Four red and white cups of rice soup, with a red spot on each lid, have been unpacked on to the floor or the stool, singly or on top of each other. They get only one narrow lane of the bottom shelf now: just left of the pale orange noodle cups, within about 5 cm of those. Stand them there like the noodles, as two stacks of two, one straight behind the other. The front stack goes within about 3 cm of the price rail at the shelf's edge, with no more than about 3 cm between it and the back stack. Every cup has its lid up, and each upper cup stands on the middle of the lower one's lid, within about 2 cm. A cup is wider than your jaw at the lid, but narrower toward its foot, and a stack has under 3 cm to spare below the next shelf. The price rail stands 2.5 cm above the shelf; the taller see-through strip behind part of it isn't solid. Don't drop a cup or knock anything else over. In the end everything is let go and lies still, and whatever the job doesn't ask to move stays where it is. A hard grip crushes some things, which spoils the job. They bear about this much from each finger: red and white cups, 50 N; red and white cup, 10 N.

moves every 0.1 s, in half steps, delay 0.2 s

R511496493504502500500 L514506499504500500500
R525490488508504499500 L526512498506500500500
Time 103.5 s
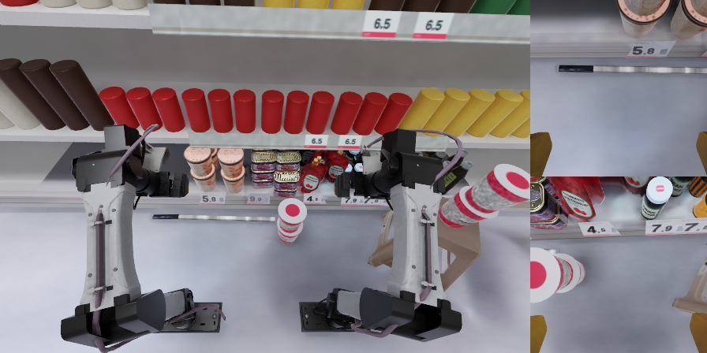C552 R569631341499590544600502499094 L432629342501588548600499501094

R558476469522510496500 L564526495514502499500
R579458456536510493500 L592532491524500500500
R601442438547512490500 L621546482530498498500
R609434433551510488500 L629556480532492495500
R613436435553506488500 L629564480532486495500
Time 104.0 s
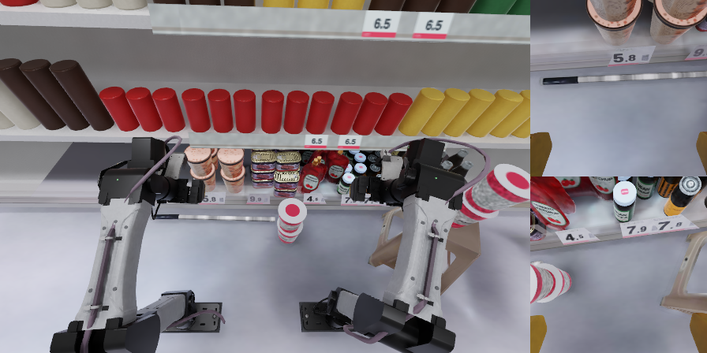C552 R585627334509583555599500484094 L449635343506581558600499491094

R610438443555500488500 L621568486532480497500
R607436451555496486500 L616566491534476497500
R607432459557492485500 L610562493538474497500
R612432475553490486500 L610562497540474499500
R615424485551490484500 L610564499540476499500
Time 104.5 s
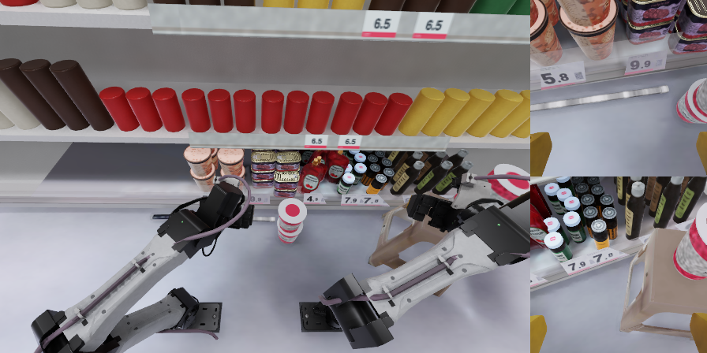C552 R616617317528561574593501464094 L484649338513566574599498484094

R602420496543490483500 L608562500542480501500
R590424501535490487500 L606558498542482501500
R573436506527492492500 L594552497538484503500
R563446507522494494500 L582546498534486503500
R541456507516494497500 L564530501530488504500
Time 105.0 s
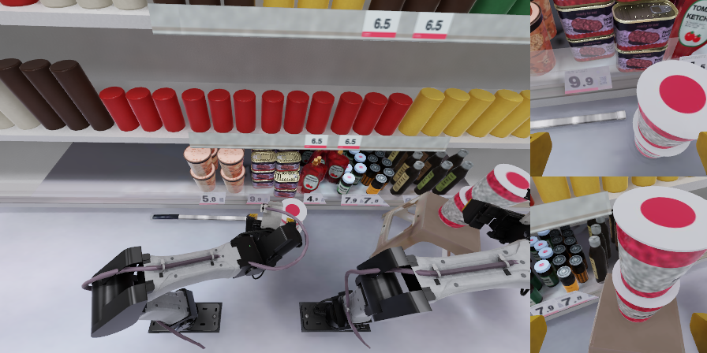C552 R642609314533540586593501464094 L514664336513545588599499486094

R526462504512496497500 L556514502528490502500
R510468503510496497500 L542496505522490500500
R502472502508496497500 L530488504518492501500
R498474500508496495500 L516484505514494499500
R498476500506496496500 L508482505510496499500
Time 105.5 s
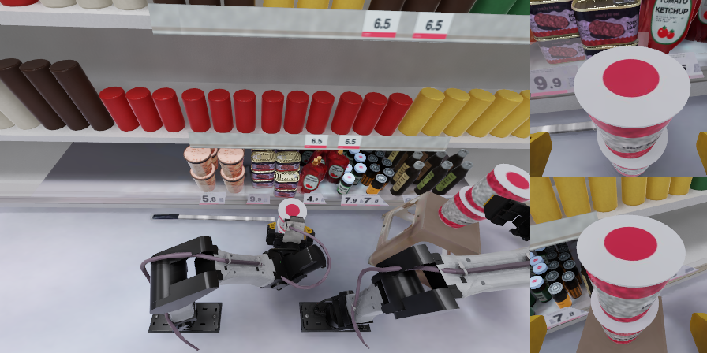C552 R648606315532536588594503465094 L526672335510534594599502489094

R498480500506498496500 L504484504506498502500
R498480500506498496500 L504484504506498502500
R498484500 L506486504
R496488500 L504486504
R498490500 L504488502
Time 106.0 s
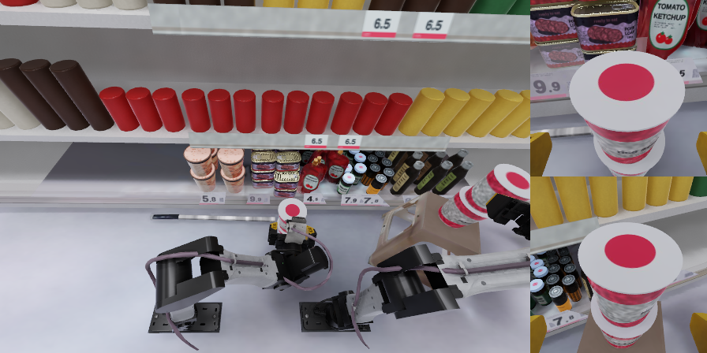C552 R648604315532534589594503466094 L527671335509531595599501490094

R498494500 L504492500
L504496500
hold
hold
hold
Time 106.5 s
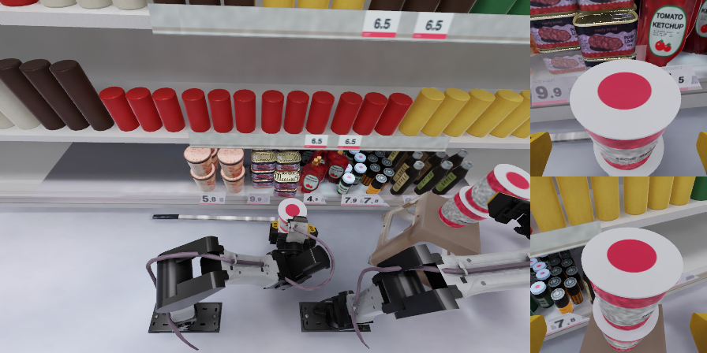C552 R648603315531533589594503466094 L527670336508529595600502491094

hold
R502508506 L502512502
R505518512502500500500 L502522506
R514552521504500506500 L501554510498500500500
R518584529507500511500 L499582514
R519600539505502518500 L495602518494502506500
R518602545506502520500 L488608525491504513500
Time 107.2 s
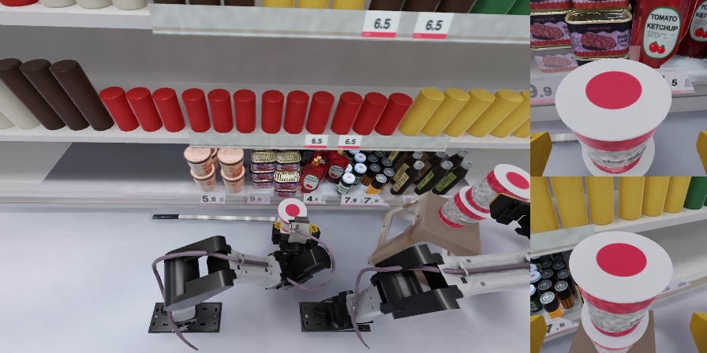C552 R652605316534529590594498465094 L530672336510527596600497491094

R516578547501506516500 L487586535491506513500
R518562547499508516500 L491564541491508511500
R518542545497508514500 L491542541491508511500
R519536543497508514500 L493528539491506511500
R523534540495508514500 L497514536492506507500
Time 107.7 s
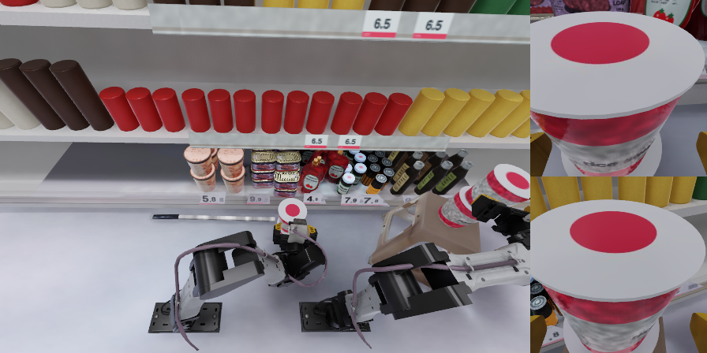C552 R655617326533525591594501466094 L531687344510528595600498490094

R525528538495508512500 L503504538496506502500
R525516532497506508500 L505500534496506500500
R522506528496506504500 L504504530496506502500
R512504525498502502500 L498502522496502504500
R502506526500496504500 L491502519498498504500
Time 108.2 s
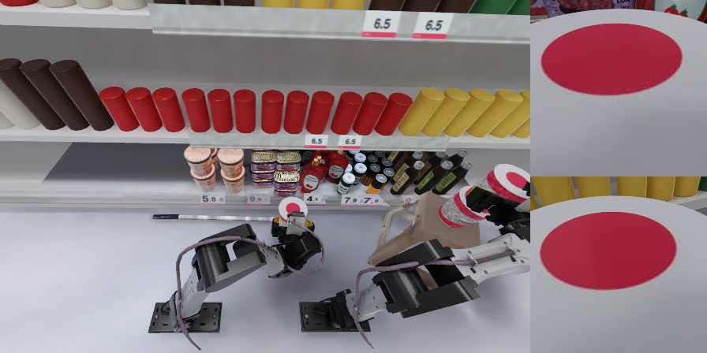C552 R658619332532527591593506465094 L530687350510529595599500490094

R502510520 L491504513
R503512516 L491506511
R503510514 L491508509
R503510512 L491508509
R503510512 L491506507
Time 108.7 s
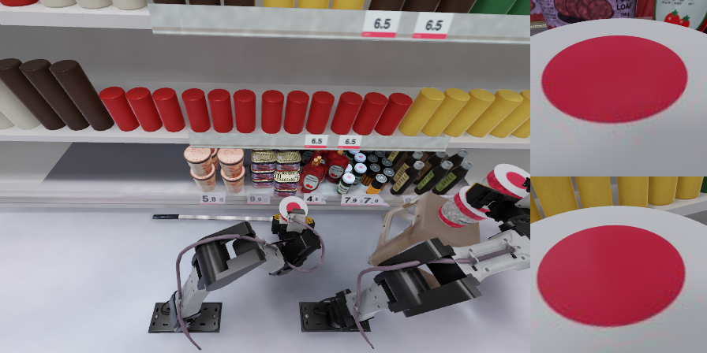C552 R658618333532527591594507465094 L530686351509529595600500490094

R503510514 L492508507
R501510512 L494506504
R500504506 L496506502
L500504500
hold
hold
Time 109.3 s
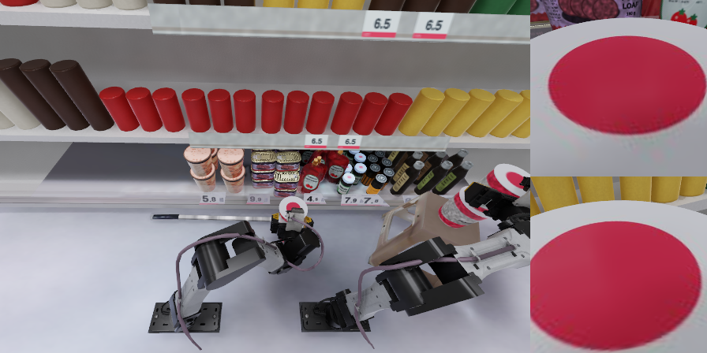C552 R658619335530528591594507467094 L529687352508529595600501491094

hold
hold
L502502506
L505504514
R500502500498502500495 L505502514500500500495
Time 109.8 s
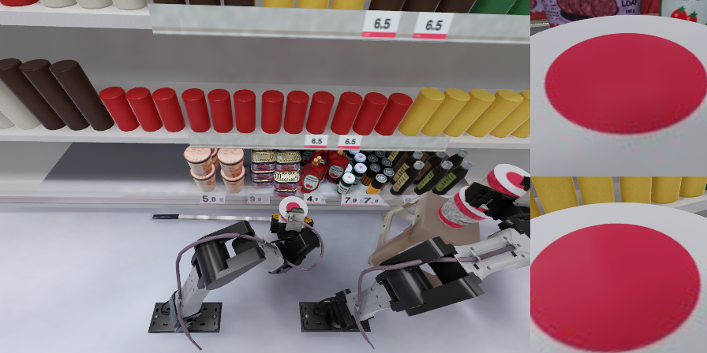C552 R658619335530527591594507467094 L529687352509530595600501491094

R500502500498502500495 L505500508502500500495
R500502500500502500495 L504496502502500500495
R500502500500502500495 L502496502502500500495
R500502500500502500495 L502496502502500500495
R500502500500500500495 L502496502502500498495
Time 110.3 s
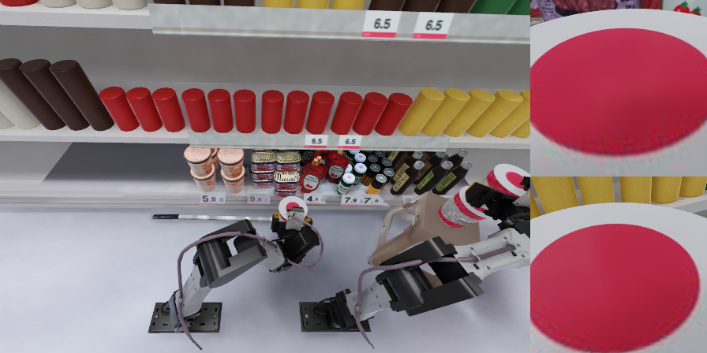C552 R658619335530528591594507466087 L530688354508531595600502491087

R500502498500500500495 L502496502502500498495
L502496502
L500496502
R500502498500500500509 L500496500
hold
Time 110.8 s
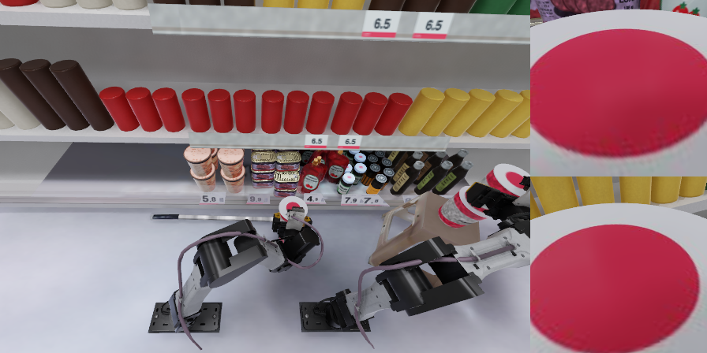C552 R658619335530528591594507466084 L530688354509530595600502490084

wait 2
R500496498498500500500 L500490500
R500488498496500500500 L500482500
R500468498492502497500 L500464500
R502450500489502493500 L500444500
R506444502491500487500 L500436500
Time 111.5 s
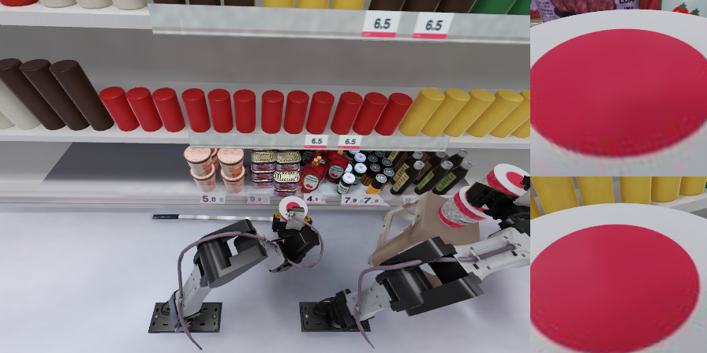C552 R657619335530530590593510466084 L530688354508531595599503490084

R504448504493498485500 L504432502503500492500
R502468506495498488500 L506444504503500492500
R502482506497498490500 L504456502504500494500
R500490506498498494500 L502466502504500494500
R500490506 L502468502504500494500
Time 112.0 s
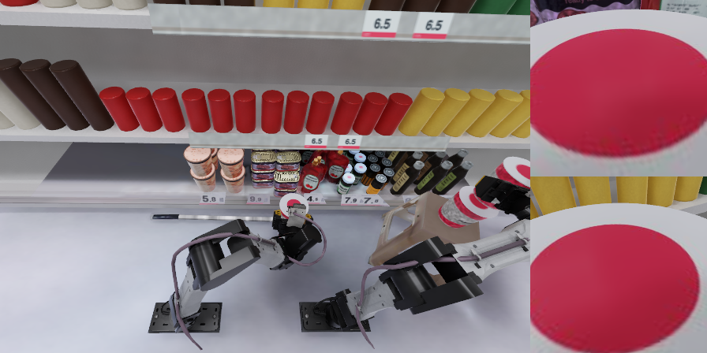C552 R658612334532533589593505464084 L530683354508531595599504490084

R500490506 L502468500504500494500
R500488506500496494500 L502468500504500494500
R498490504 L502472500504500494500
R498492502 L500482500
R496496502 L500494500
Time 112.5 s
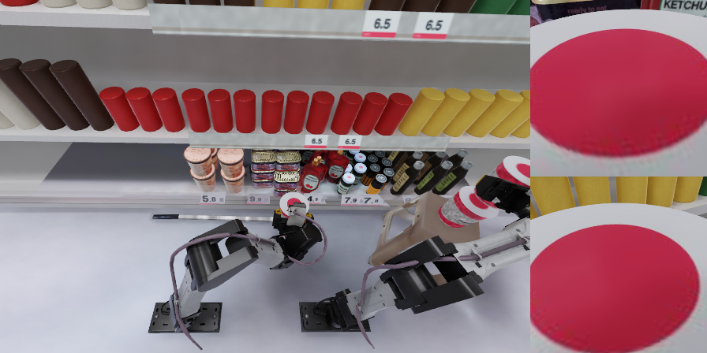C552 R659612335533533589593503464084 L530681354508530595600502490084

hold
hold
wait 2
R484498501 L486498499
R470498502 L474496496
R430494502500496502500 L433496491
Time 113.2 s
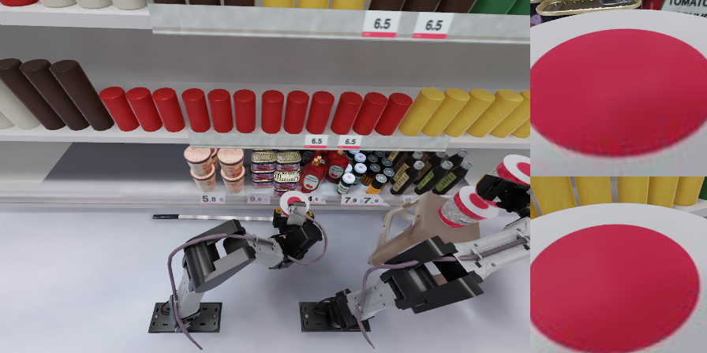C552 R658611335532533589594502465084 L530679354509529595600501490084

R392490500500494502500 L400500484
R354480499502494498500 L366504480496502506500
R333476497504494496500 L354502477496504506500
R333490497502494498500 L348504476494504506500
R343504496500496500500 L352506476495506508500
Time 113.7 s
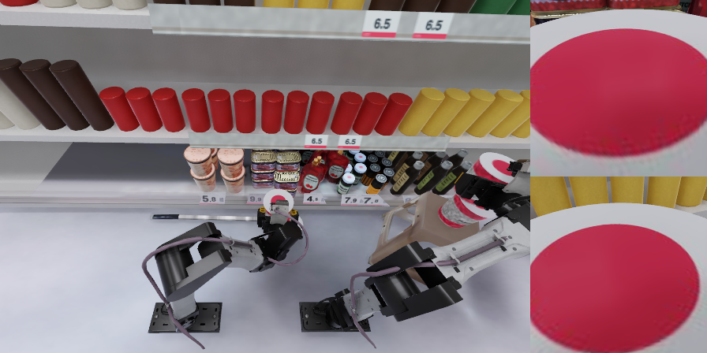C552 R641611337526534590596503471084 L512674353508528596600499492084

R353526497498500504500 L356508483494508506500
R359538497496502506500 L361510489494512506500
R365546497497504508500 L367512498492514507500
R371548496498504506500 L376516502493518509500
R379560497497506508500 L384522509491522509500
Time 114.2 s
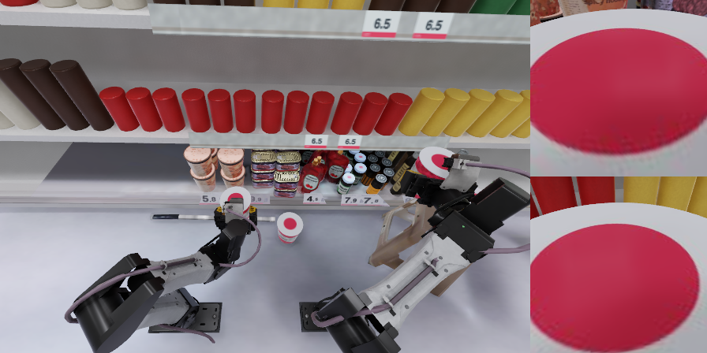C552 R600610340515531594599499484084 L472669352502526597600498499084

R390564499496510506500 L393524514489526507500
R400570500496514506500 L402526524486530505500
R408574499498518504500 L408522533488532503500
R418582500498522504500 L411510547492534501500
R426586502498526504500 L412494557498534498500
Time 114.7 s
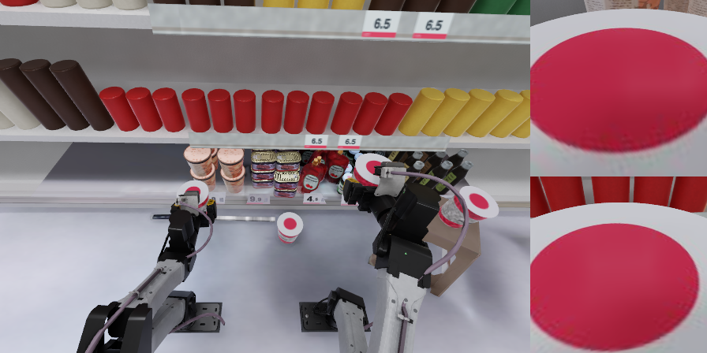C552 R565621341499532595600500501084 L438669357495530595600500505084

R434594507498530504500 L419488567502532498500
R437600509498530502500 L425492570502530498500
R439606511500528502500 L446502578502526498500
R437612511500526500500 L461508585502522498500
R433618509500522500500 L486518597500518496500
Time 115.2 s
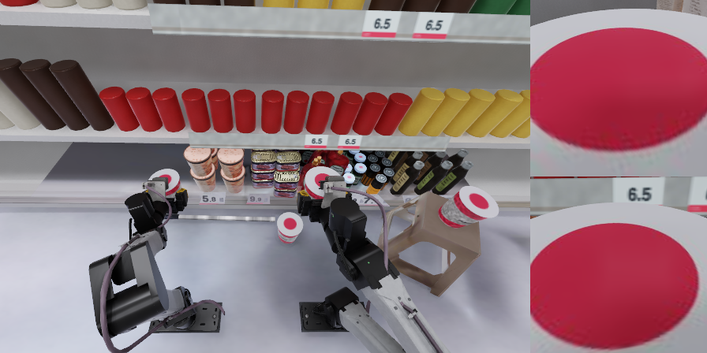C552 R539635342492532594600501508084 L415667369501531595600500499084

R431622509500518500500 L498522604500514496500
R428626508500514498500 L508530600500510496500
R428624508500512498500 L515540591498508496500
R424624506500510498500 L513560563496504494500
R424628506500508496500 L509574539496502494500
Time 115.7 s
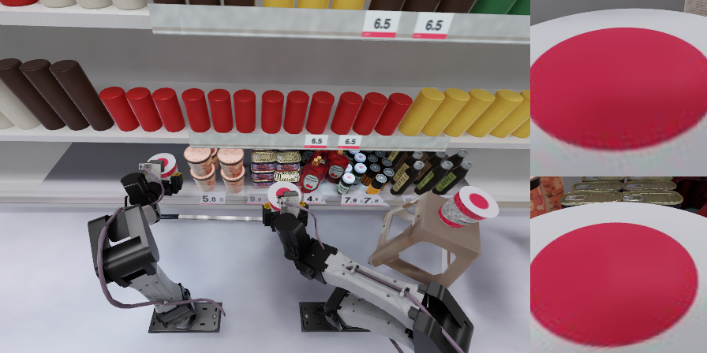C552 R512661346489533594599501511084 L410668390508529595600502491084

R424626506500506496500 L508580519493500492500
R420620508500504496500 L511578509493502492500
R411602515502504502500 L512564505493502492500
R403594516504502504500 L514558501493502492500
R417592515504502504500 L516554499493502492500
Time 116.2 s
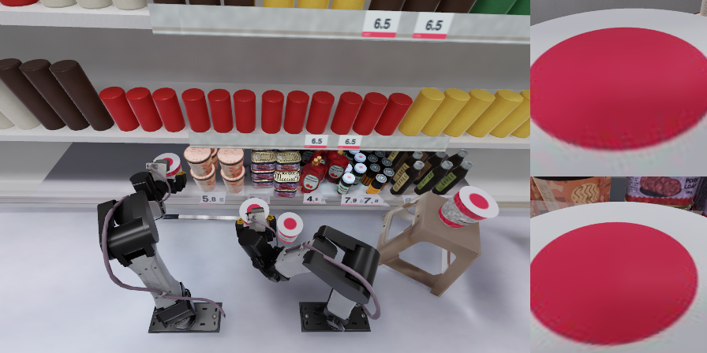C552 R489689348485536592598498517084 L409676395507528596600503492084

R429594514504504504500 L518552499491502491500
R465586511504506504500 L518552495489504491510
R491578507504510504500 L519548492489504491510
R512560505504510502500 L519546492491504491507
R516544505504512502500 L519546492491504491500
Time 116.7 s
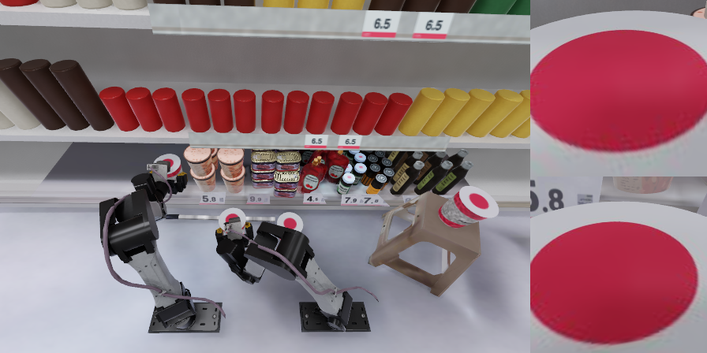C552 R473709349480535591597499522084 L408677396507527596600503492090

R518522505504512502500 L519546492489504491500
R516510505504510502500 L519548490489504491500
R516500503504510504514 L519548490489504491500
R518500503504510502510 L517544493491504491500
R520500502504510502505 L513534493493502492500
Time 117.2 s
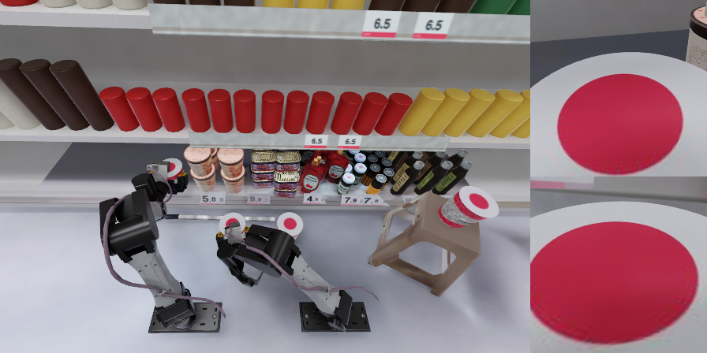C552 R472717350480535592598499522086 L409678396507527596600503492093

R520502502502510500500 L512522495496502494500
R522504500502510498500 L508506497
R522504500502510500500 L506500500
R520504500502508500500 L504500500
R516504499500506498500
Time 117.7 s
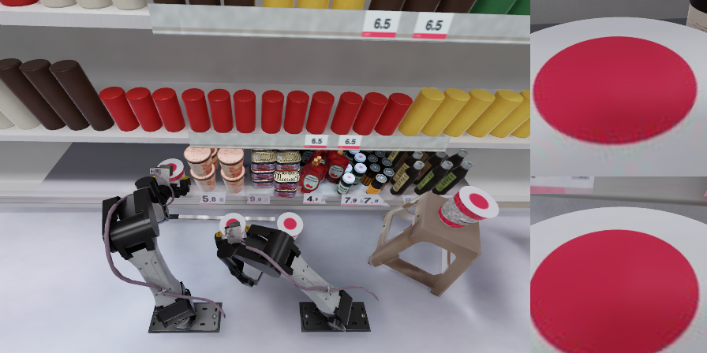C552 R472716350481533592598500520093 L410683395508530595600499492093

R514504499
R512504499
R510504499
R506504500
R504502500
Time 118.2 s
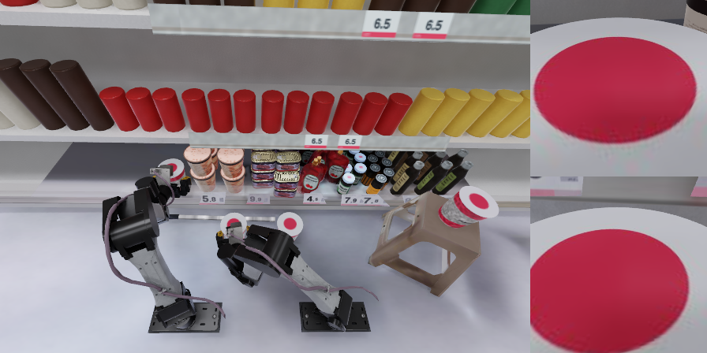C552 R474716350483533593598500518093 L411683395509530595600499491093

hold
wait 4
R500498496 L496500494
R501500490502502502500 L491500487
R506502475 L488502469
R509502461504506502500 L486498455
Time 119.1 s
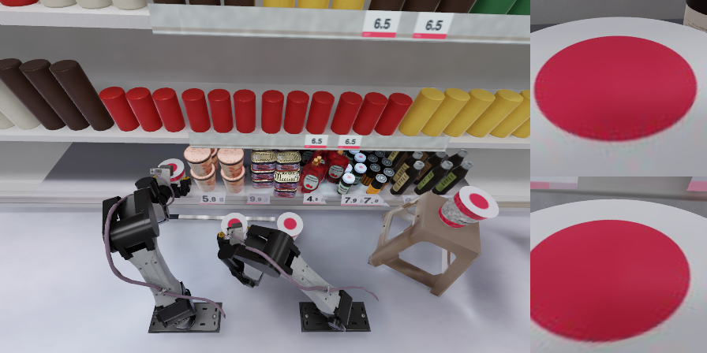C552 R475717350484534593598499518093 L411683394509530595600499491093

R511494441504504502500 L480482423
R510482429504504504500 L476458402506500506500
R520464426500502504500 L501450384504512506500
R523436432499504510500 L531448381505528508500
R548410450489504517500 L573452384505552510500
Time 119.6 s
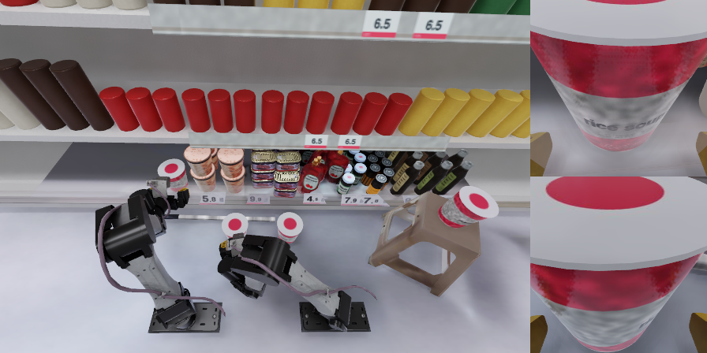C552 R480720337486536592598491518093 L410686377511534593599494491093

R571400462481504520500 L599456386507568511500
R592396471473506520500 L620468396513578513500
R594400475470504522500 L627474408521582514500
R597404478468506525500 L629496426527580512500
R596408476466504523500 L628512440533578511500
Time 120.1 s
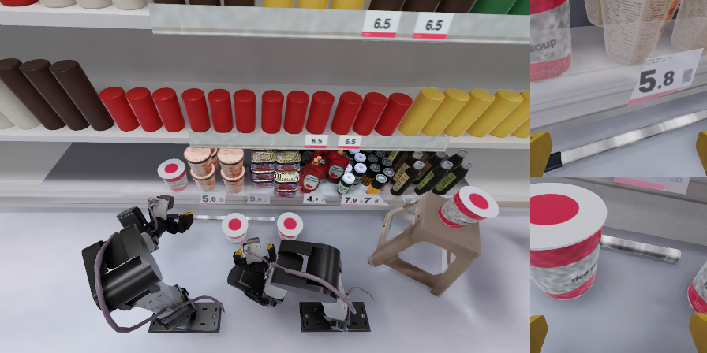C552 R497705327491547588598487517093 L427685355541540582591487460093

R594412475466504521500 L621526456531570508500
R592412475468502521500 L614540465526562504500
R590412477471504518500 L590536475522548500500
R583404481475502518500 L571530480518538499500
R575390490481502520500 L547516486512526499500
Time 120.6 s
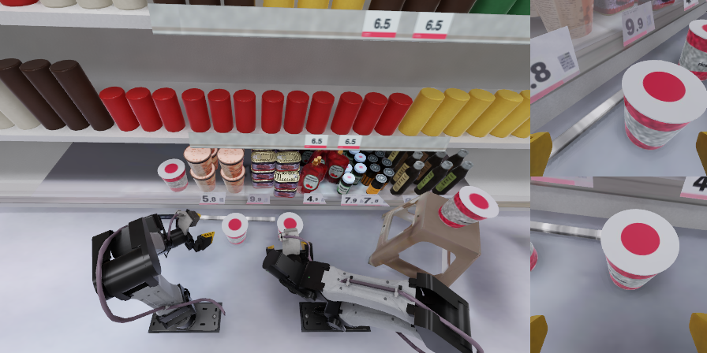C552 R527687321499566575599491509093 L452692344574534558563493423093

R578388492485502515500 L531508490510518499500
R580384492489502513500 L516496495510512499500
R582386494491500509500 L506494498508506499500
R580382498496498506500 L502492500508504499500
R576380500502494506500 L502492502506502500500
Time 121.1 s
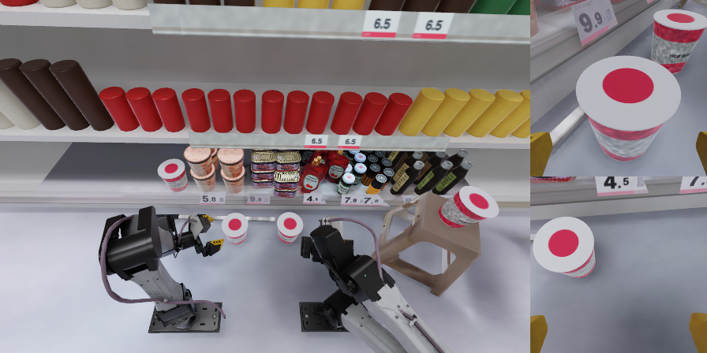C552 R555665318510577563599498487093 L461697341582531548551496414093

R573382506506492504500 L502492502506502500500
R573384514510492501500 L502492500
R576390520516490499500 L500494500
R584394521522490496500 L500494500
R592404523525488492500 L498496500
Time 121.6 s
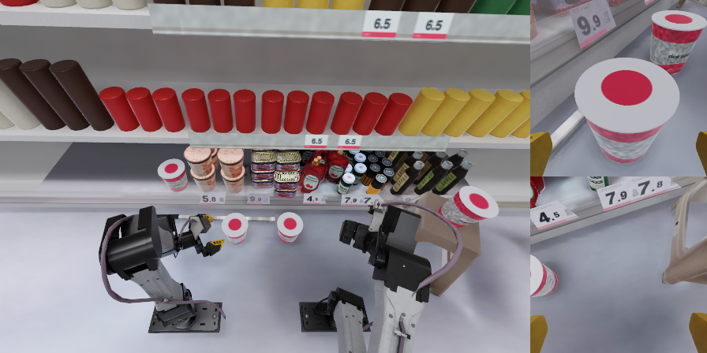C552 R580645315522578558593500465093 L461696341583530547550497414093

R598408524529486490500 L498496500
R606420524533484487500 L498496502
R614424525537484483500
R620436525541482481500
R624446524542482479500
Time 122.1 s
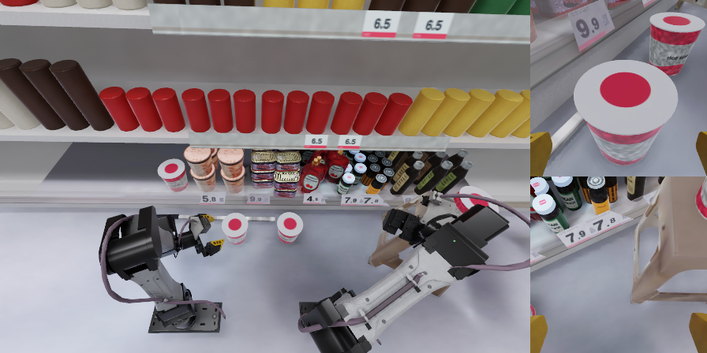C552 R607633316529572563590503456093 L461696341583530547550498413093

R624452522544480476500
R624458520546478478500
R612464519545478480500
R600468516543478483500
R574464516537480485500
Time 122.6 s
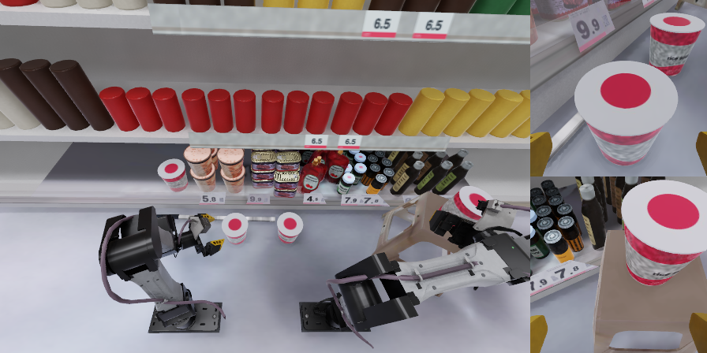C552 R638633317535552578590503457093 L461696341583530547550499413093

R559464513531482488500
R537462513525486490500
R525460510521488492500
R509462507516490495500
R502464506512490495500
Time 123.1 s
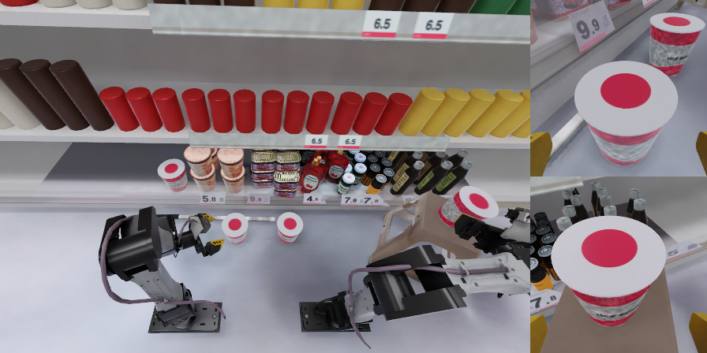C552 R652633318534539585592503462093 L461696341583530547550499413093

R500464506509490493500
R500466504509492491500
R498470504509492493500
R498472504508492493500
R498476504506494496500
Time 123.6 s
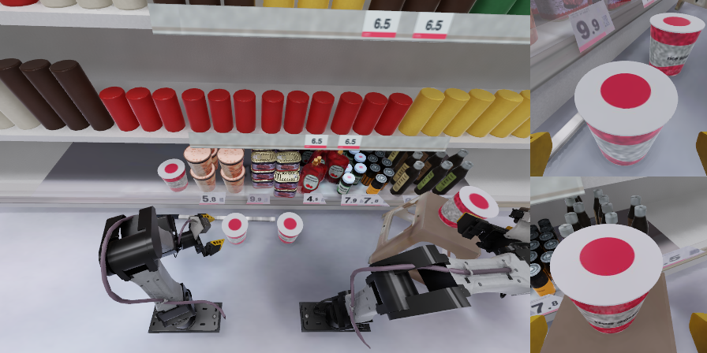C552 R653632318533536587593504463093 L461696341583530547550499413093

R498482502504496496500
R500492500
hold
hold
hold
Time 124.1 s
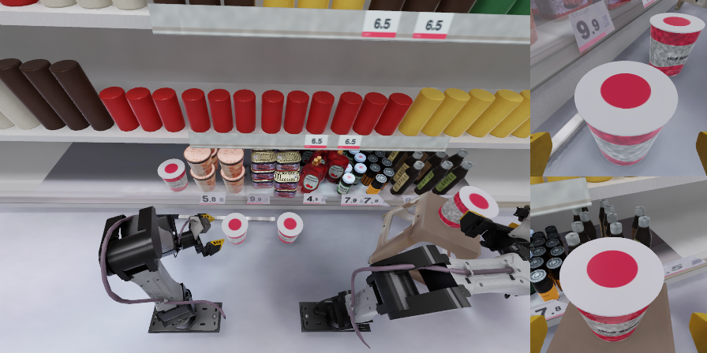C552 R652629319531533589594503466093 L461696341583530547550499413093

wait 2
R500512506 L502512502
R501522510502500500500 L504524504
R497558518504500504500 L510560505
R492598525505500514500 L520594498490498499500
R489616533506502520500 L528612494480496500500
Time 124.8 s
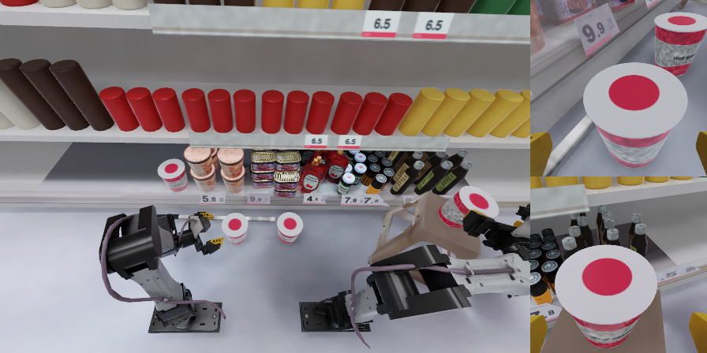C552 R655629319534529590594497466093 L461697344582528550550507414094

R489614539506502520500 L531616492474492498500
R499598542502506520500 L536590499478492498500
R507582544498510520500 L539570505476492496500
R511552543497510516500 L537542511480492496500
R509536541497508514500 L533526515482490497500
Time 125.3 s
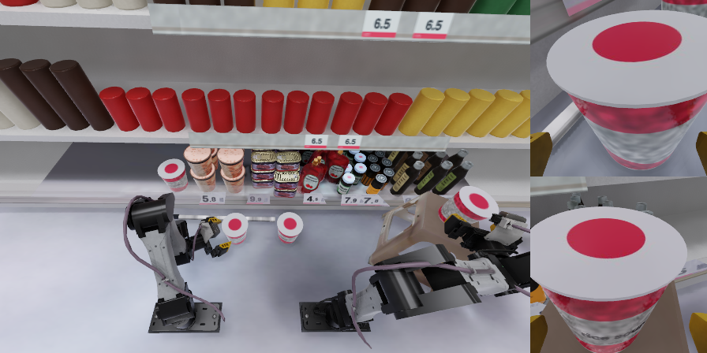C552 R655643325532526591594500467093 L466713346582529549549508413094

R509526537497508512500 L529518514484490497500
R513516537497508508500 L527514516486490497500
R516504531496508504500 L521514514486490499500
R518498527496508502500 L517514511488492499500
R508496523498502502500 L514510503490496499500
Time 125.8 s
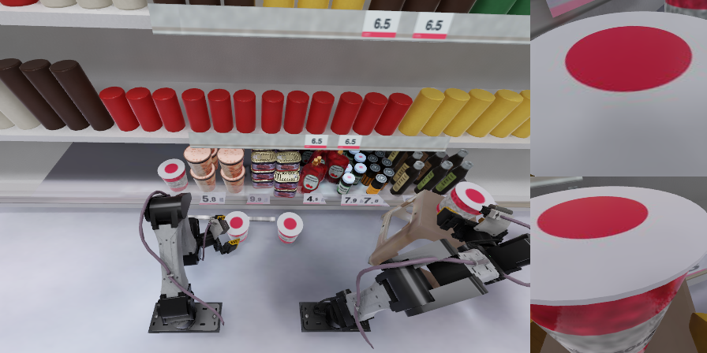C552 R657648334532528591594506465093 L475714350582529549550503413094

R496498522500498504500 L514506497494500496500
R493502517 L509506493494500496500
R493504513 L506508494
R495504510 L504510494
R495504510 L502510494
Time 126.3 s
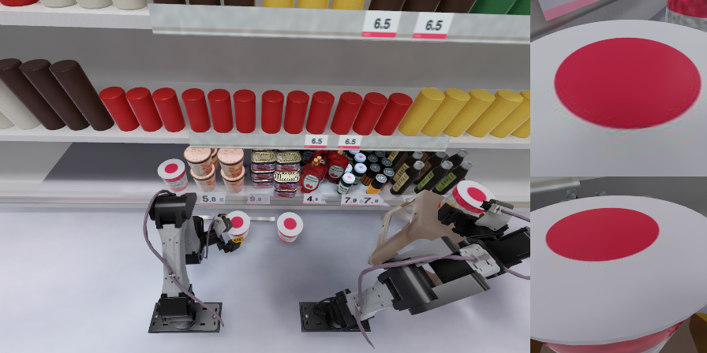C552 R658646336532528591594506466093 L477714351583529548550500414094

R496504506 L502510494
R498504502 L502510494
R502504500 L502510494
L502510494
L500506496
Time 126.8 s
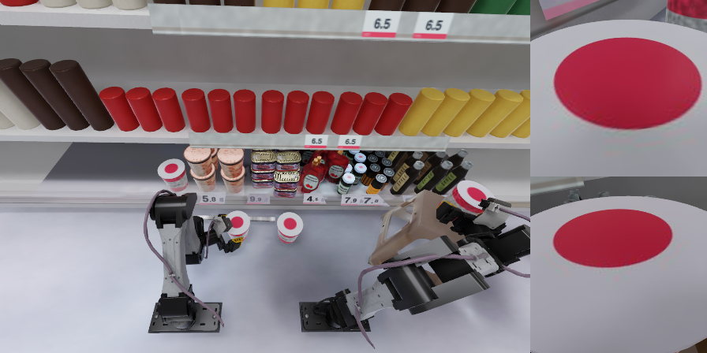C552 R657646337531528591594507466093 L477714351583529548550499414094

L500504498
hold
hold
R503500512 L506502506
R508500521 L515502513
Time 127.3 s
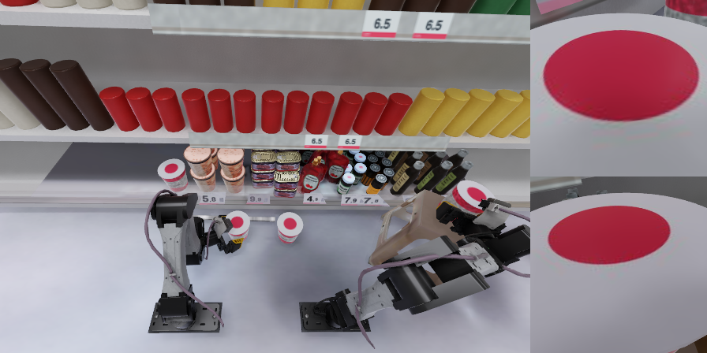C552 R657647337531528591594507466093 L477715350583529547550498413094

R510500529 L513502513
R512498529 L507500509
R510496519 L500500506500498500495
R507494508 L498500506500500502495
R506494502 L498500504502500502495
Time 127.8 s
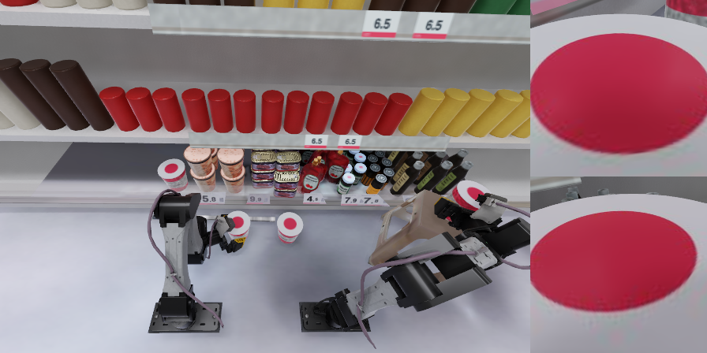C552 R658648342530529591594508466093 L479715351583530547550498413092

R504494500 L500498504502500500495
R504494500 L500496504504500500495
R502494500 L500498502502500500495
L500500502500500500495
hold
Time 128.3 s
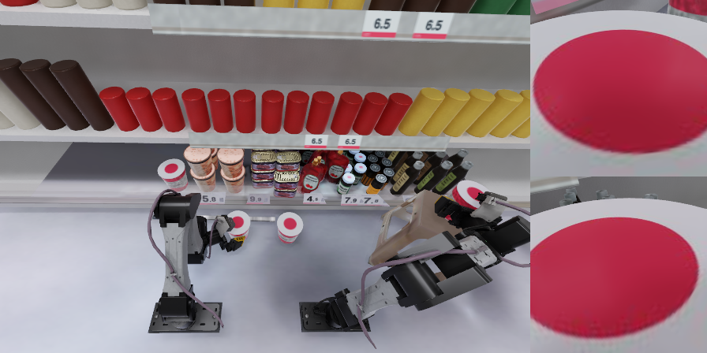C552 R659647343531529591594508466093 L479715352583530548551498414085

hold
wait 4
L500492498
L500486498
L500462496
L500442494
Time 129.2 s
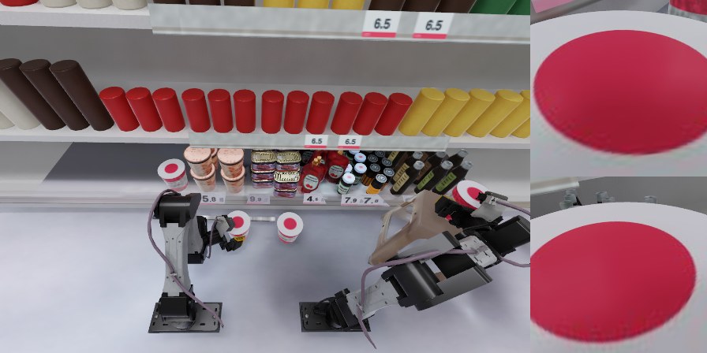C552 R659647343531529591594507466093 L479715352583530547551497414083

L500420494508500499500
L500414494508502499500
L502430494508502499500
L500444496508502499500
L500470494
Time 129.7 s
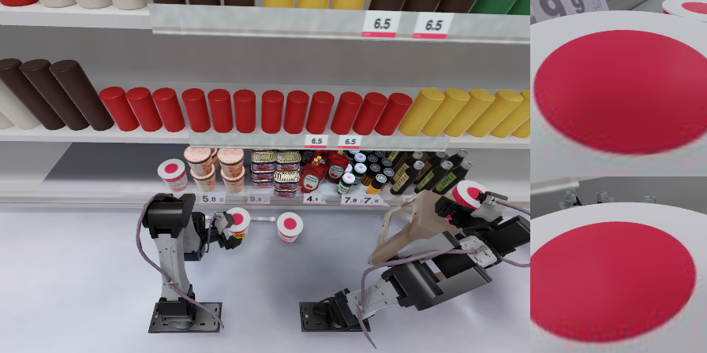C552 R659647343531529591594507466093 L479706351583531547551495414083

L501480492
L502484494506502500500
L500486494
L502486494
L502486494
L500486496
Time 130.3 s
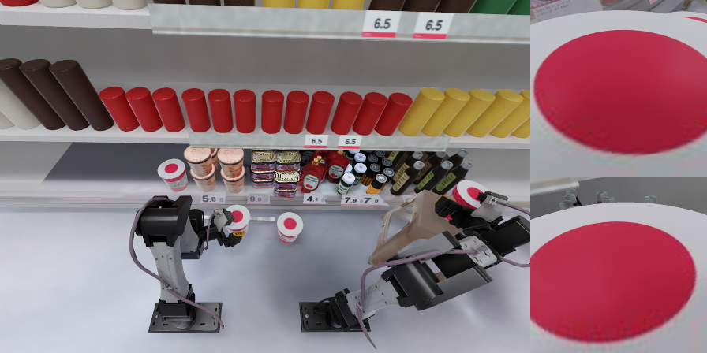C552 R659647343531529591594507466093 L479702351582531547551496414083

L500488498
L500494498
hold
hold
hold
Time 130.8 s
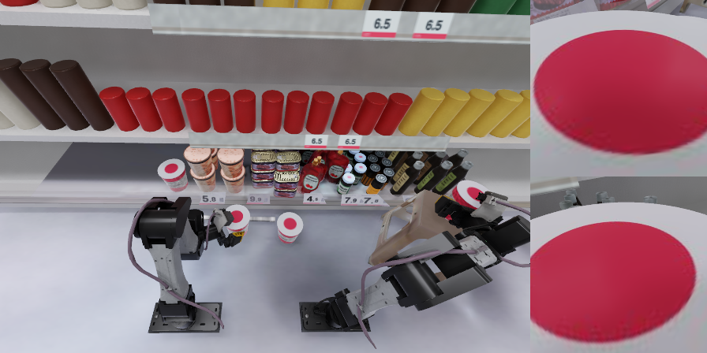C552 R659647343531529591594507466093 L479700350583530547550498413083

hold
hold
R500500500500500500495
R500500500500500500495
R500500500500500500495
R500500500500500500495
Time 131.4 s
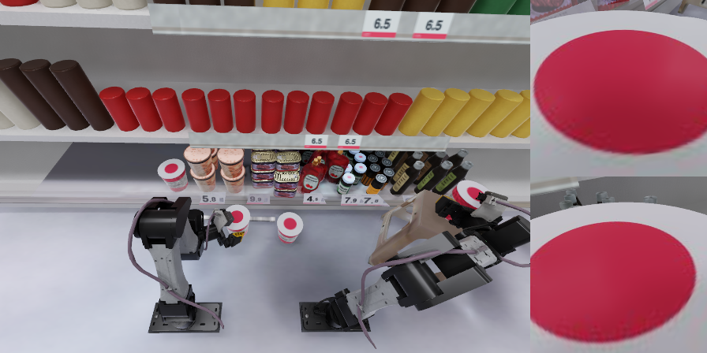C552 R659647343531529591594507466089 L480700350583530547550498413083

R500500500500500500495
R500500500500500500495
hold
hold
hold
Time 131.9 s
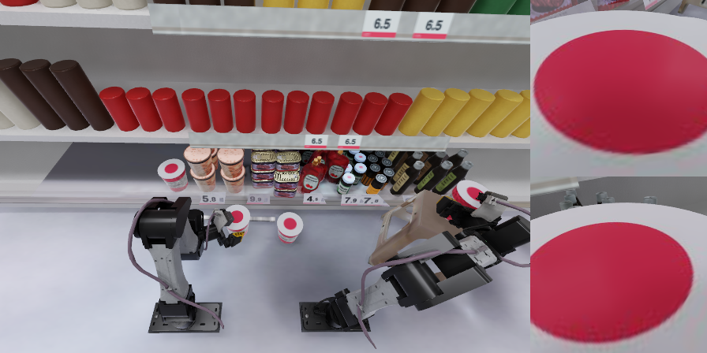C552 R659647343531528591594507466084 L480700350583530547550498413083

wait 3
R500494500
R500486500496500498500
R500468500494500496500
R500448500492500495500
R502442500491500489500
R502436502495500484500
R500442504499498482500
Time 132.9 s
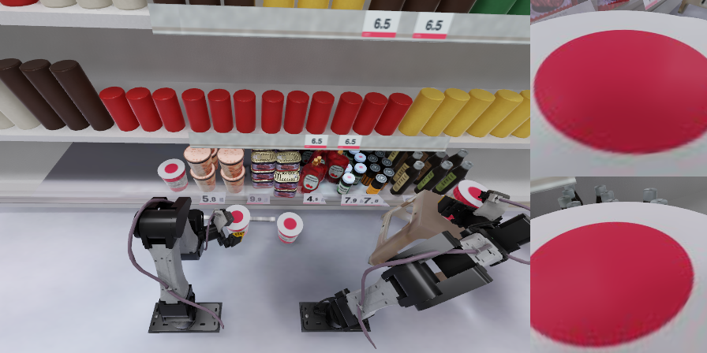C552 R659646342530534589593510465084 L480700350583530547550498413083

R496452504501498484500
R494460504501498486500
R492460505501498488500
R492460505501498488500
R490460505501496488500
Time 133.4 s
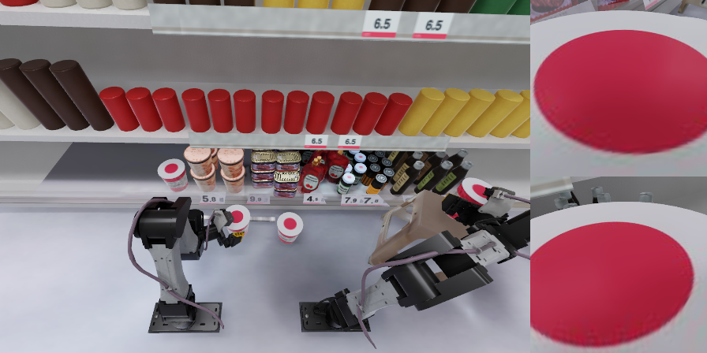C552 R660644342531535588593507464084 L480700350583530547550498413083

R492462505501496490500
R496474502501498492500
R498492502
R498504502
R500506500
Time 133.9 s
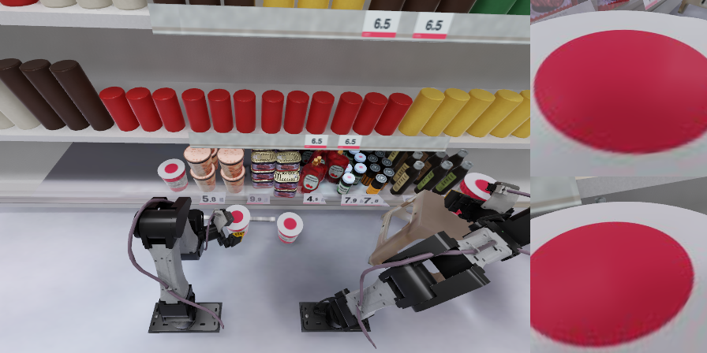C552 R659638342532533589594502465084 L480700350583530547550498413083

R500506500
R500506500
R500506500
R500506500
R500506500
R500506500
R500506500
R500506500
R486506499 L490492503500496500500
R472506500500496502500 L478482504500492500500
R430504502500492502500 L449456510500482500500
R396496504500488500500 L419428518504472502500
R358488505502482500500 L394398528512464501500
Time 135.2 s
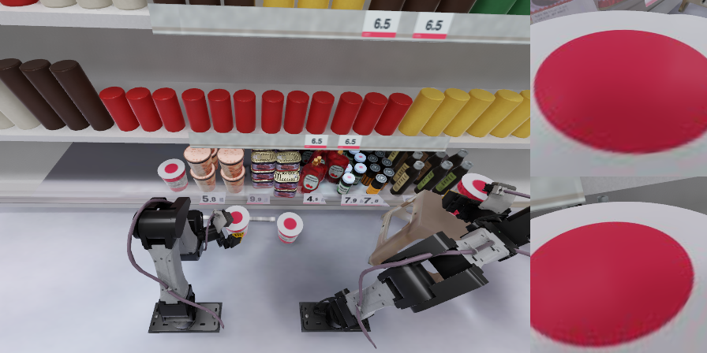C552 R657639343531534589594503466084 L478700349582531548551495414083

R342484506502480498500 L380390530512460503500
R332494505500480500500 L374388528510456503500
R332502505500480504500 L372382532514454505500
R338508503498482504500 L365376543517450507500
R346514500496486506500 L361378545513444507500
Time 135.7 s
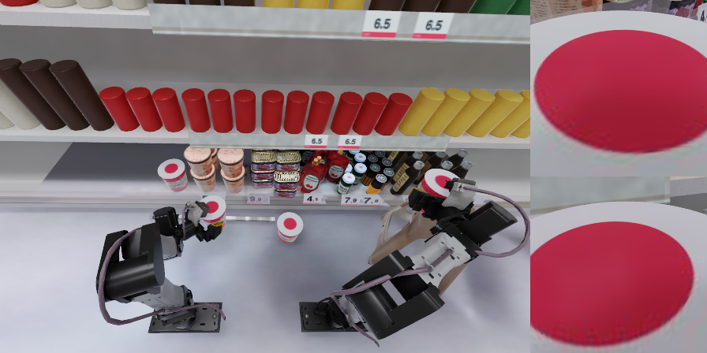C552 R622636345518531593598500481084 L453683353563532570576493435083

R352522500497490508500 L357382545508438505500
R356528499495492508500 L353380544506434504500
R364538501493496511500 L355388547504436504500
R370546500493498509500 L362392551504436504500
R378556502491504509500 L391416569504448504500
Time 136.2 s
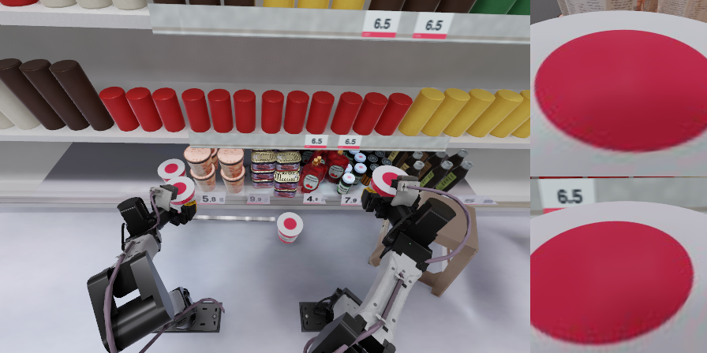C552 R584636346501530596600498500084 L427663360533531589594497466083

R386564501491508509500 L416440583502460502500
R396570504491512507500 L443472595500472498500
R406572505492518505500 L468482603502482500500
R410578507492520505500 L479478596504486502500
R414584509492524503500 L481474588504488502500
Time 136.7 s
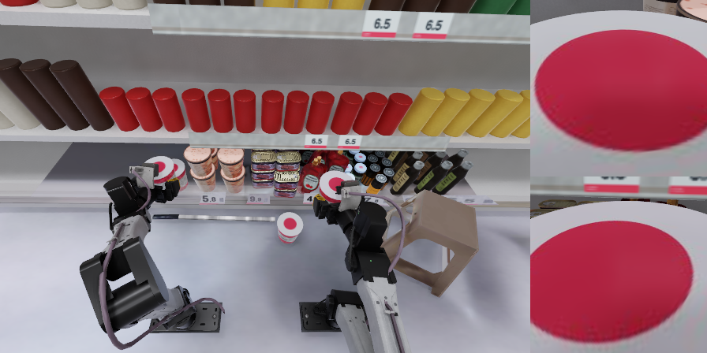C552 R549645346483530594598499518084 L413657376514532594599497486083

R419594510490526501500 L480476578504488502500
R418606508490524499500 L482476574504490504500
R418612508492524497500 L483478568504490504500
R418616506494522496500 L485480563504490504500
R416620505494520494500 L486486545504490502500
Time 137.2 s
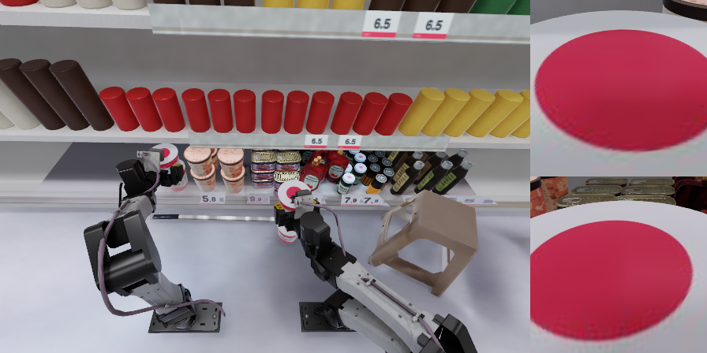C552 R520661347479531593598502521084 L413657391513532594599498487083

R416624503494518494500 L484490531504490502500
R412620505496516494500 L485494519502492502500
R403604512500514498500 L485496515502492502500
R395594514502512502500 L487498513502492504500
R393598512502512502500 L487498511500492502500
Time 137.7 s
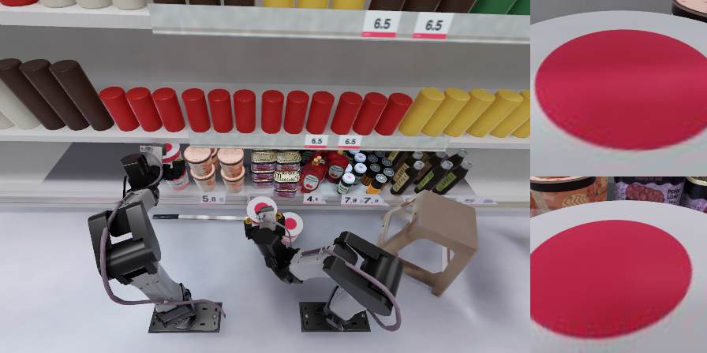C552 R496685347480534592598499521084 L413657396513531594599497487083

R407600511502512502500 L487500507498492502511
R419598510502510502500 L488498505498492502511
R455592510502512500500 L488496505500492502507
R483588507502512500500 L490496505500494502500
R505572508502512500500 L490496505500494502500
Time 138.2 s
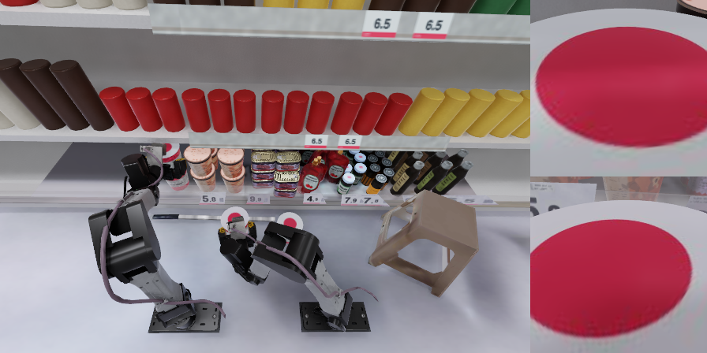C552 R473706348479534592597500523084 L412657396512530595599498488093

R512562505502510498500 L490496505500494502500
R514542505502510498500 L490496505500494502500
R512530505502510498500 L492496505
R512520505502510498511 L494496504
R512514505502510498511 L494496504
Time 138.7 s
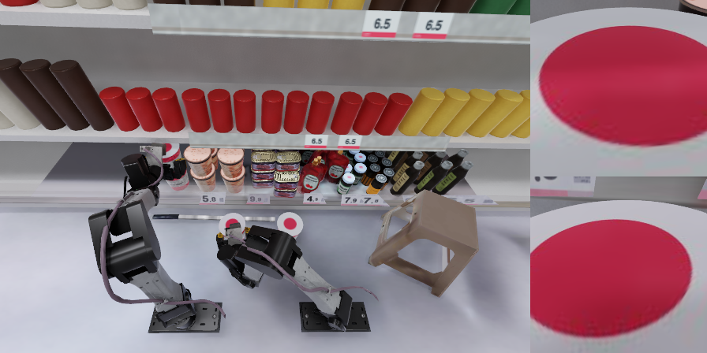C552 R473716348480534592598500522084 L412657397511531595599498489093

R514514503502508498506 L494494504
R514516503502508498500 L496494504
R512518501500506496500 L498494502
R510514501 L500496500
R506508500 L500496500
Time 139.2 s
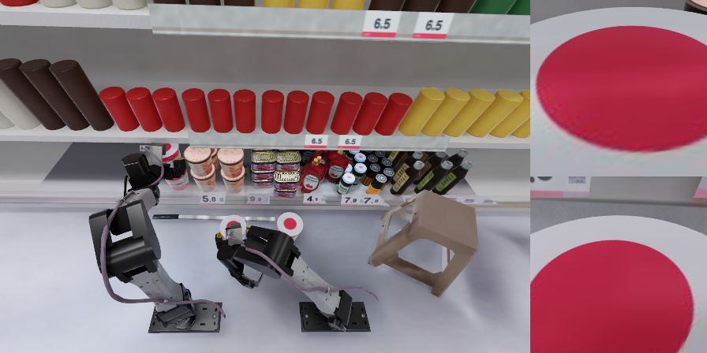C552 R473716349482533593598500519093 L411657397509531595600499491093

R506506500
R504506500
R502504500
R502504500
hold
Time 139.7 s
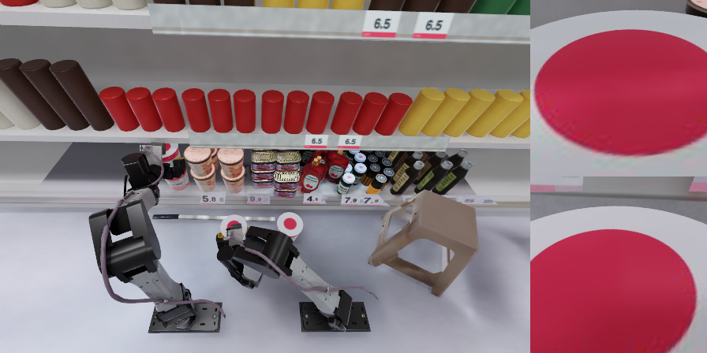C552 R474717349483533593598500518093 L411657397509530595600499491093

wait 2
R502500494 L499500492
R503502490500502500500 L497500482
R508504473502504500500 L497504458
R513506461504506500500 L499508434
R519498440 L494510404
R524490428 L496504392
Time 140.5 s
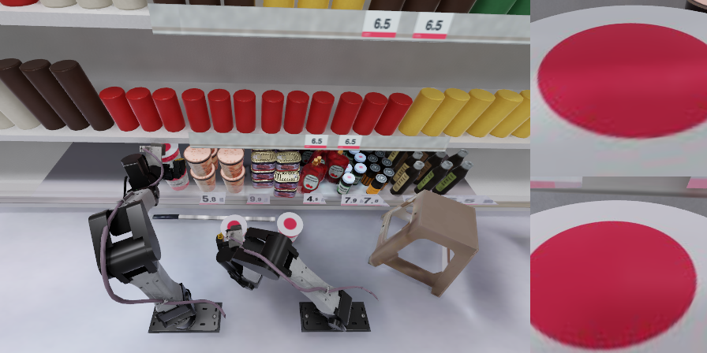C552 R474717347484532593599499517093 L411658395509531595600498491093

R532468423500502502500 L501534412504504502500
R532440427499502508500 L507566437504506504500
R554406444491506515500 L515612465498508500495
R575392456485506519500 L516642477492508497495
R596386466482510524500 L515638491488506495495
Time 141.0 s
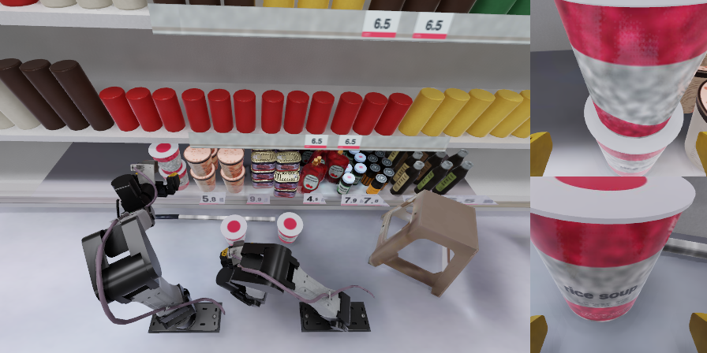C552 R481718331487537592598489518093 L408662381506526596600501493093

R602392468478508522500 L518612499490506495495
R604398472476508522500 L517562517494504498495
R600402476474506524500 L516536529496504498495
R601406488476508524500 L516512547498502500495
R602410494478506522500 L506502556500500502495
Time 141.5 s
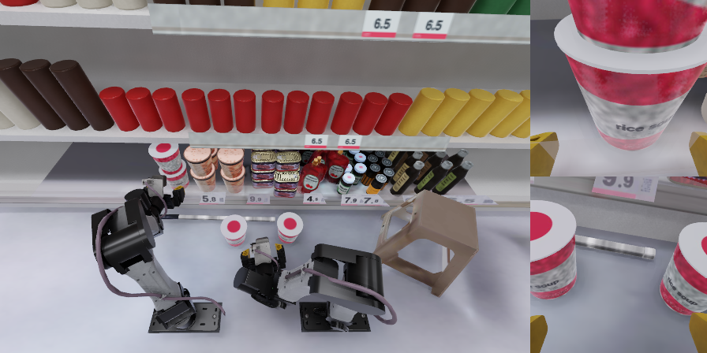C552 R504696323493549587598489514093 L409682382509530595600498491084

R600414502477506518500 L505504558498498500495
R599414508479502512500 L503512558498498498495
R588406519481498510500 L499510562498498498495
R580396528485492511500 L499510566498498498495
R579396530485488507500 L501510564498498498495
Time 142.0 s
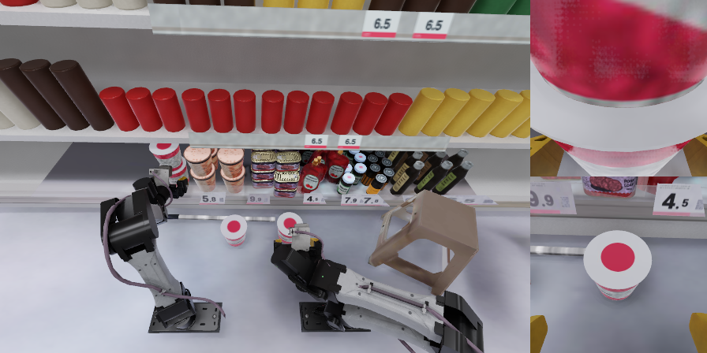C552 R534675324502563578600497499093 L410682396510530595599500490075

R576396528486480503500 L503508562498498500495
R564404527486474503500 L502508552498498500495
R554408528488472503500 L502508546498498500495
R534424525492468503500 L501508538
R522432524498470504500 L503508532
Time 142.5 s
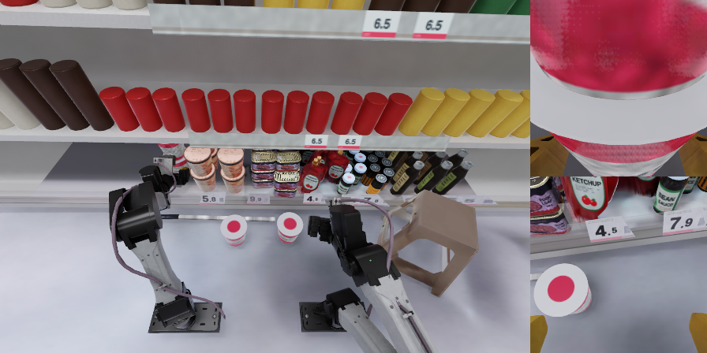C552 R557656330509570571599500488093 L410683408510530595599500490069

R505446516502472504500 L504508522
R497454512506476504500 L505508514
R489468507506480504500 L505508508
R486476503508484503500 L504508504
R486478501508488503500 L504508502
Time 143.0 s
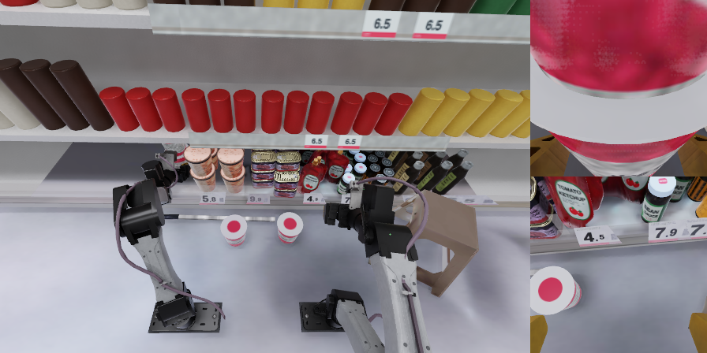C552 R565648334504576565600500494093 L409683413509530595600500491068

R488478499508490503500 L504508502
R490478499508492503500 L504508502
R490478501508492501500 L504508500
R492480501508494501500 L504508500
R494486498506496502500 L504508500
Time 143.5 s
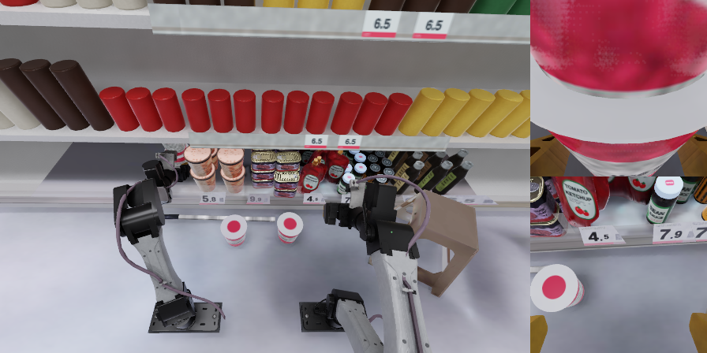C552 R564647335501576566600501498093 L409683414509530595600500491068

R496492498 L504508500
L504508498
L504506498
L504506498
L504506498
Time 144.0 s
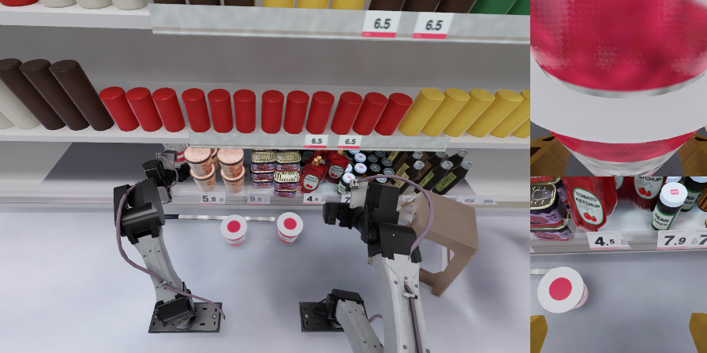C552 R563646334499574567600501500093 L409683414509530595600500491068

L501506492
L497506486
L495506468
L492506450498500498500
L491502414
L491490390
L482452377508500503528
L478428375515502507528
L498428350510514499515
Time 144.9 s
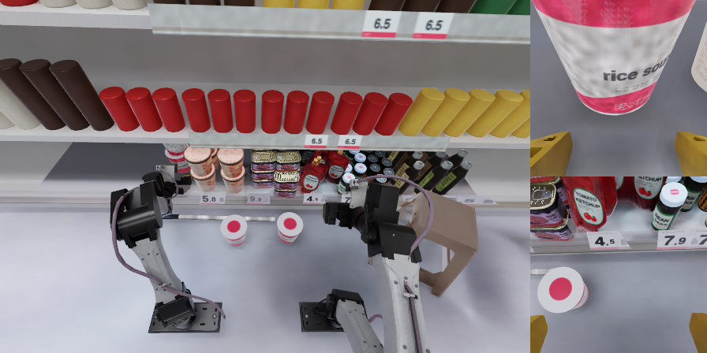C552 R563646334499574567600501500093 L408690401504535594600500495079

L525430309508526493500
L553434275507540491500
L578436239507552489500
L618446210505572488500
L653454177503586486500
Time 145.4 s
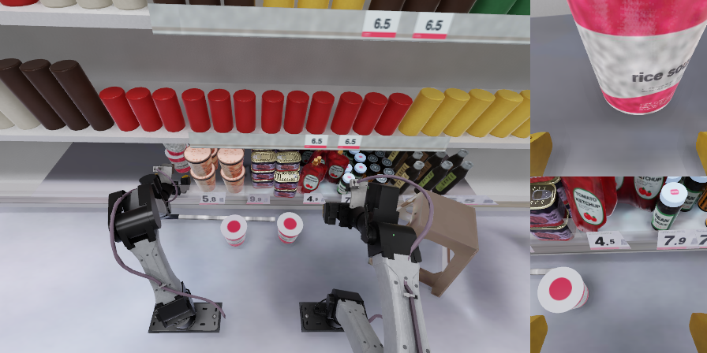C552 R563646334499574567600501500093 L407689402505532594600506493094

L687460146503598482500
L718468112502608476500
L702466109502592470500
L684464106501574464500
L668466106501556458500
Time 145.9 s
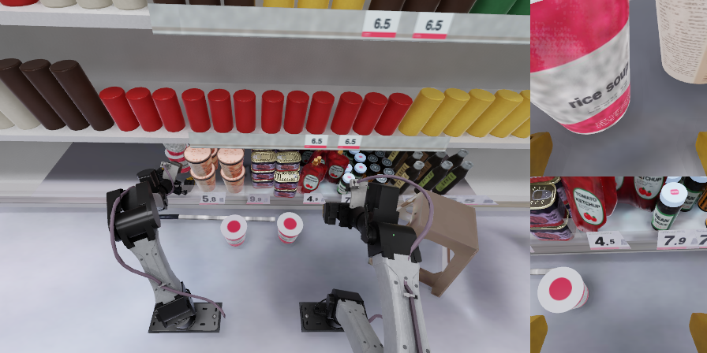C552 R563646334499574567600501500093 L416689403532537587590516460093

L657468104496544454500
L655468105496544452500
L653470105496544450500
L653470105496544450500
L653470105496544450500
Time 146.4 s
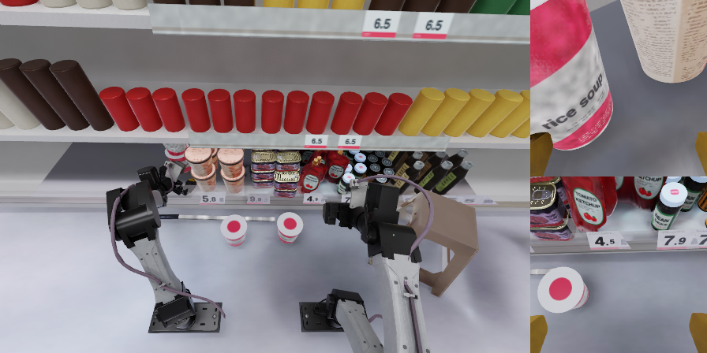C552 R563646334499574567600501500093 L418689403535538586587520455093

L653468105496542450500
L653468105496542448500
L653468105496542448500
L653468105496542448500
L653468105496542448500
L500500500500500500500
L500500500500500500500
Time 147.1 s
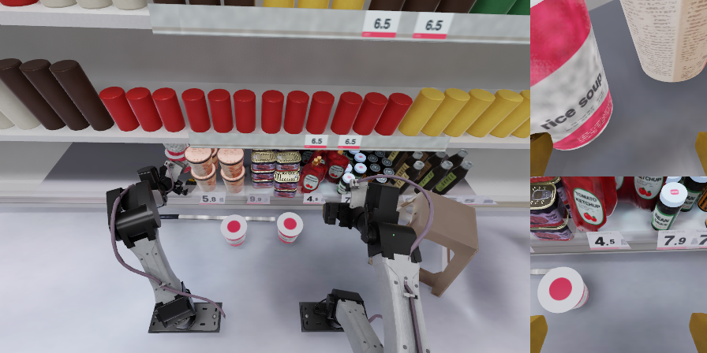C552 R563646334499574567600501500093 L418688403535537586587522456093

L496502498
L490504495
L492502495
L494500494
L496500494
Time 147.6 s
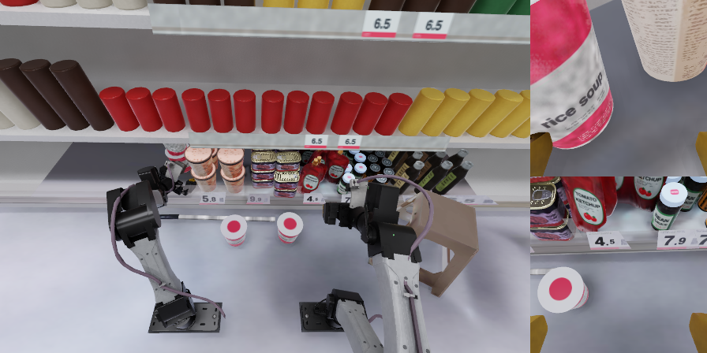C552 R563646334499574567600501500093 L418689404535538586587520456093

L494496494500500496500
L491494493500496494500
L489486493501490490500
L483478489501482486500
L479472488501476484500
L475464486501472482500
L475454486503470482500
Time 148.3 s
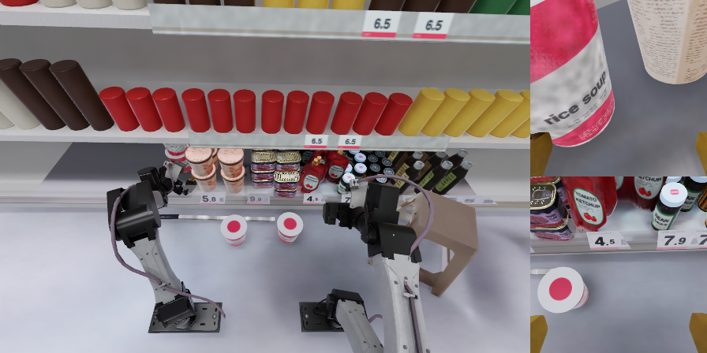C552 R563646334499574567600501500093 L417689404533537587590516459093

L475446484505470482500
L479436484507472481500
L483426483508474479500
L489418483510478479500
L495410484512482479500
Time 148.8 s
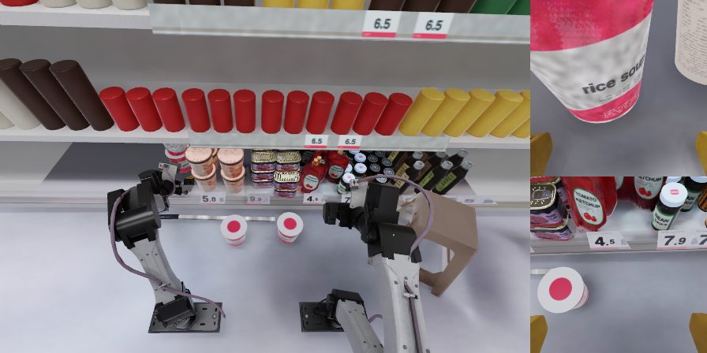C552 R563646334499574567600501500093 L411691403516538591598507480093

L501404486517490483500
L507400487519496484500
L513398491521504488500
L517398491521508490500
L510412495518506497500
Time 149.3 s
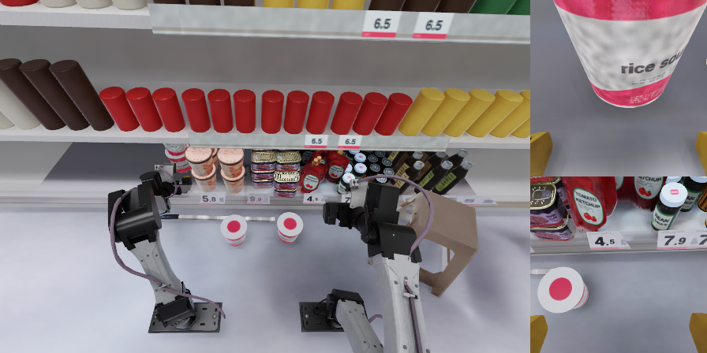C552 R563646334499574567600501500093 L409689401507539592600499493093

L503450492510502499500
L499464492508502499500
L498466494506500502500
L496474496
L494488496
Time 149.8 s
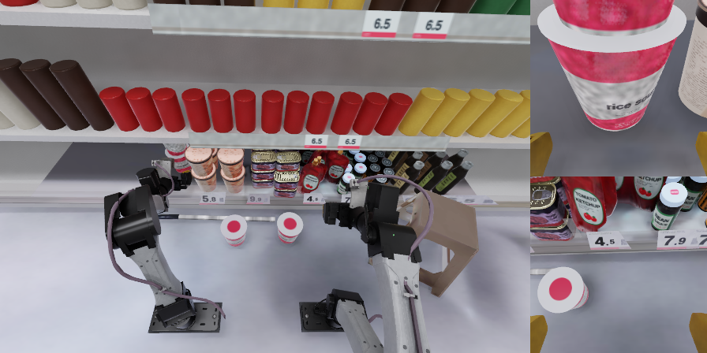C552 R563646334499574567600501500093 L411680401511533594599497490093

L496500496
L496506498
hold
hold
hold
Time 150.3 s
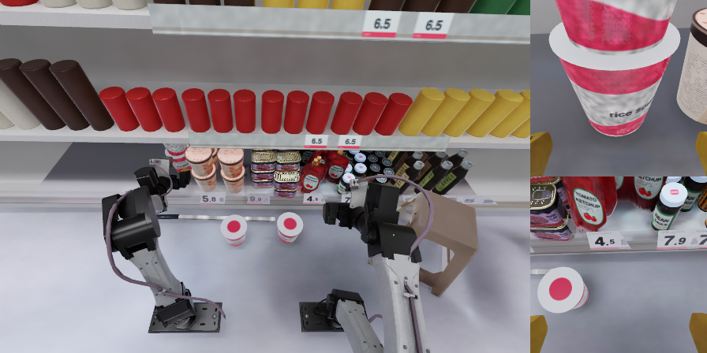C552 R563646334499574567600501500093 L410678401510532594600498490093

L496500494
L493500491
L492496475
L493490464
L496482444
L497480430
L499484412504504502500
L502486402504506504500
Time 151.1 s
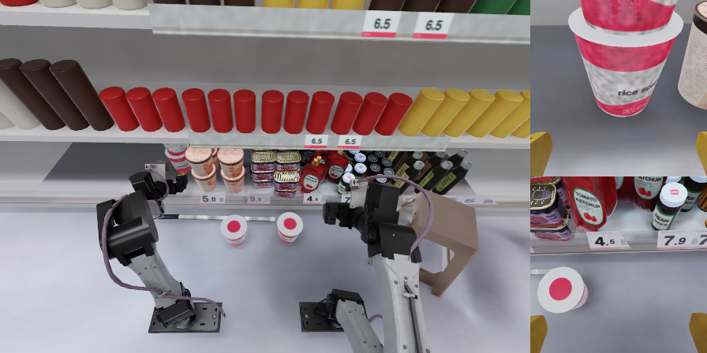C552 R563646334499574567600501500093 L408678391508533594600496493093

L524498398502518504500
L544506402504530504500
L585522409504550504500
L616536413504564504500
L642542415506578504500
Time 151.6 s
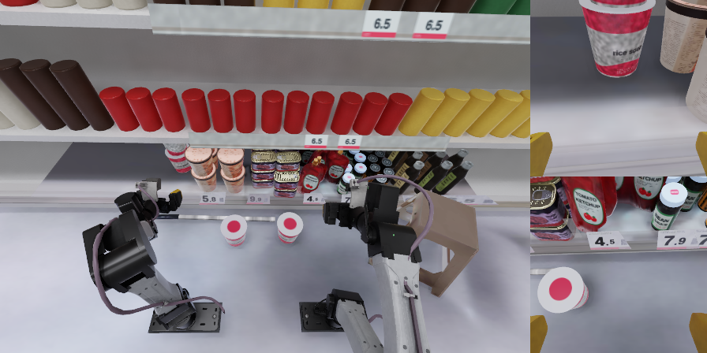C552 R563646334499574567600501500093 L411678370515532593599495486093

L652544412508584503500
L652542412510586503500
L652536412514586505500
L640526423520582504500
L627522430527576506500
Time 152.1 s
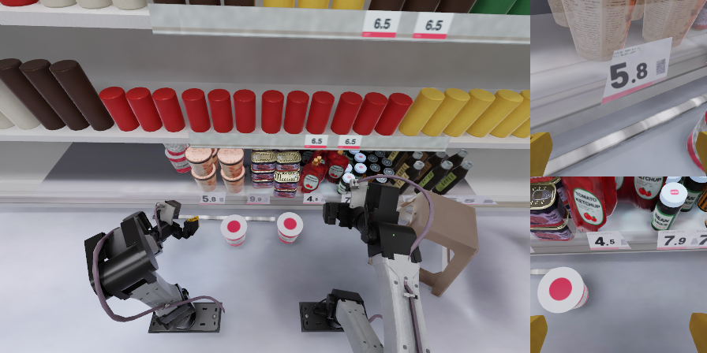C552 R563646334499574567600501500093 L434689353552535578585488448093

L600520444526562504500
L581518456524552504500
L556510472522538502500
L539504485520528502500
L522498496516518501500
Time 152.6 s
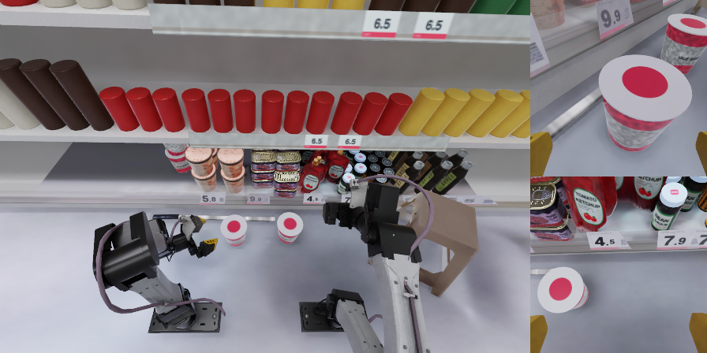C552 R563646334499574567600501500093 L455695339579532552558490419093

L514496501510512497500
L510496503506508496500
L510496503504506496500
L510498503504506496500
L508498501504506494500
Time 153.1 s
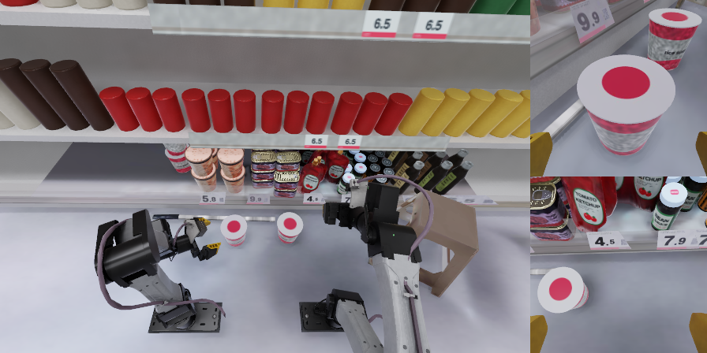C552 R563646334499574567600501500093 L458696338582532548552497415093

L506498502502504494500
L504496502
L502496502
hold
hold
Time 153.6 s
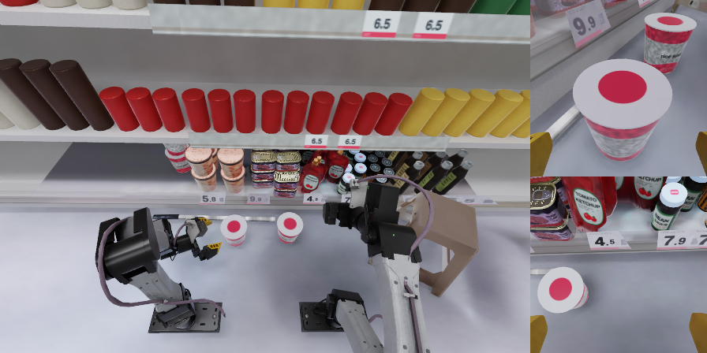C552 R563646334499574567600501500093 L459695338583529547550497413093

hold
hold
L502514502
L506526504500500502500
L514558505496498502500
L522584502488496501500
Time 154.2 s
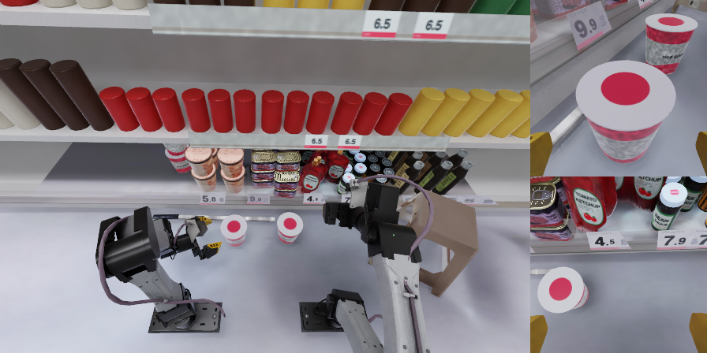C552 R563646334499574567600501500093 L459696340583528547549502413093

L530604496476492498500
L530608496472490496500
L532586501469488494500
L537566507469486494500
L535536515474486496500
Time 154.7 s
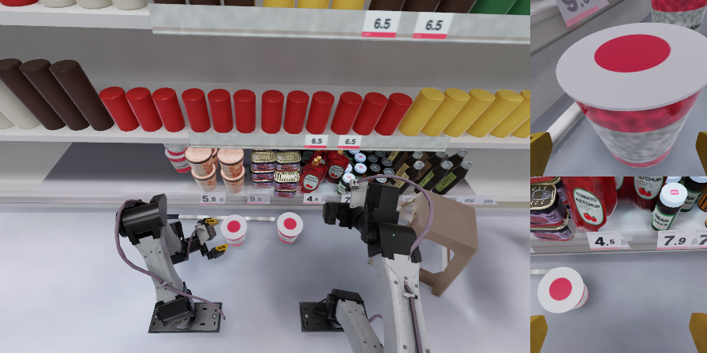C552 R563646334499574567600501500093 L465713343584527548547509412093

L529522518474486496500
L524510522478486496500
L520504525484486497500
L518504521486486499500
L513504517486486501500
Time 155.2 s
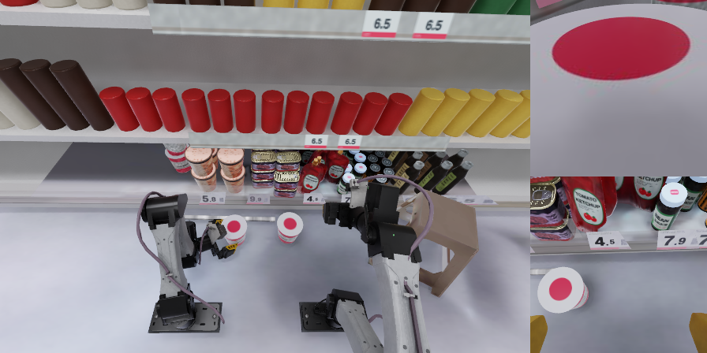C552 R563646334499574567600501500093 L473715346584528546547504412093

L509504509488490499500
L506500506490494497500
L500498504494494496500
L498500502494494498500
L498502502494494500500
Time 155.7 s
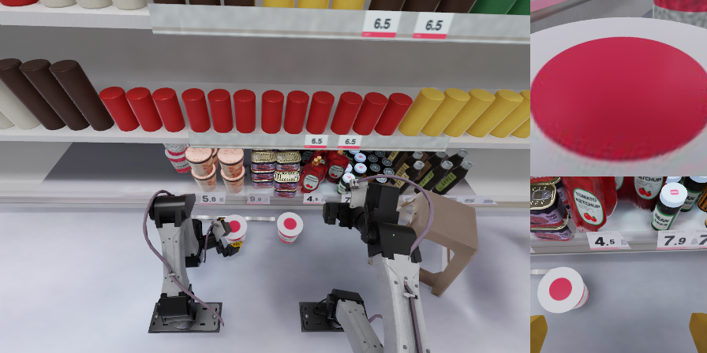C552 R563646334499574567600501500093 L477715347584528546548499412093

L498504500494496500500
L496504500494496500500
L496502502496494500500
L496502502498494500500
L496502502
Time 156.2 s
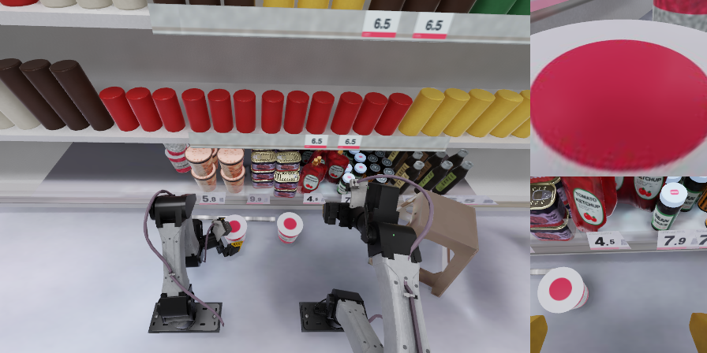C552 R563646334499574567600501500093 L477715347585528545548498412093

L496504498
L498504498
L498504500
hold
hold
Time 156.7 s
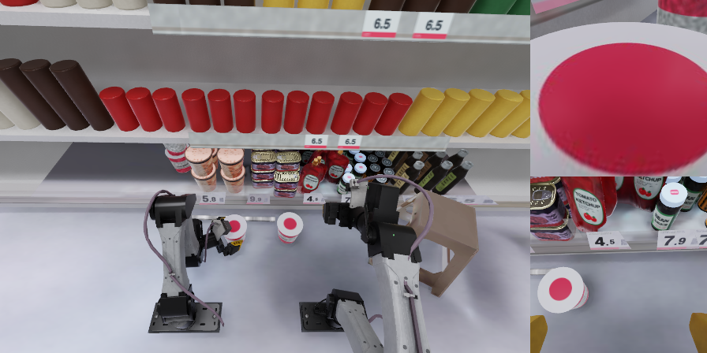C552 R563646334499574567600501500093 L477714348584528547549498413093

hold
hold
L500500498498502500495
L500500498500502500495
L500498500500502500495
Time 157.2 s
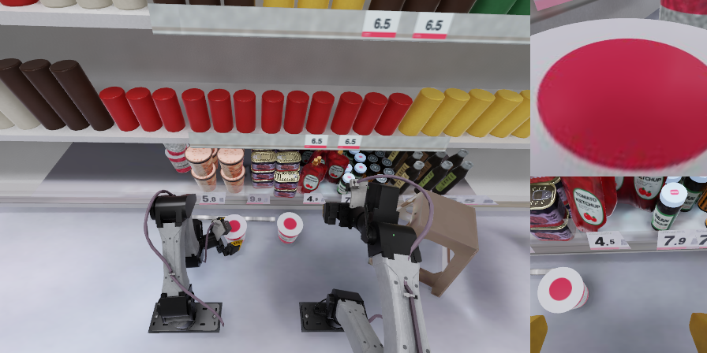C552 R563646334499574567600501500093 L476715348583529547550498413093

L500496502502502500495
L500496502502502500495
L500496502502502500495
L502496500502502500495
L502496500
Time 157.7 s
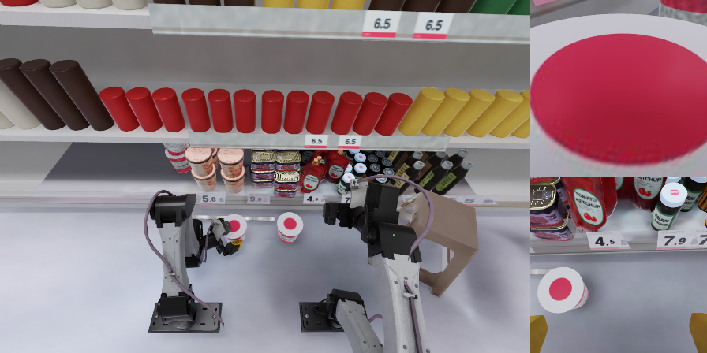C552 R563646334499574568600501500093 L476715348583529547550497413085

L502496500
L500496500502502500509
L500496500
L502496500
L502490500
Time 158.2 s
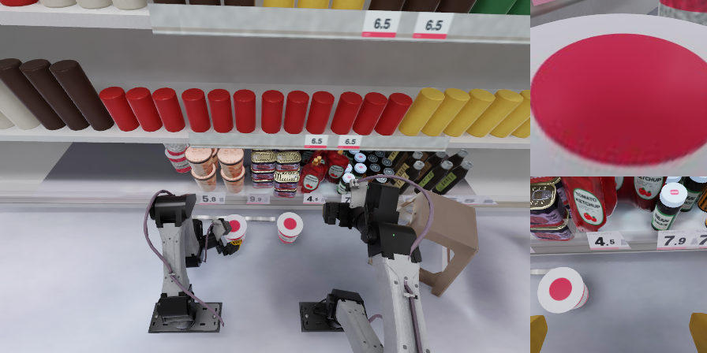C552 R563646334499574568600501500093 L477715348583530547550497413084

L500482500
L500460498
L500442496
L500428494
L500426496
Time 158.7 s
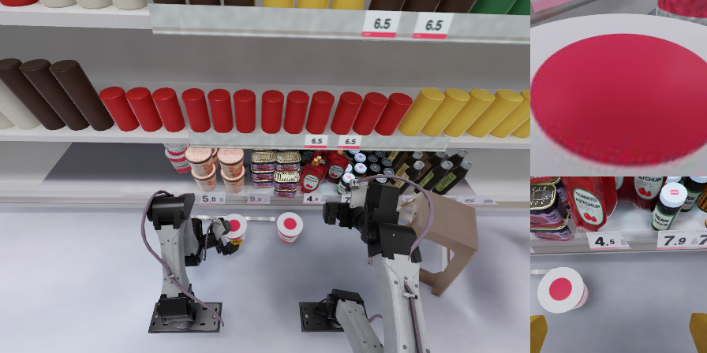C552 R563646334499574568600501500093 L477711347584530546549495413084

L502440496
L500454498506500500500
L500478498
L500488498
L500496498
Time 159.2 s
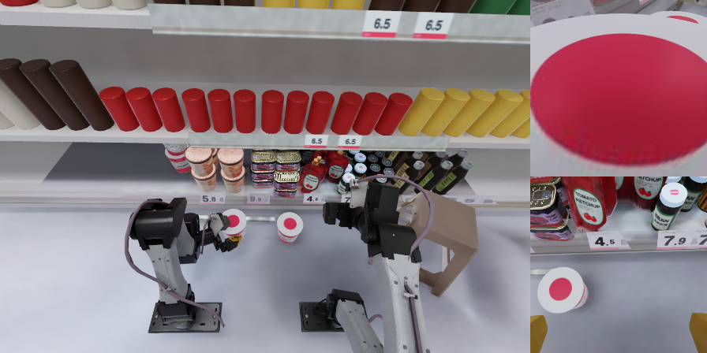C552 R563646334499574568600501500093 L477700346584530546549497413084

L500496498
L500496500
L500496500
L500494500
L500496500
L500496502
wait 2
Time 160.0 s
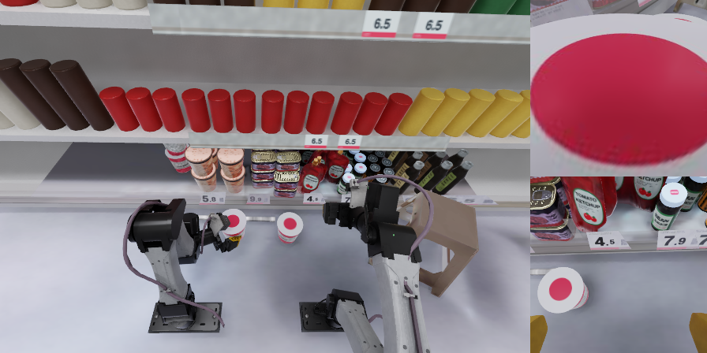C552 R563646334499574568600501500093 L477700346584530546549497413084

hold
L488492505500494500500
L477486508500488500500
L441470519500472500500
L412460529498460500500
L381446541496444500500
L365438547496436502500
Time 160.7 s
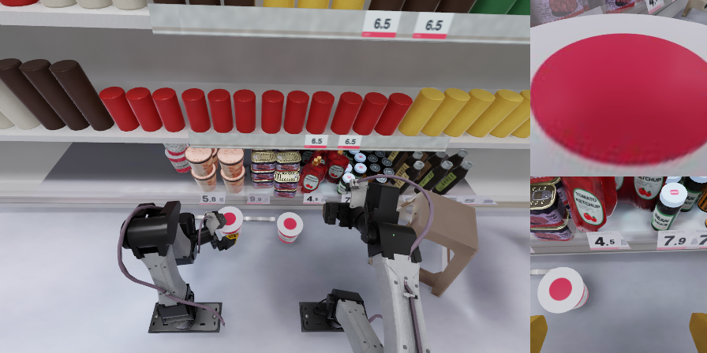C552 R563646334499574568600501500093 L470695348579528555558498418084

L355434549496430502500
L350434552496426500500
L344434560496426500500
L339430567498426500500
L337432573498432502500
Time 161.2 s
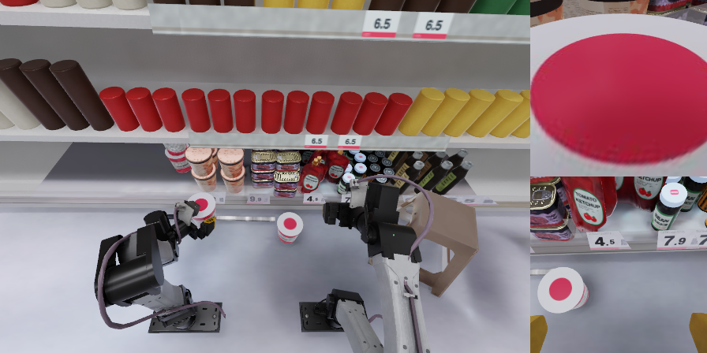C552 R563646334499574568600501500093 L446682355553529580584498446084

L337436575498434502500
L362452587498446502500
L387470595498456502500
L424502606494468498500
L453518614494478498500
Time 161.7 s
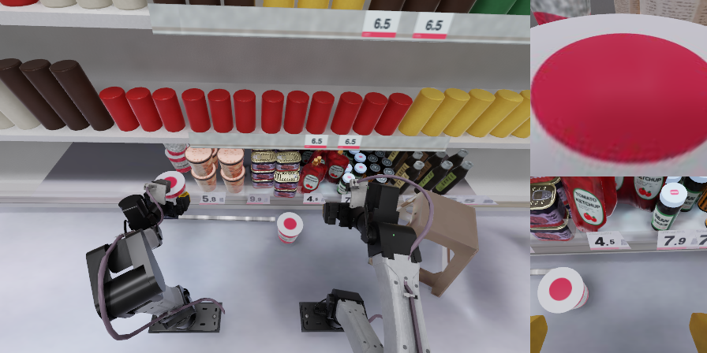C552 R563646334499574568600501500093 L419669369521528594598500479084

L475526614494484498500
L480528606496488500500
L478538578498488502500
L478550554500488502500
L480558530498488502500
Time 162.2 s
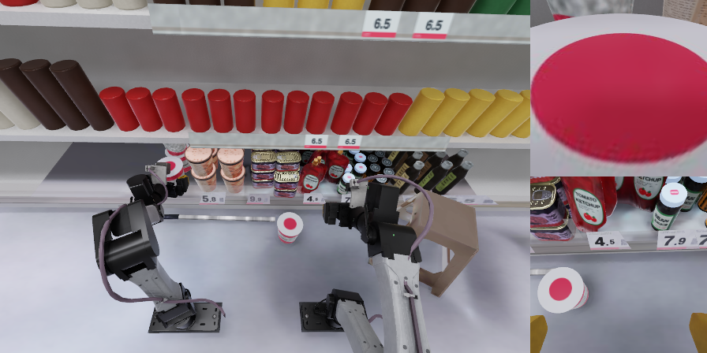C552 R563646334499574568600501500093 L414673391514530594599498486085

L483558519496490500500
L487544515498492500500
L489538511496492500500
L491534509496492500500
L491528507496492500500
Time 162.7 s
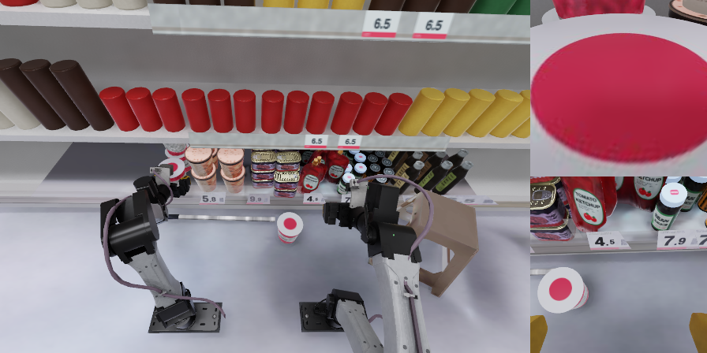C552 R563646334499574568600501500093 L412680393512529595599498487085

L492526503496492500514
L492526499494492500510
L494526498494494500506
L494528498492494499500
L494528498492494499500
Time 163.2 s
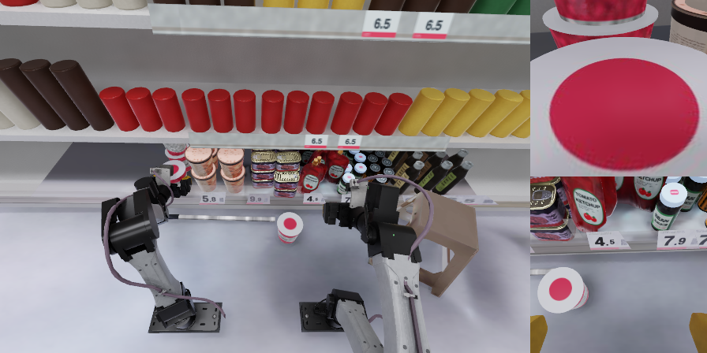C552 R563646334499574568600501500093 L412681394512528595599499488093

L492528499494492498500
L492528499494494498500
L494528498494494498500
L496524498494494500500
L496514500496496500500
L498506500
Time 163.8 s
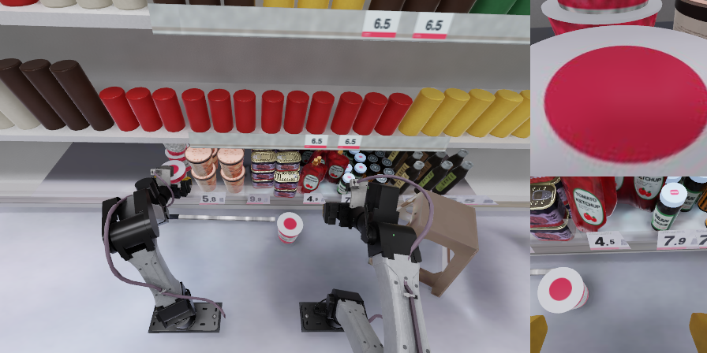C552 R563646334499574568600501500093 L412683394511530595599498489093

L498504500
hold
hold
hold
hold
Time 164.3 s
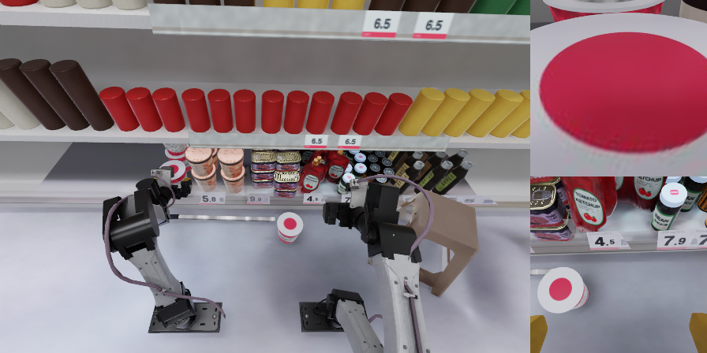C552 R563646334499574568600501500093 L411684394510530595600498490093

hold
L498500494
L495500488
L494498470
L497494456
L491470435
L492444422506500504500
L503428411508504503500
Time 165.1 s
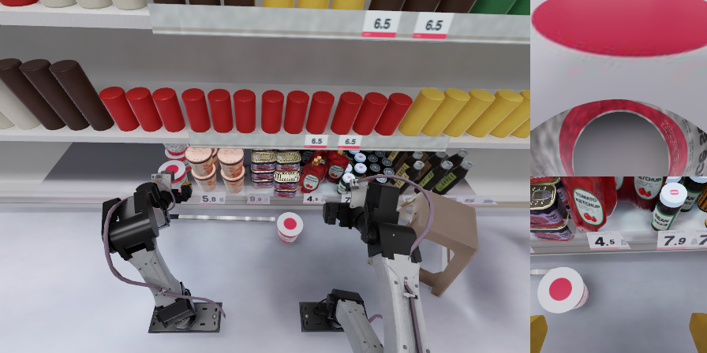C552 R563646334499574568600501500093 L411687389509534594600497492093

L517414412510508505500
L551420412511512507500
L581430411509512507500
L607442411507514508500
L617448413507512508500
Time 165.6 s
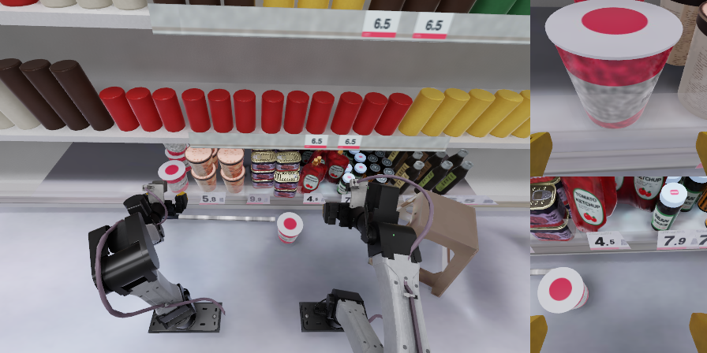C552 R563646334499574568600501500093 L414679370507535593600495494093

L618454417507508508500
L614460417506502506500
L611468427506498504500
L605476434506494502500
L600490446506488500500
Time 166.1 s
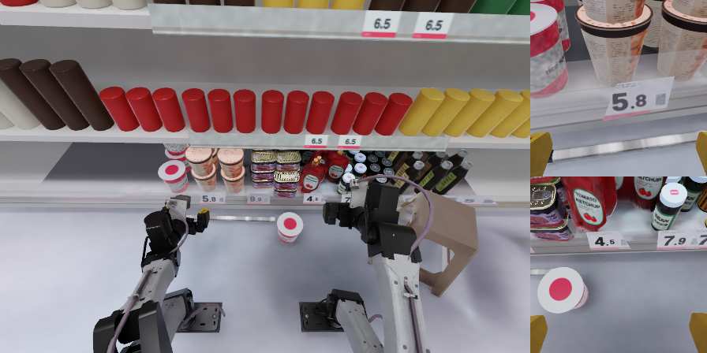C552 R563646334499574568600501500093 L445671348518537591598498481093

L593500455506482500500
L588516467506476498500
L580526476504472498500
L581540490504470498500
L584544497506470498500
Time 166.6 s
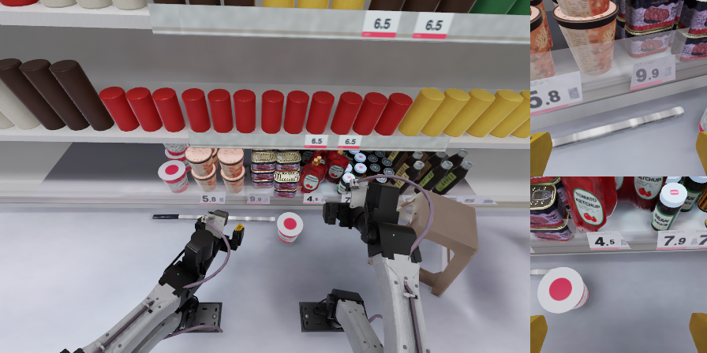C552 R563646334499574568600501500093 L476673337527535590596500471093

L593544503508472497500
L605532510511476493500
L617520513515480487500
L621524513513484487500
L613522509511488487500
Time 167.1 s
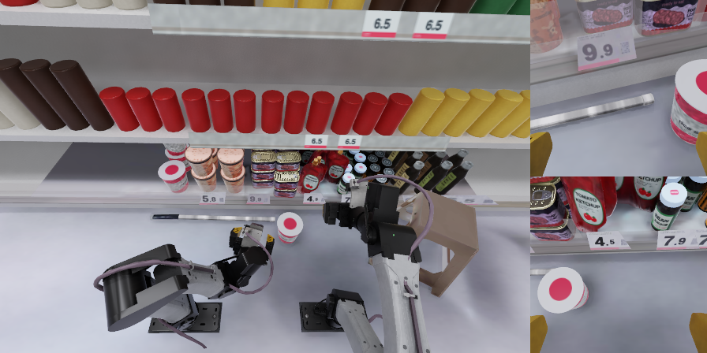C552 R563646334499574568600501500093 L501688335519536591597505477093

L605518510511490487500
L585510507509490487500
L573506506507492489500
L551498506507494489500
L535494505505494492500
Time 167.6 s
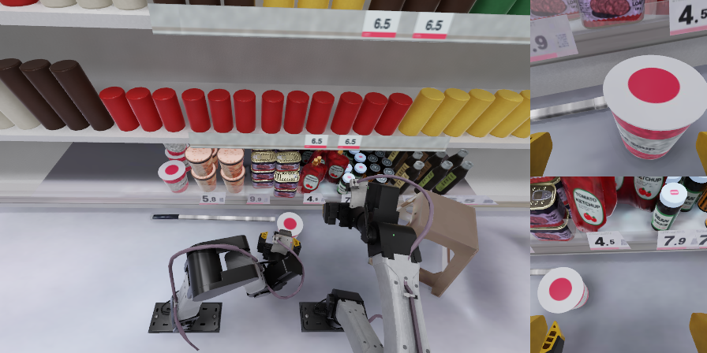C552 R563646334499574568600501500093 L522696335518533593598504480093

L518490505504496494500
L514486505504496494500
L510486503504496494500
L508488503504498494500
L508488503504498496500
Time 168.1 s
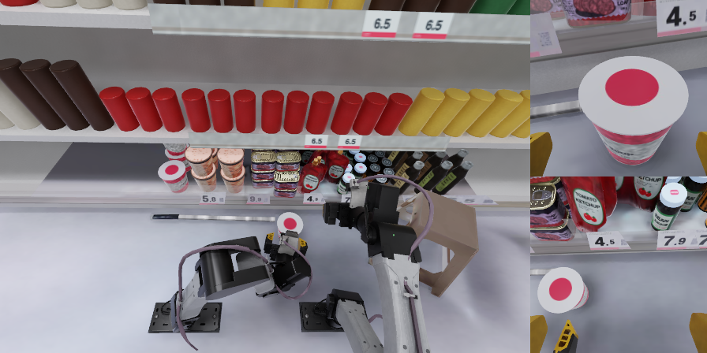C552 R563646334499574568600501500093 L525697336517531594598503481093

L508488503
L508488503
L506492502
L502496500
hold
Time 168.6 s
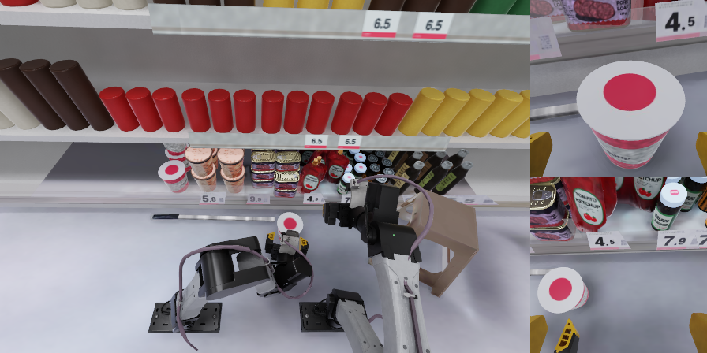C552 R563646334499574568600501500093 L526696336516530594598502482093

hold
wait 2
L502510504
L504522506
L507554511498500500500
L509580515
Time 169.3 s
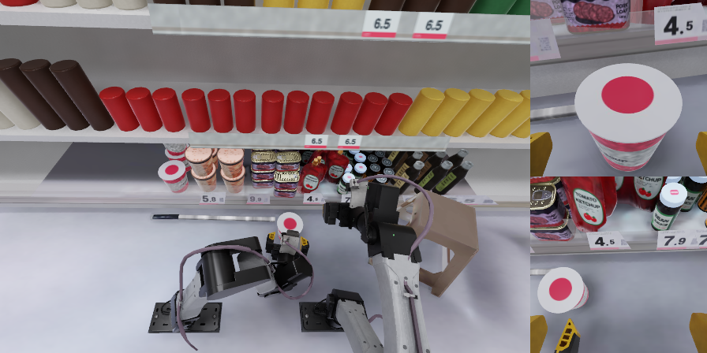C552 R563646334499574568600501500093 L526696336517529594598500483093

L512592519496504502500
L510594523494504504500
L511570535494506504500
L513552543494508504500
L514524547496508504500
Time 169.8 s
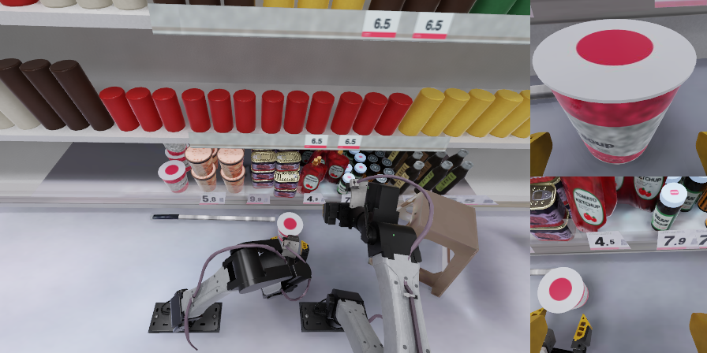C552 R563646334499574568600501500093 L530713339517529594598498482093

L512514545496508506500
L509504541496508506500
L507502540496508506500
L507502534496506506500
L506502530496506506500
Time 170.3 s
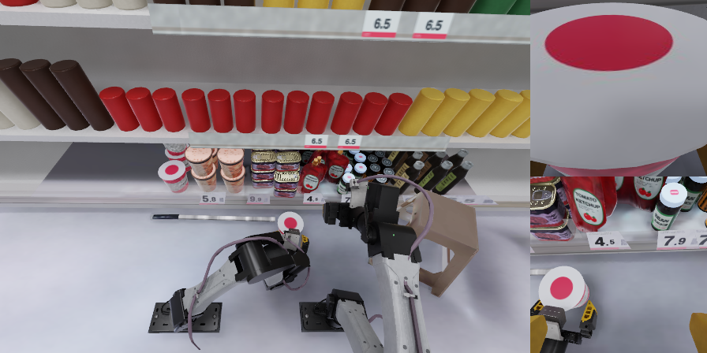C552 R563646334499574568600501500093 L532715348518529594598498482093

L500502522496502506500
L489504519499498508500
L489504513499500508500
L491504511498500506500
L491504509498500506500
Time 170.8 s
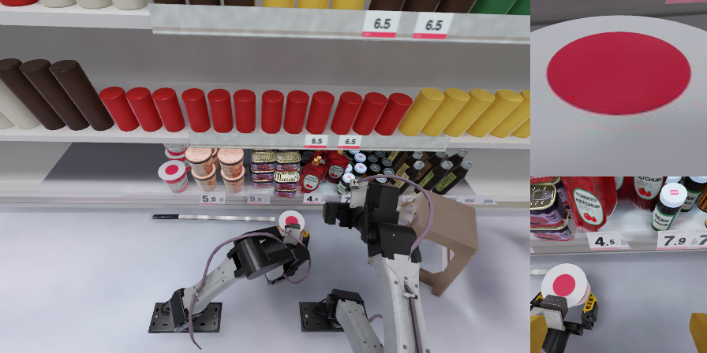C552 R563646334499574568600501500093 L532714351517529594598498482093

L493504509
L493504509
L493504509
L492504507
L498502502
hold
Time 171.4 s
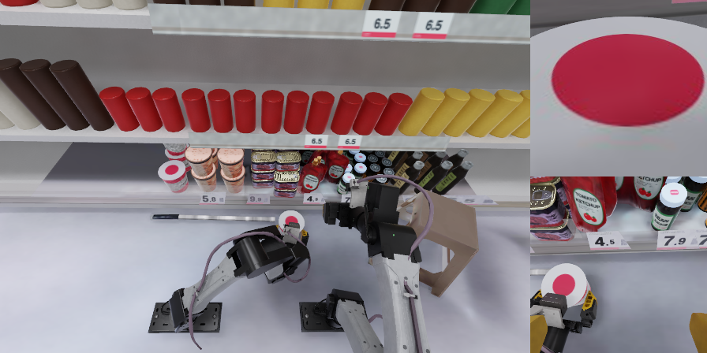C552 R563646334499574568600501500093 L531714352516529594599500483093

hold
hold
hold
hold
L503500508
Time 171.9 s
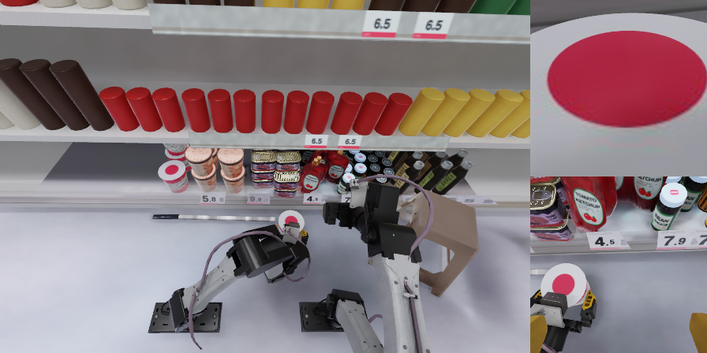C552 R563646334499574568600501500093 L531715353516530594598501483093

L507502515
L507502515500500500495
L505504510500500500495
L502508500500502502495
L502508498500502502495
L502508498500502500495
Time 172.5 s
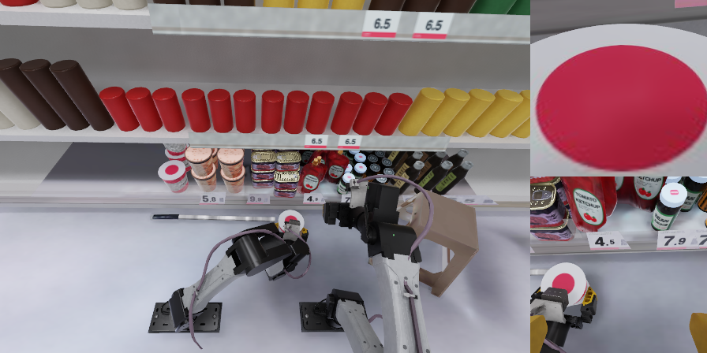C552 R563646334499574568600501500093 L532714355516530594599501483089

L502508498500500500495
L502508498500500500495
L500508498498500500495
L500508496
L500508496498502500509
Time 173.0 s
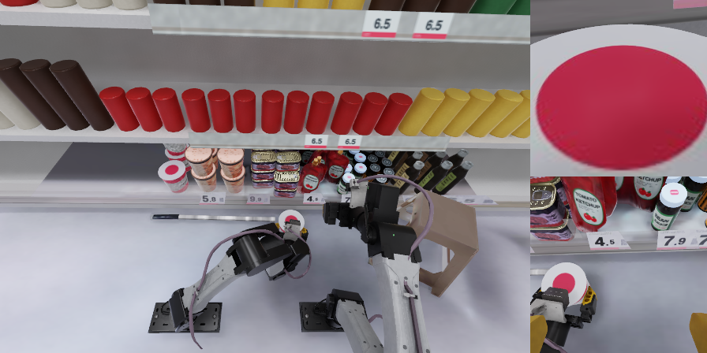C552 R563646334499574568600501500093 L532714355516529594599501483085

L500508498
L500500496
L498494496
L497472492
L497452490
L499428488
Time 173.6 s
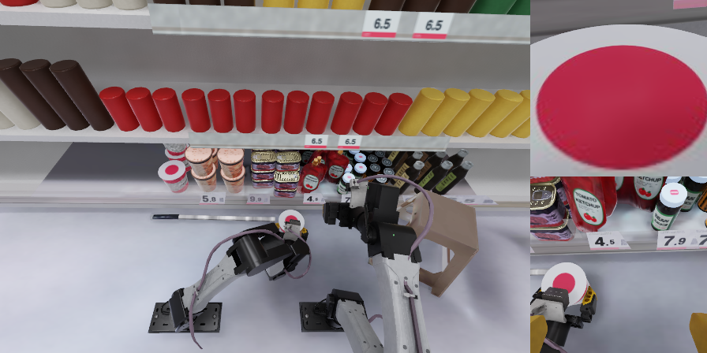C552 R563646334499574568600501500093 L532714355516529594599501483085

L501406488
L506402494507500489500
L510404497509498485500
L508430497507498489500
L506448496507498491500
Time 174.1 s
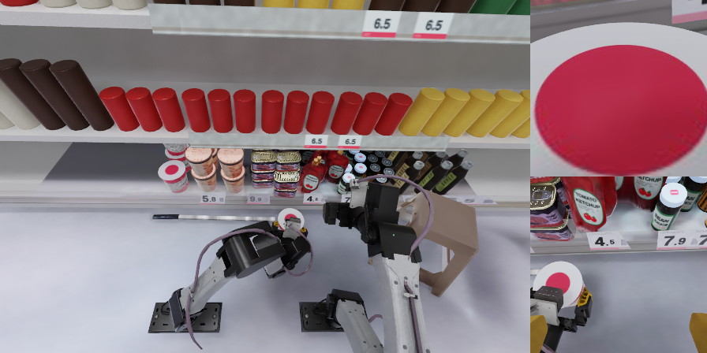C552 R563646334499574568600501500093 L531707354516533593598504482086

L504452498507498491500
L504452498507498491500
L504452498507498491500
L504452498507498489500
L504456500507498491500
L502468500506496494500
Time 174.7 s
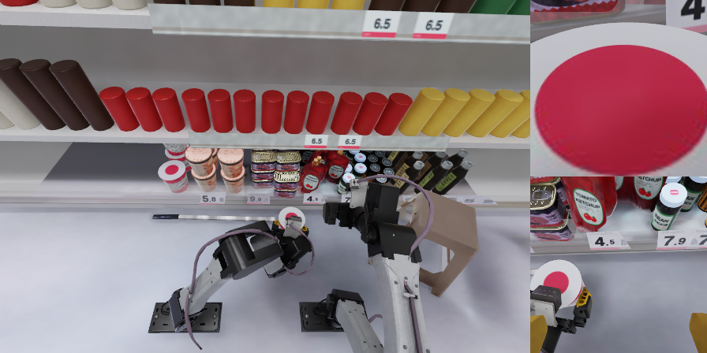C552 R563646334499574568600501500093 L531704353517533593598504481086

L498484500
L496494500
hold
hold
hold
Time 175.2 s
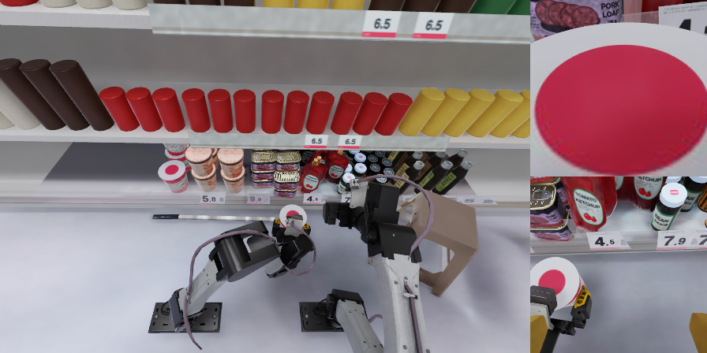C552 R563646334499574568600501500093 L532700353516530594598502482086

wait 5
L488496501
L474490500
L442474499
L416460501
L382448507
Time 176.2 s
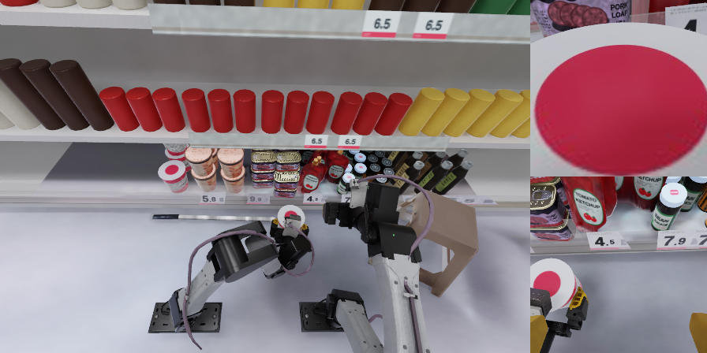C552 R563646334499574568600501500093 L529699352516530594598502483086

L368442506
L362444507498504504500
L366446507498508504500
L370448506498510504500
L374450506496512506500
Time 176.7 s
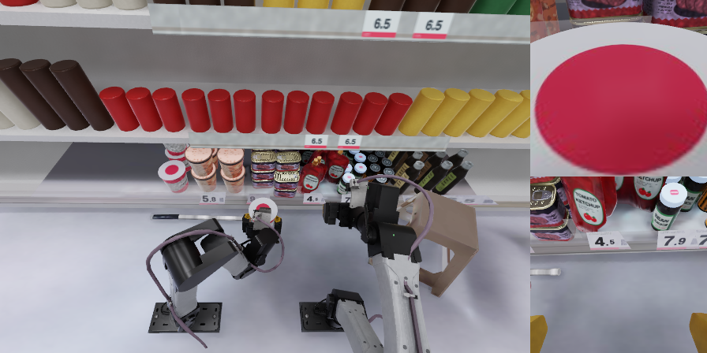C552 R563646334499574568600501500093 L496684353511528595599498489086

L378452506494514506500
L382450509496516506500
L387448511498518504500
L391450513498522504500
L395450512498524504500
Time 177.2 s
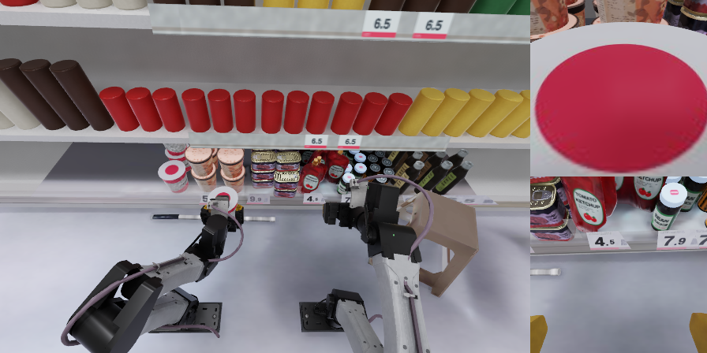C552 R563646334499574568600501500093 L461671355502529596600498498086

L399440520500528502500
L402420528506530502500
L402410532508530501500
L406418533508530503500
L407428537506530504500
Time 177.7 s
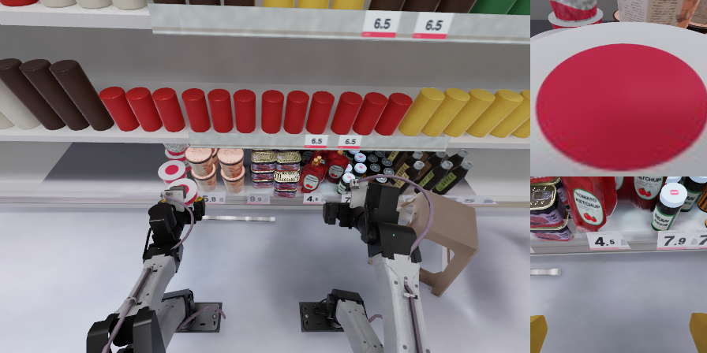C552 R563646334499574568600501500093 L428661357498533594600497503086

L432446557506528504500
L454458576506526504500
L485480595504524502500
L494490607504518502500
L502494602504512502500
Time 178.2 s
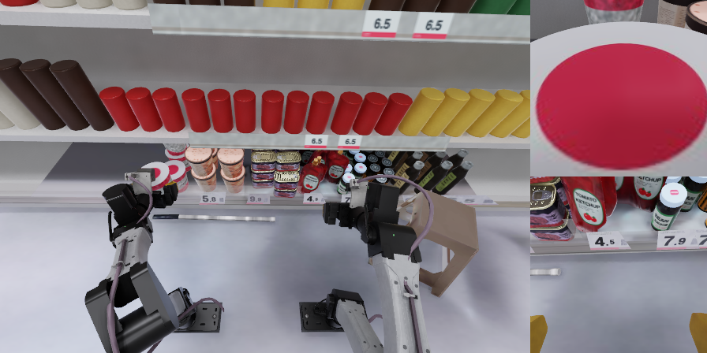C552 R563646334499574568600501500093 L412653366504532595600497497086

L506498598502508502500
L499496588
L495496585
L494498577
L496500573
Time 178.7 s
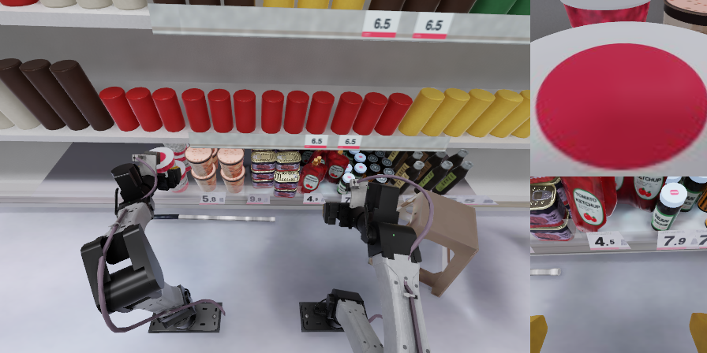C552 R563646334499574568600501500093 L412653385508532594600499492086

L498504554
L499508540
L500512528
L500512524
L500510520502506498500
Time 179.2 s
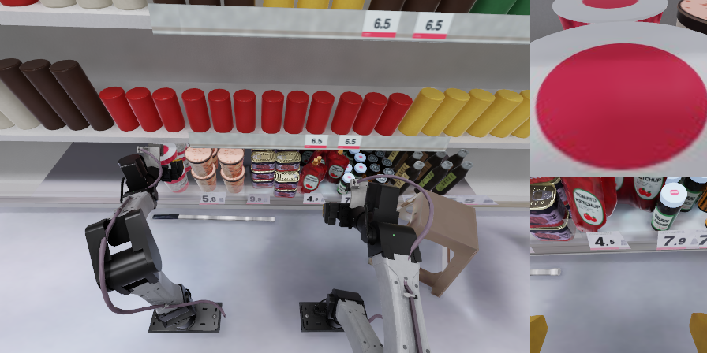C552 R563646334499574568600501500093 L411654392507532595600499493086

L501510518502506498500
L503510516502506498514
L503510514500506498509
L503514512500506498505
L503514512500506498500
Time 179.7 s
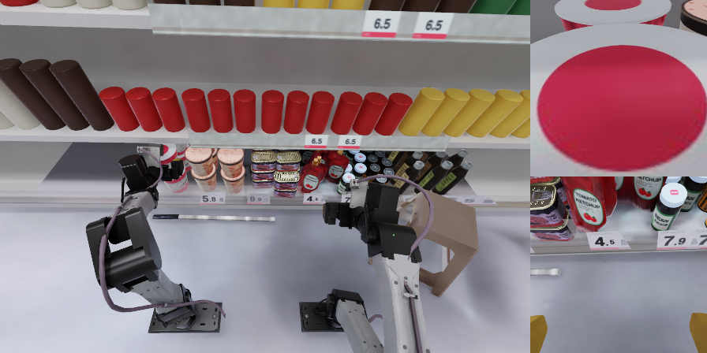C552 R563646334499574568600501500093 L411654393506530595600500494093

L503516512498506496500
L505518510496506496500
L505508508498506498500
L504498504
L502496502
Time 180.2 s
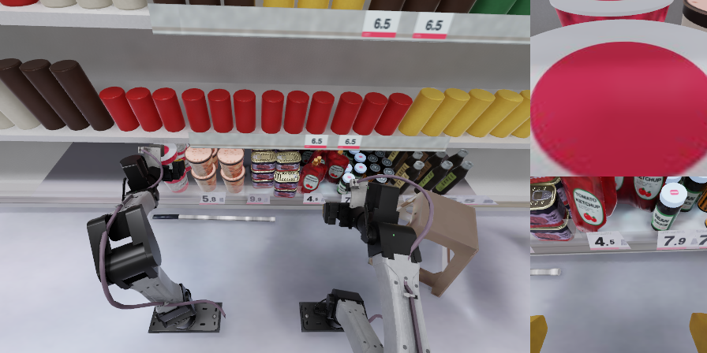C552 R563646334499574568600501500093 L411656394508531595600499492093

hold
hold
hold
hold
L495504492
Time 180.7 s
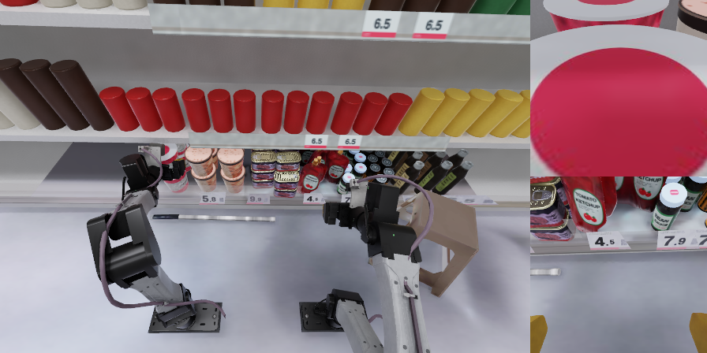C552 R563646334499574568600501500093 L412656394510531595600498490093

L493506485500498500500
L493510462
L489514441
L489504407
L489480387
L498462404506502506500
L508462429504504506500
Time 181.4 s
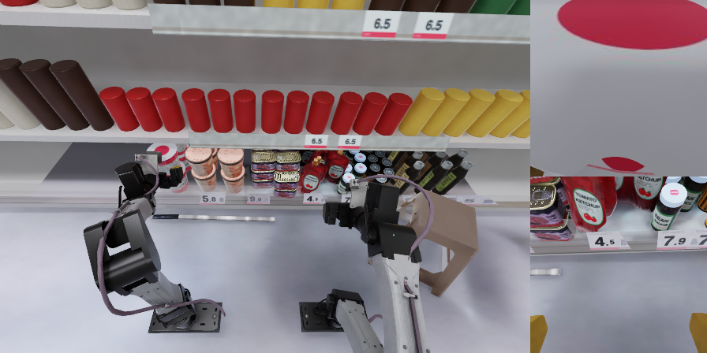C552 R563646334499574568600501500093 L409658383509533594600496492093

L517476465502504504500
L519486480
L511496487
L507500489
L505496490
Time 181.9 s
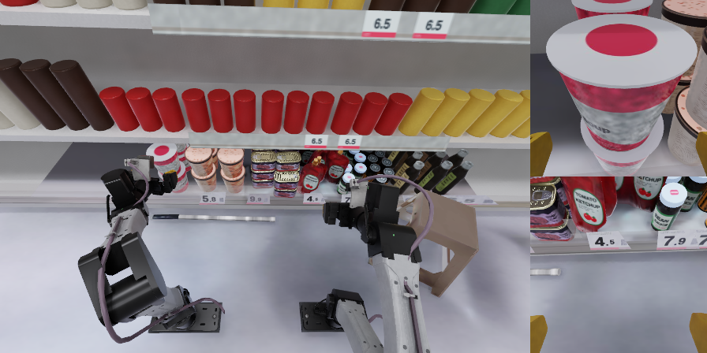C552 R563646334499574568600501500093 L410652376510531595600497491093

L505496490
L505496490
L505496490
L503500490
L502508494
L500510496
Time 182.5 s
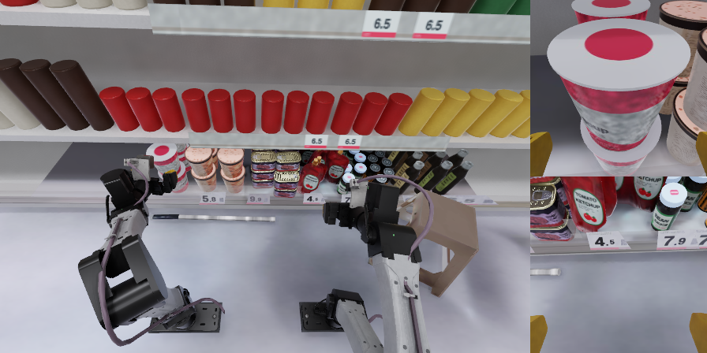C552 R563646334499574568600501500093 L410650376510530595600498491093

L500508498
hold
hold
hold
hold
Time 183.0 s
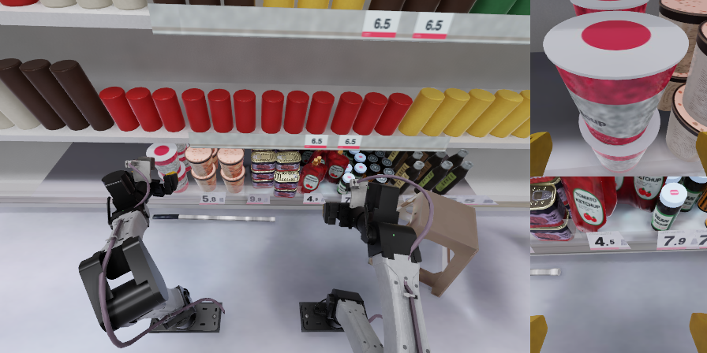C552 R563646334499574568600501500093 L411652375509531595600498491093

hold
hold
hold
hold
hold
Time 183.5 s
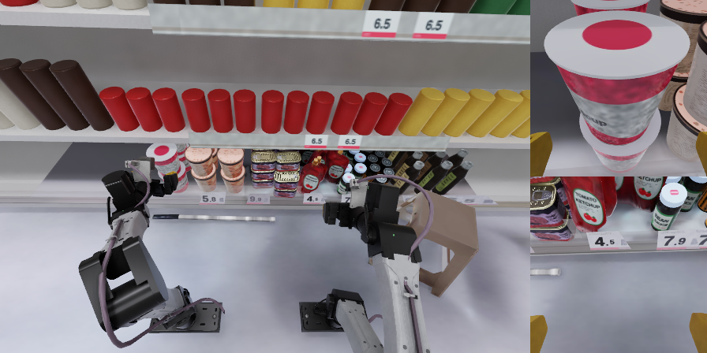C552 R563646334499574568600501500093 L411652375509531595600498491093

hold
hold
hold
hold
hold
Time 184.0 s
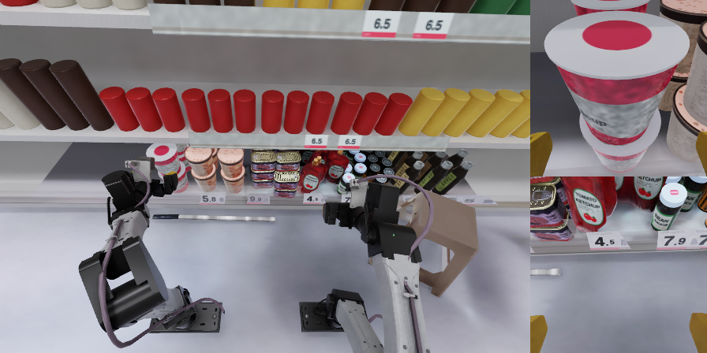C552 R563646334499574568600501500093 L411652375509531595600498491093

done
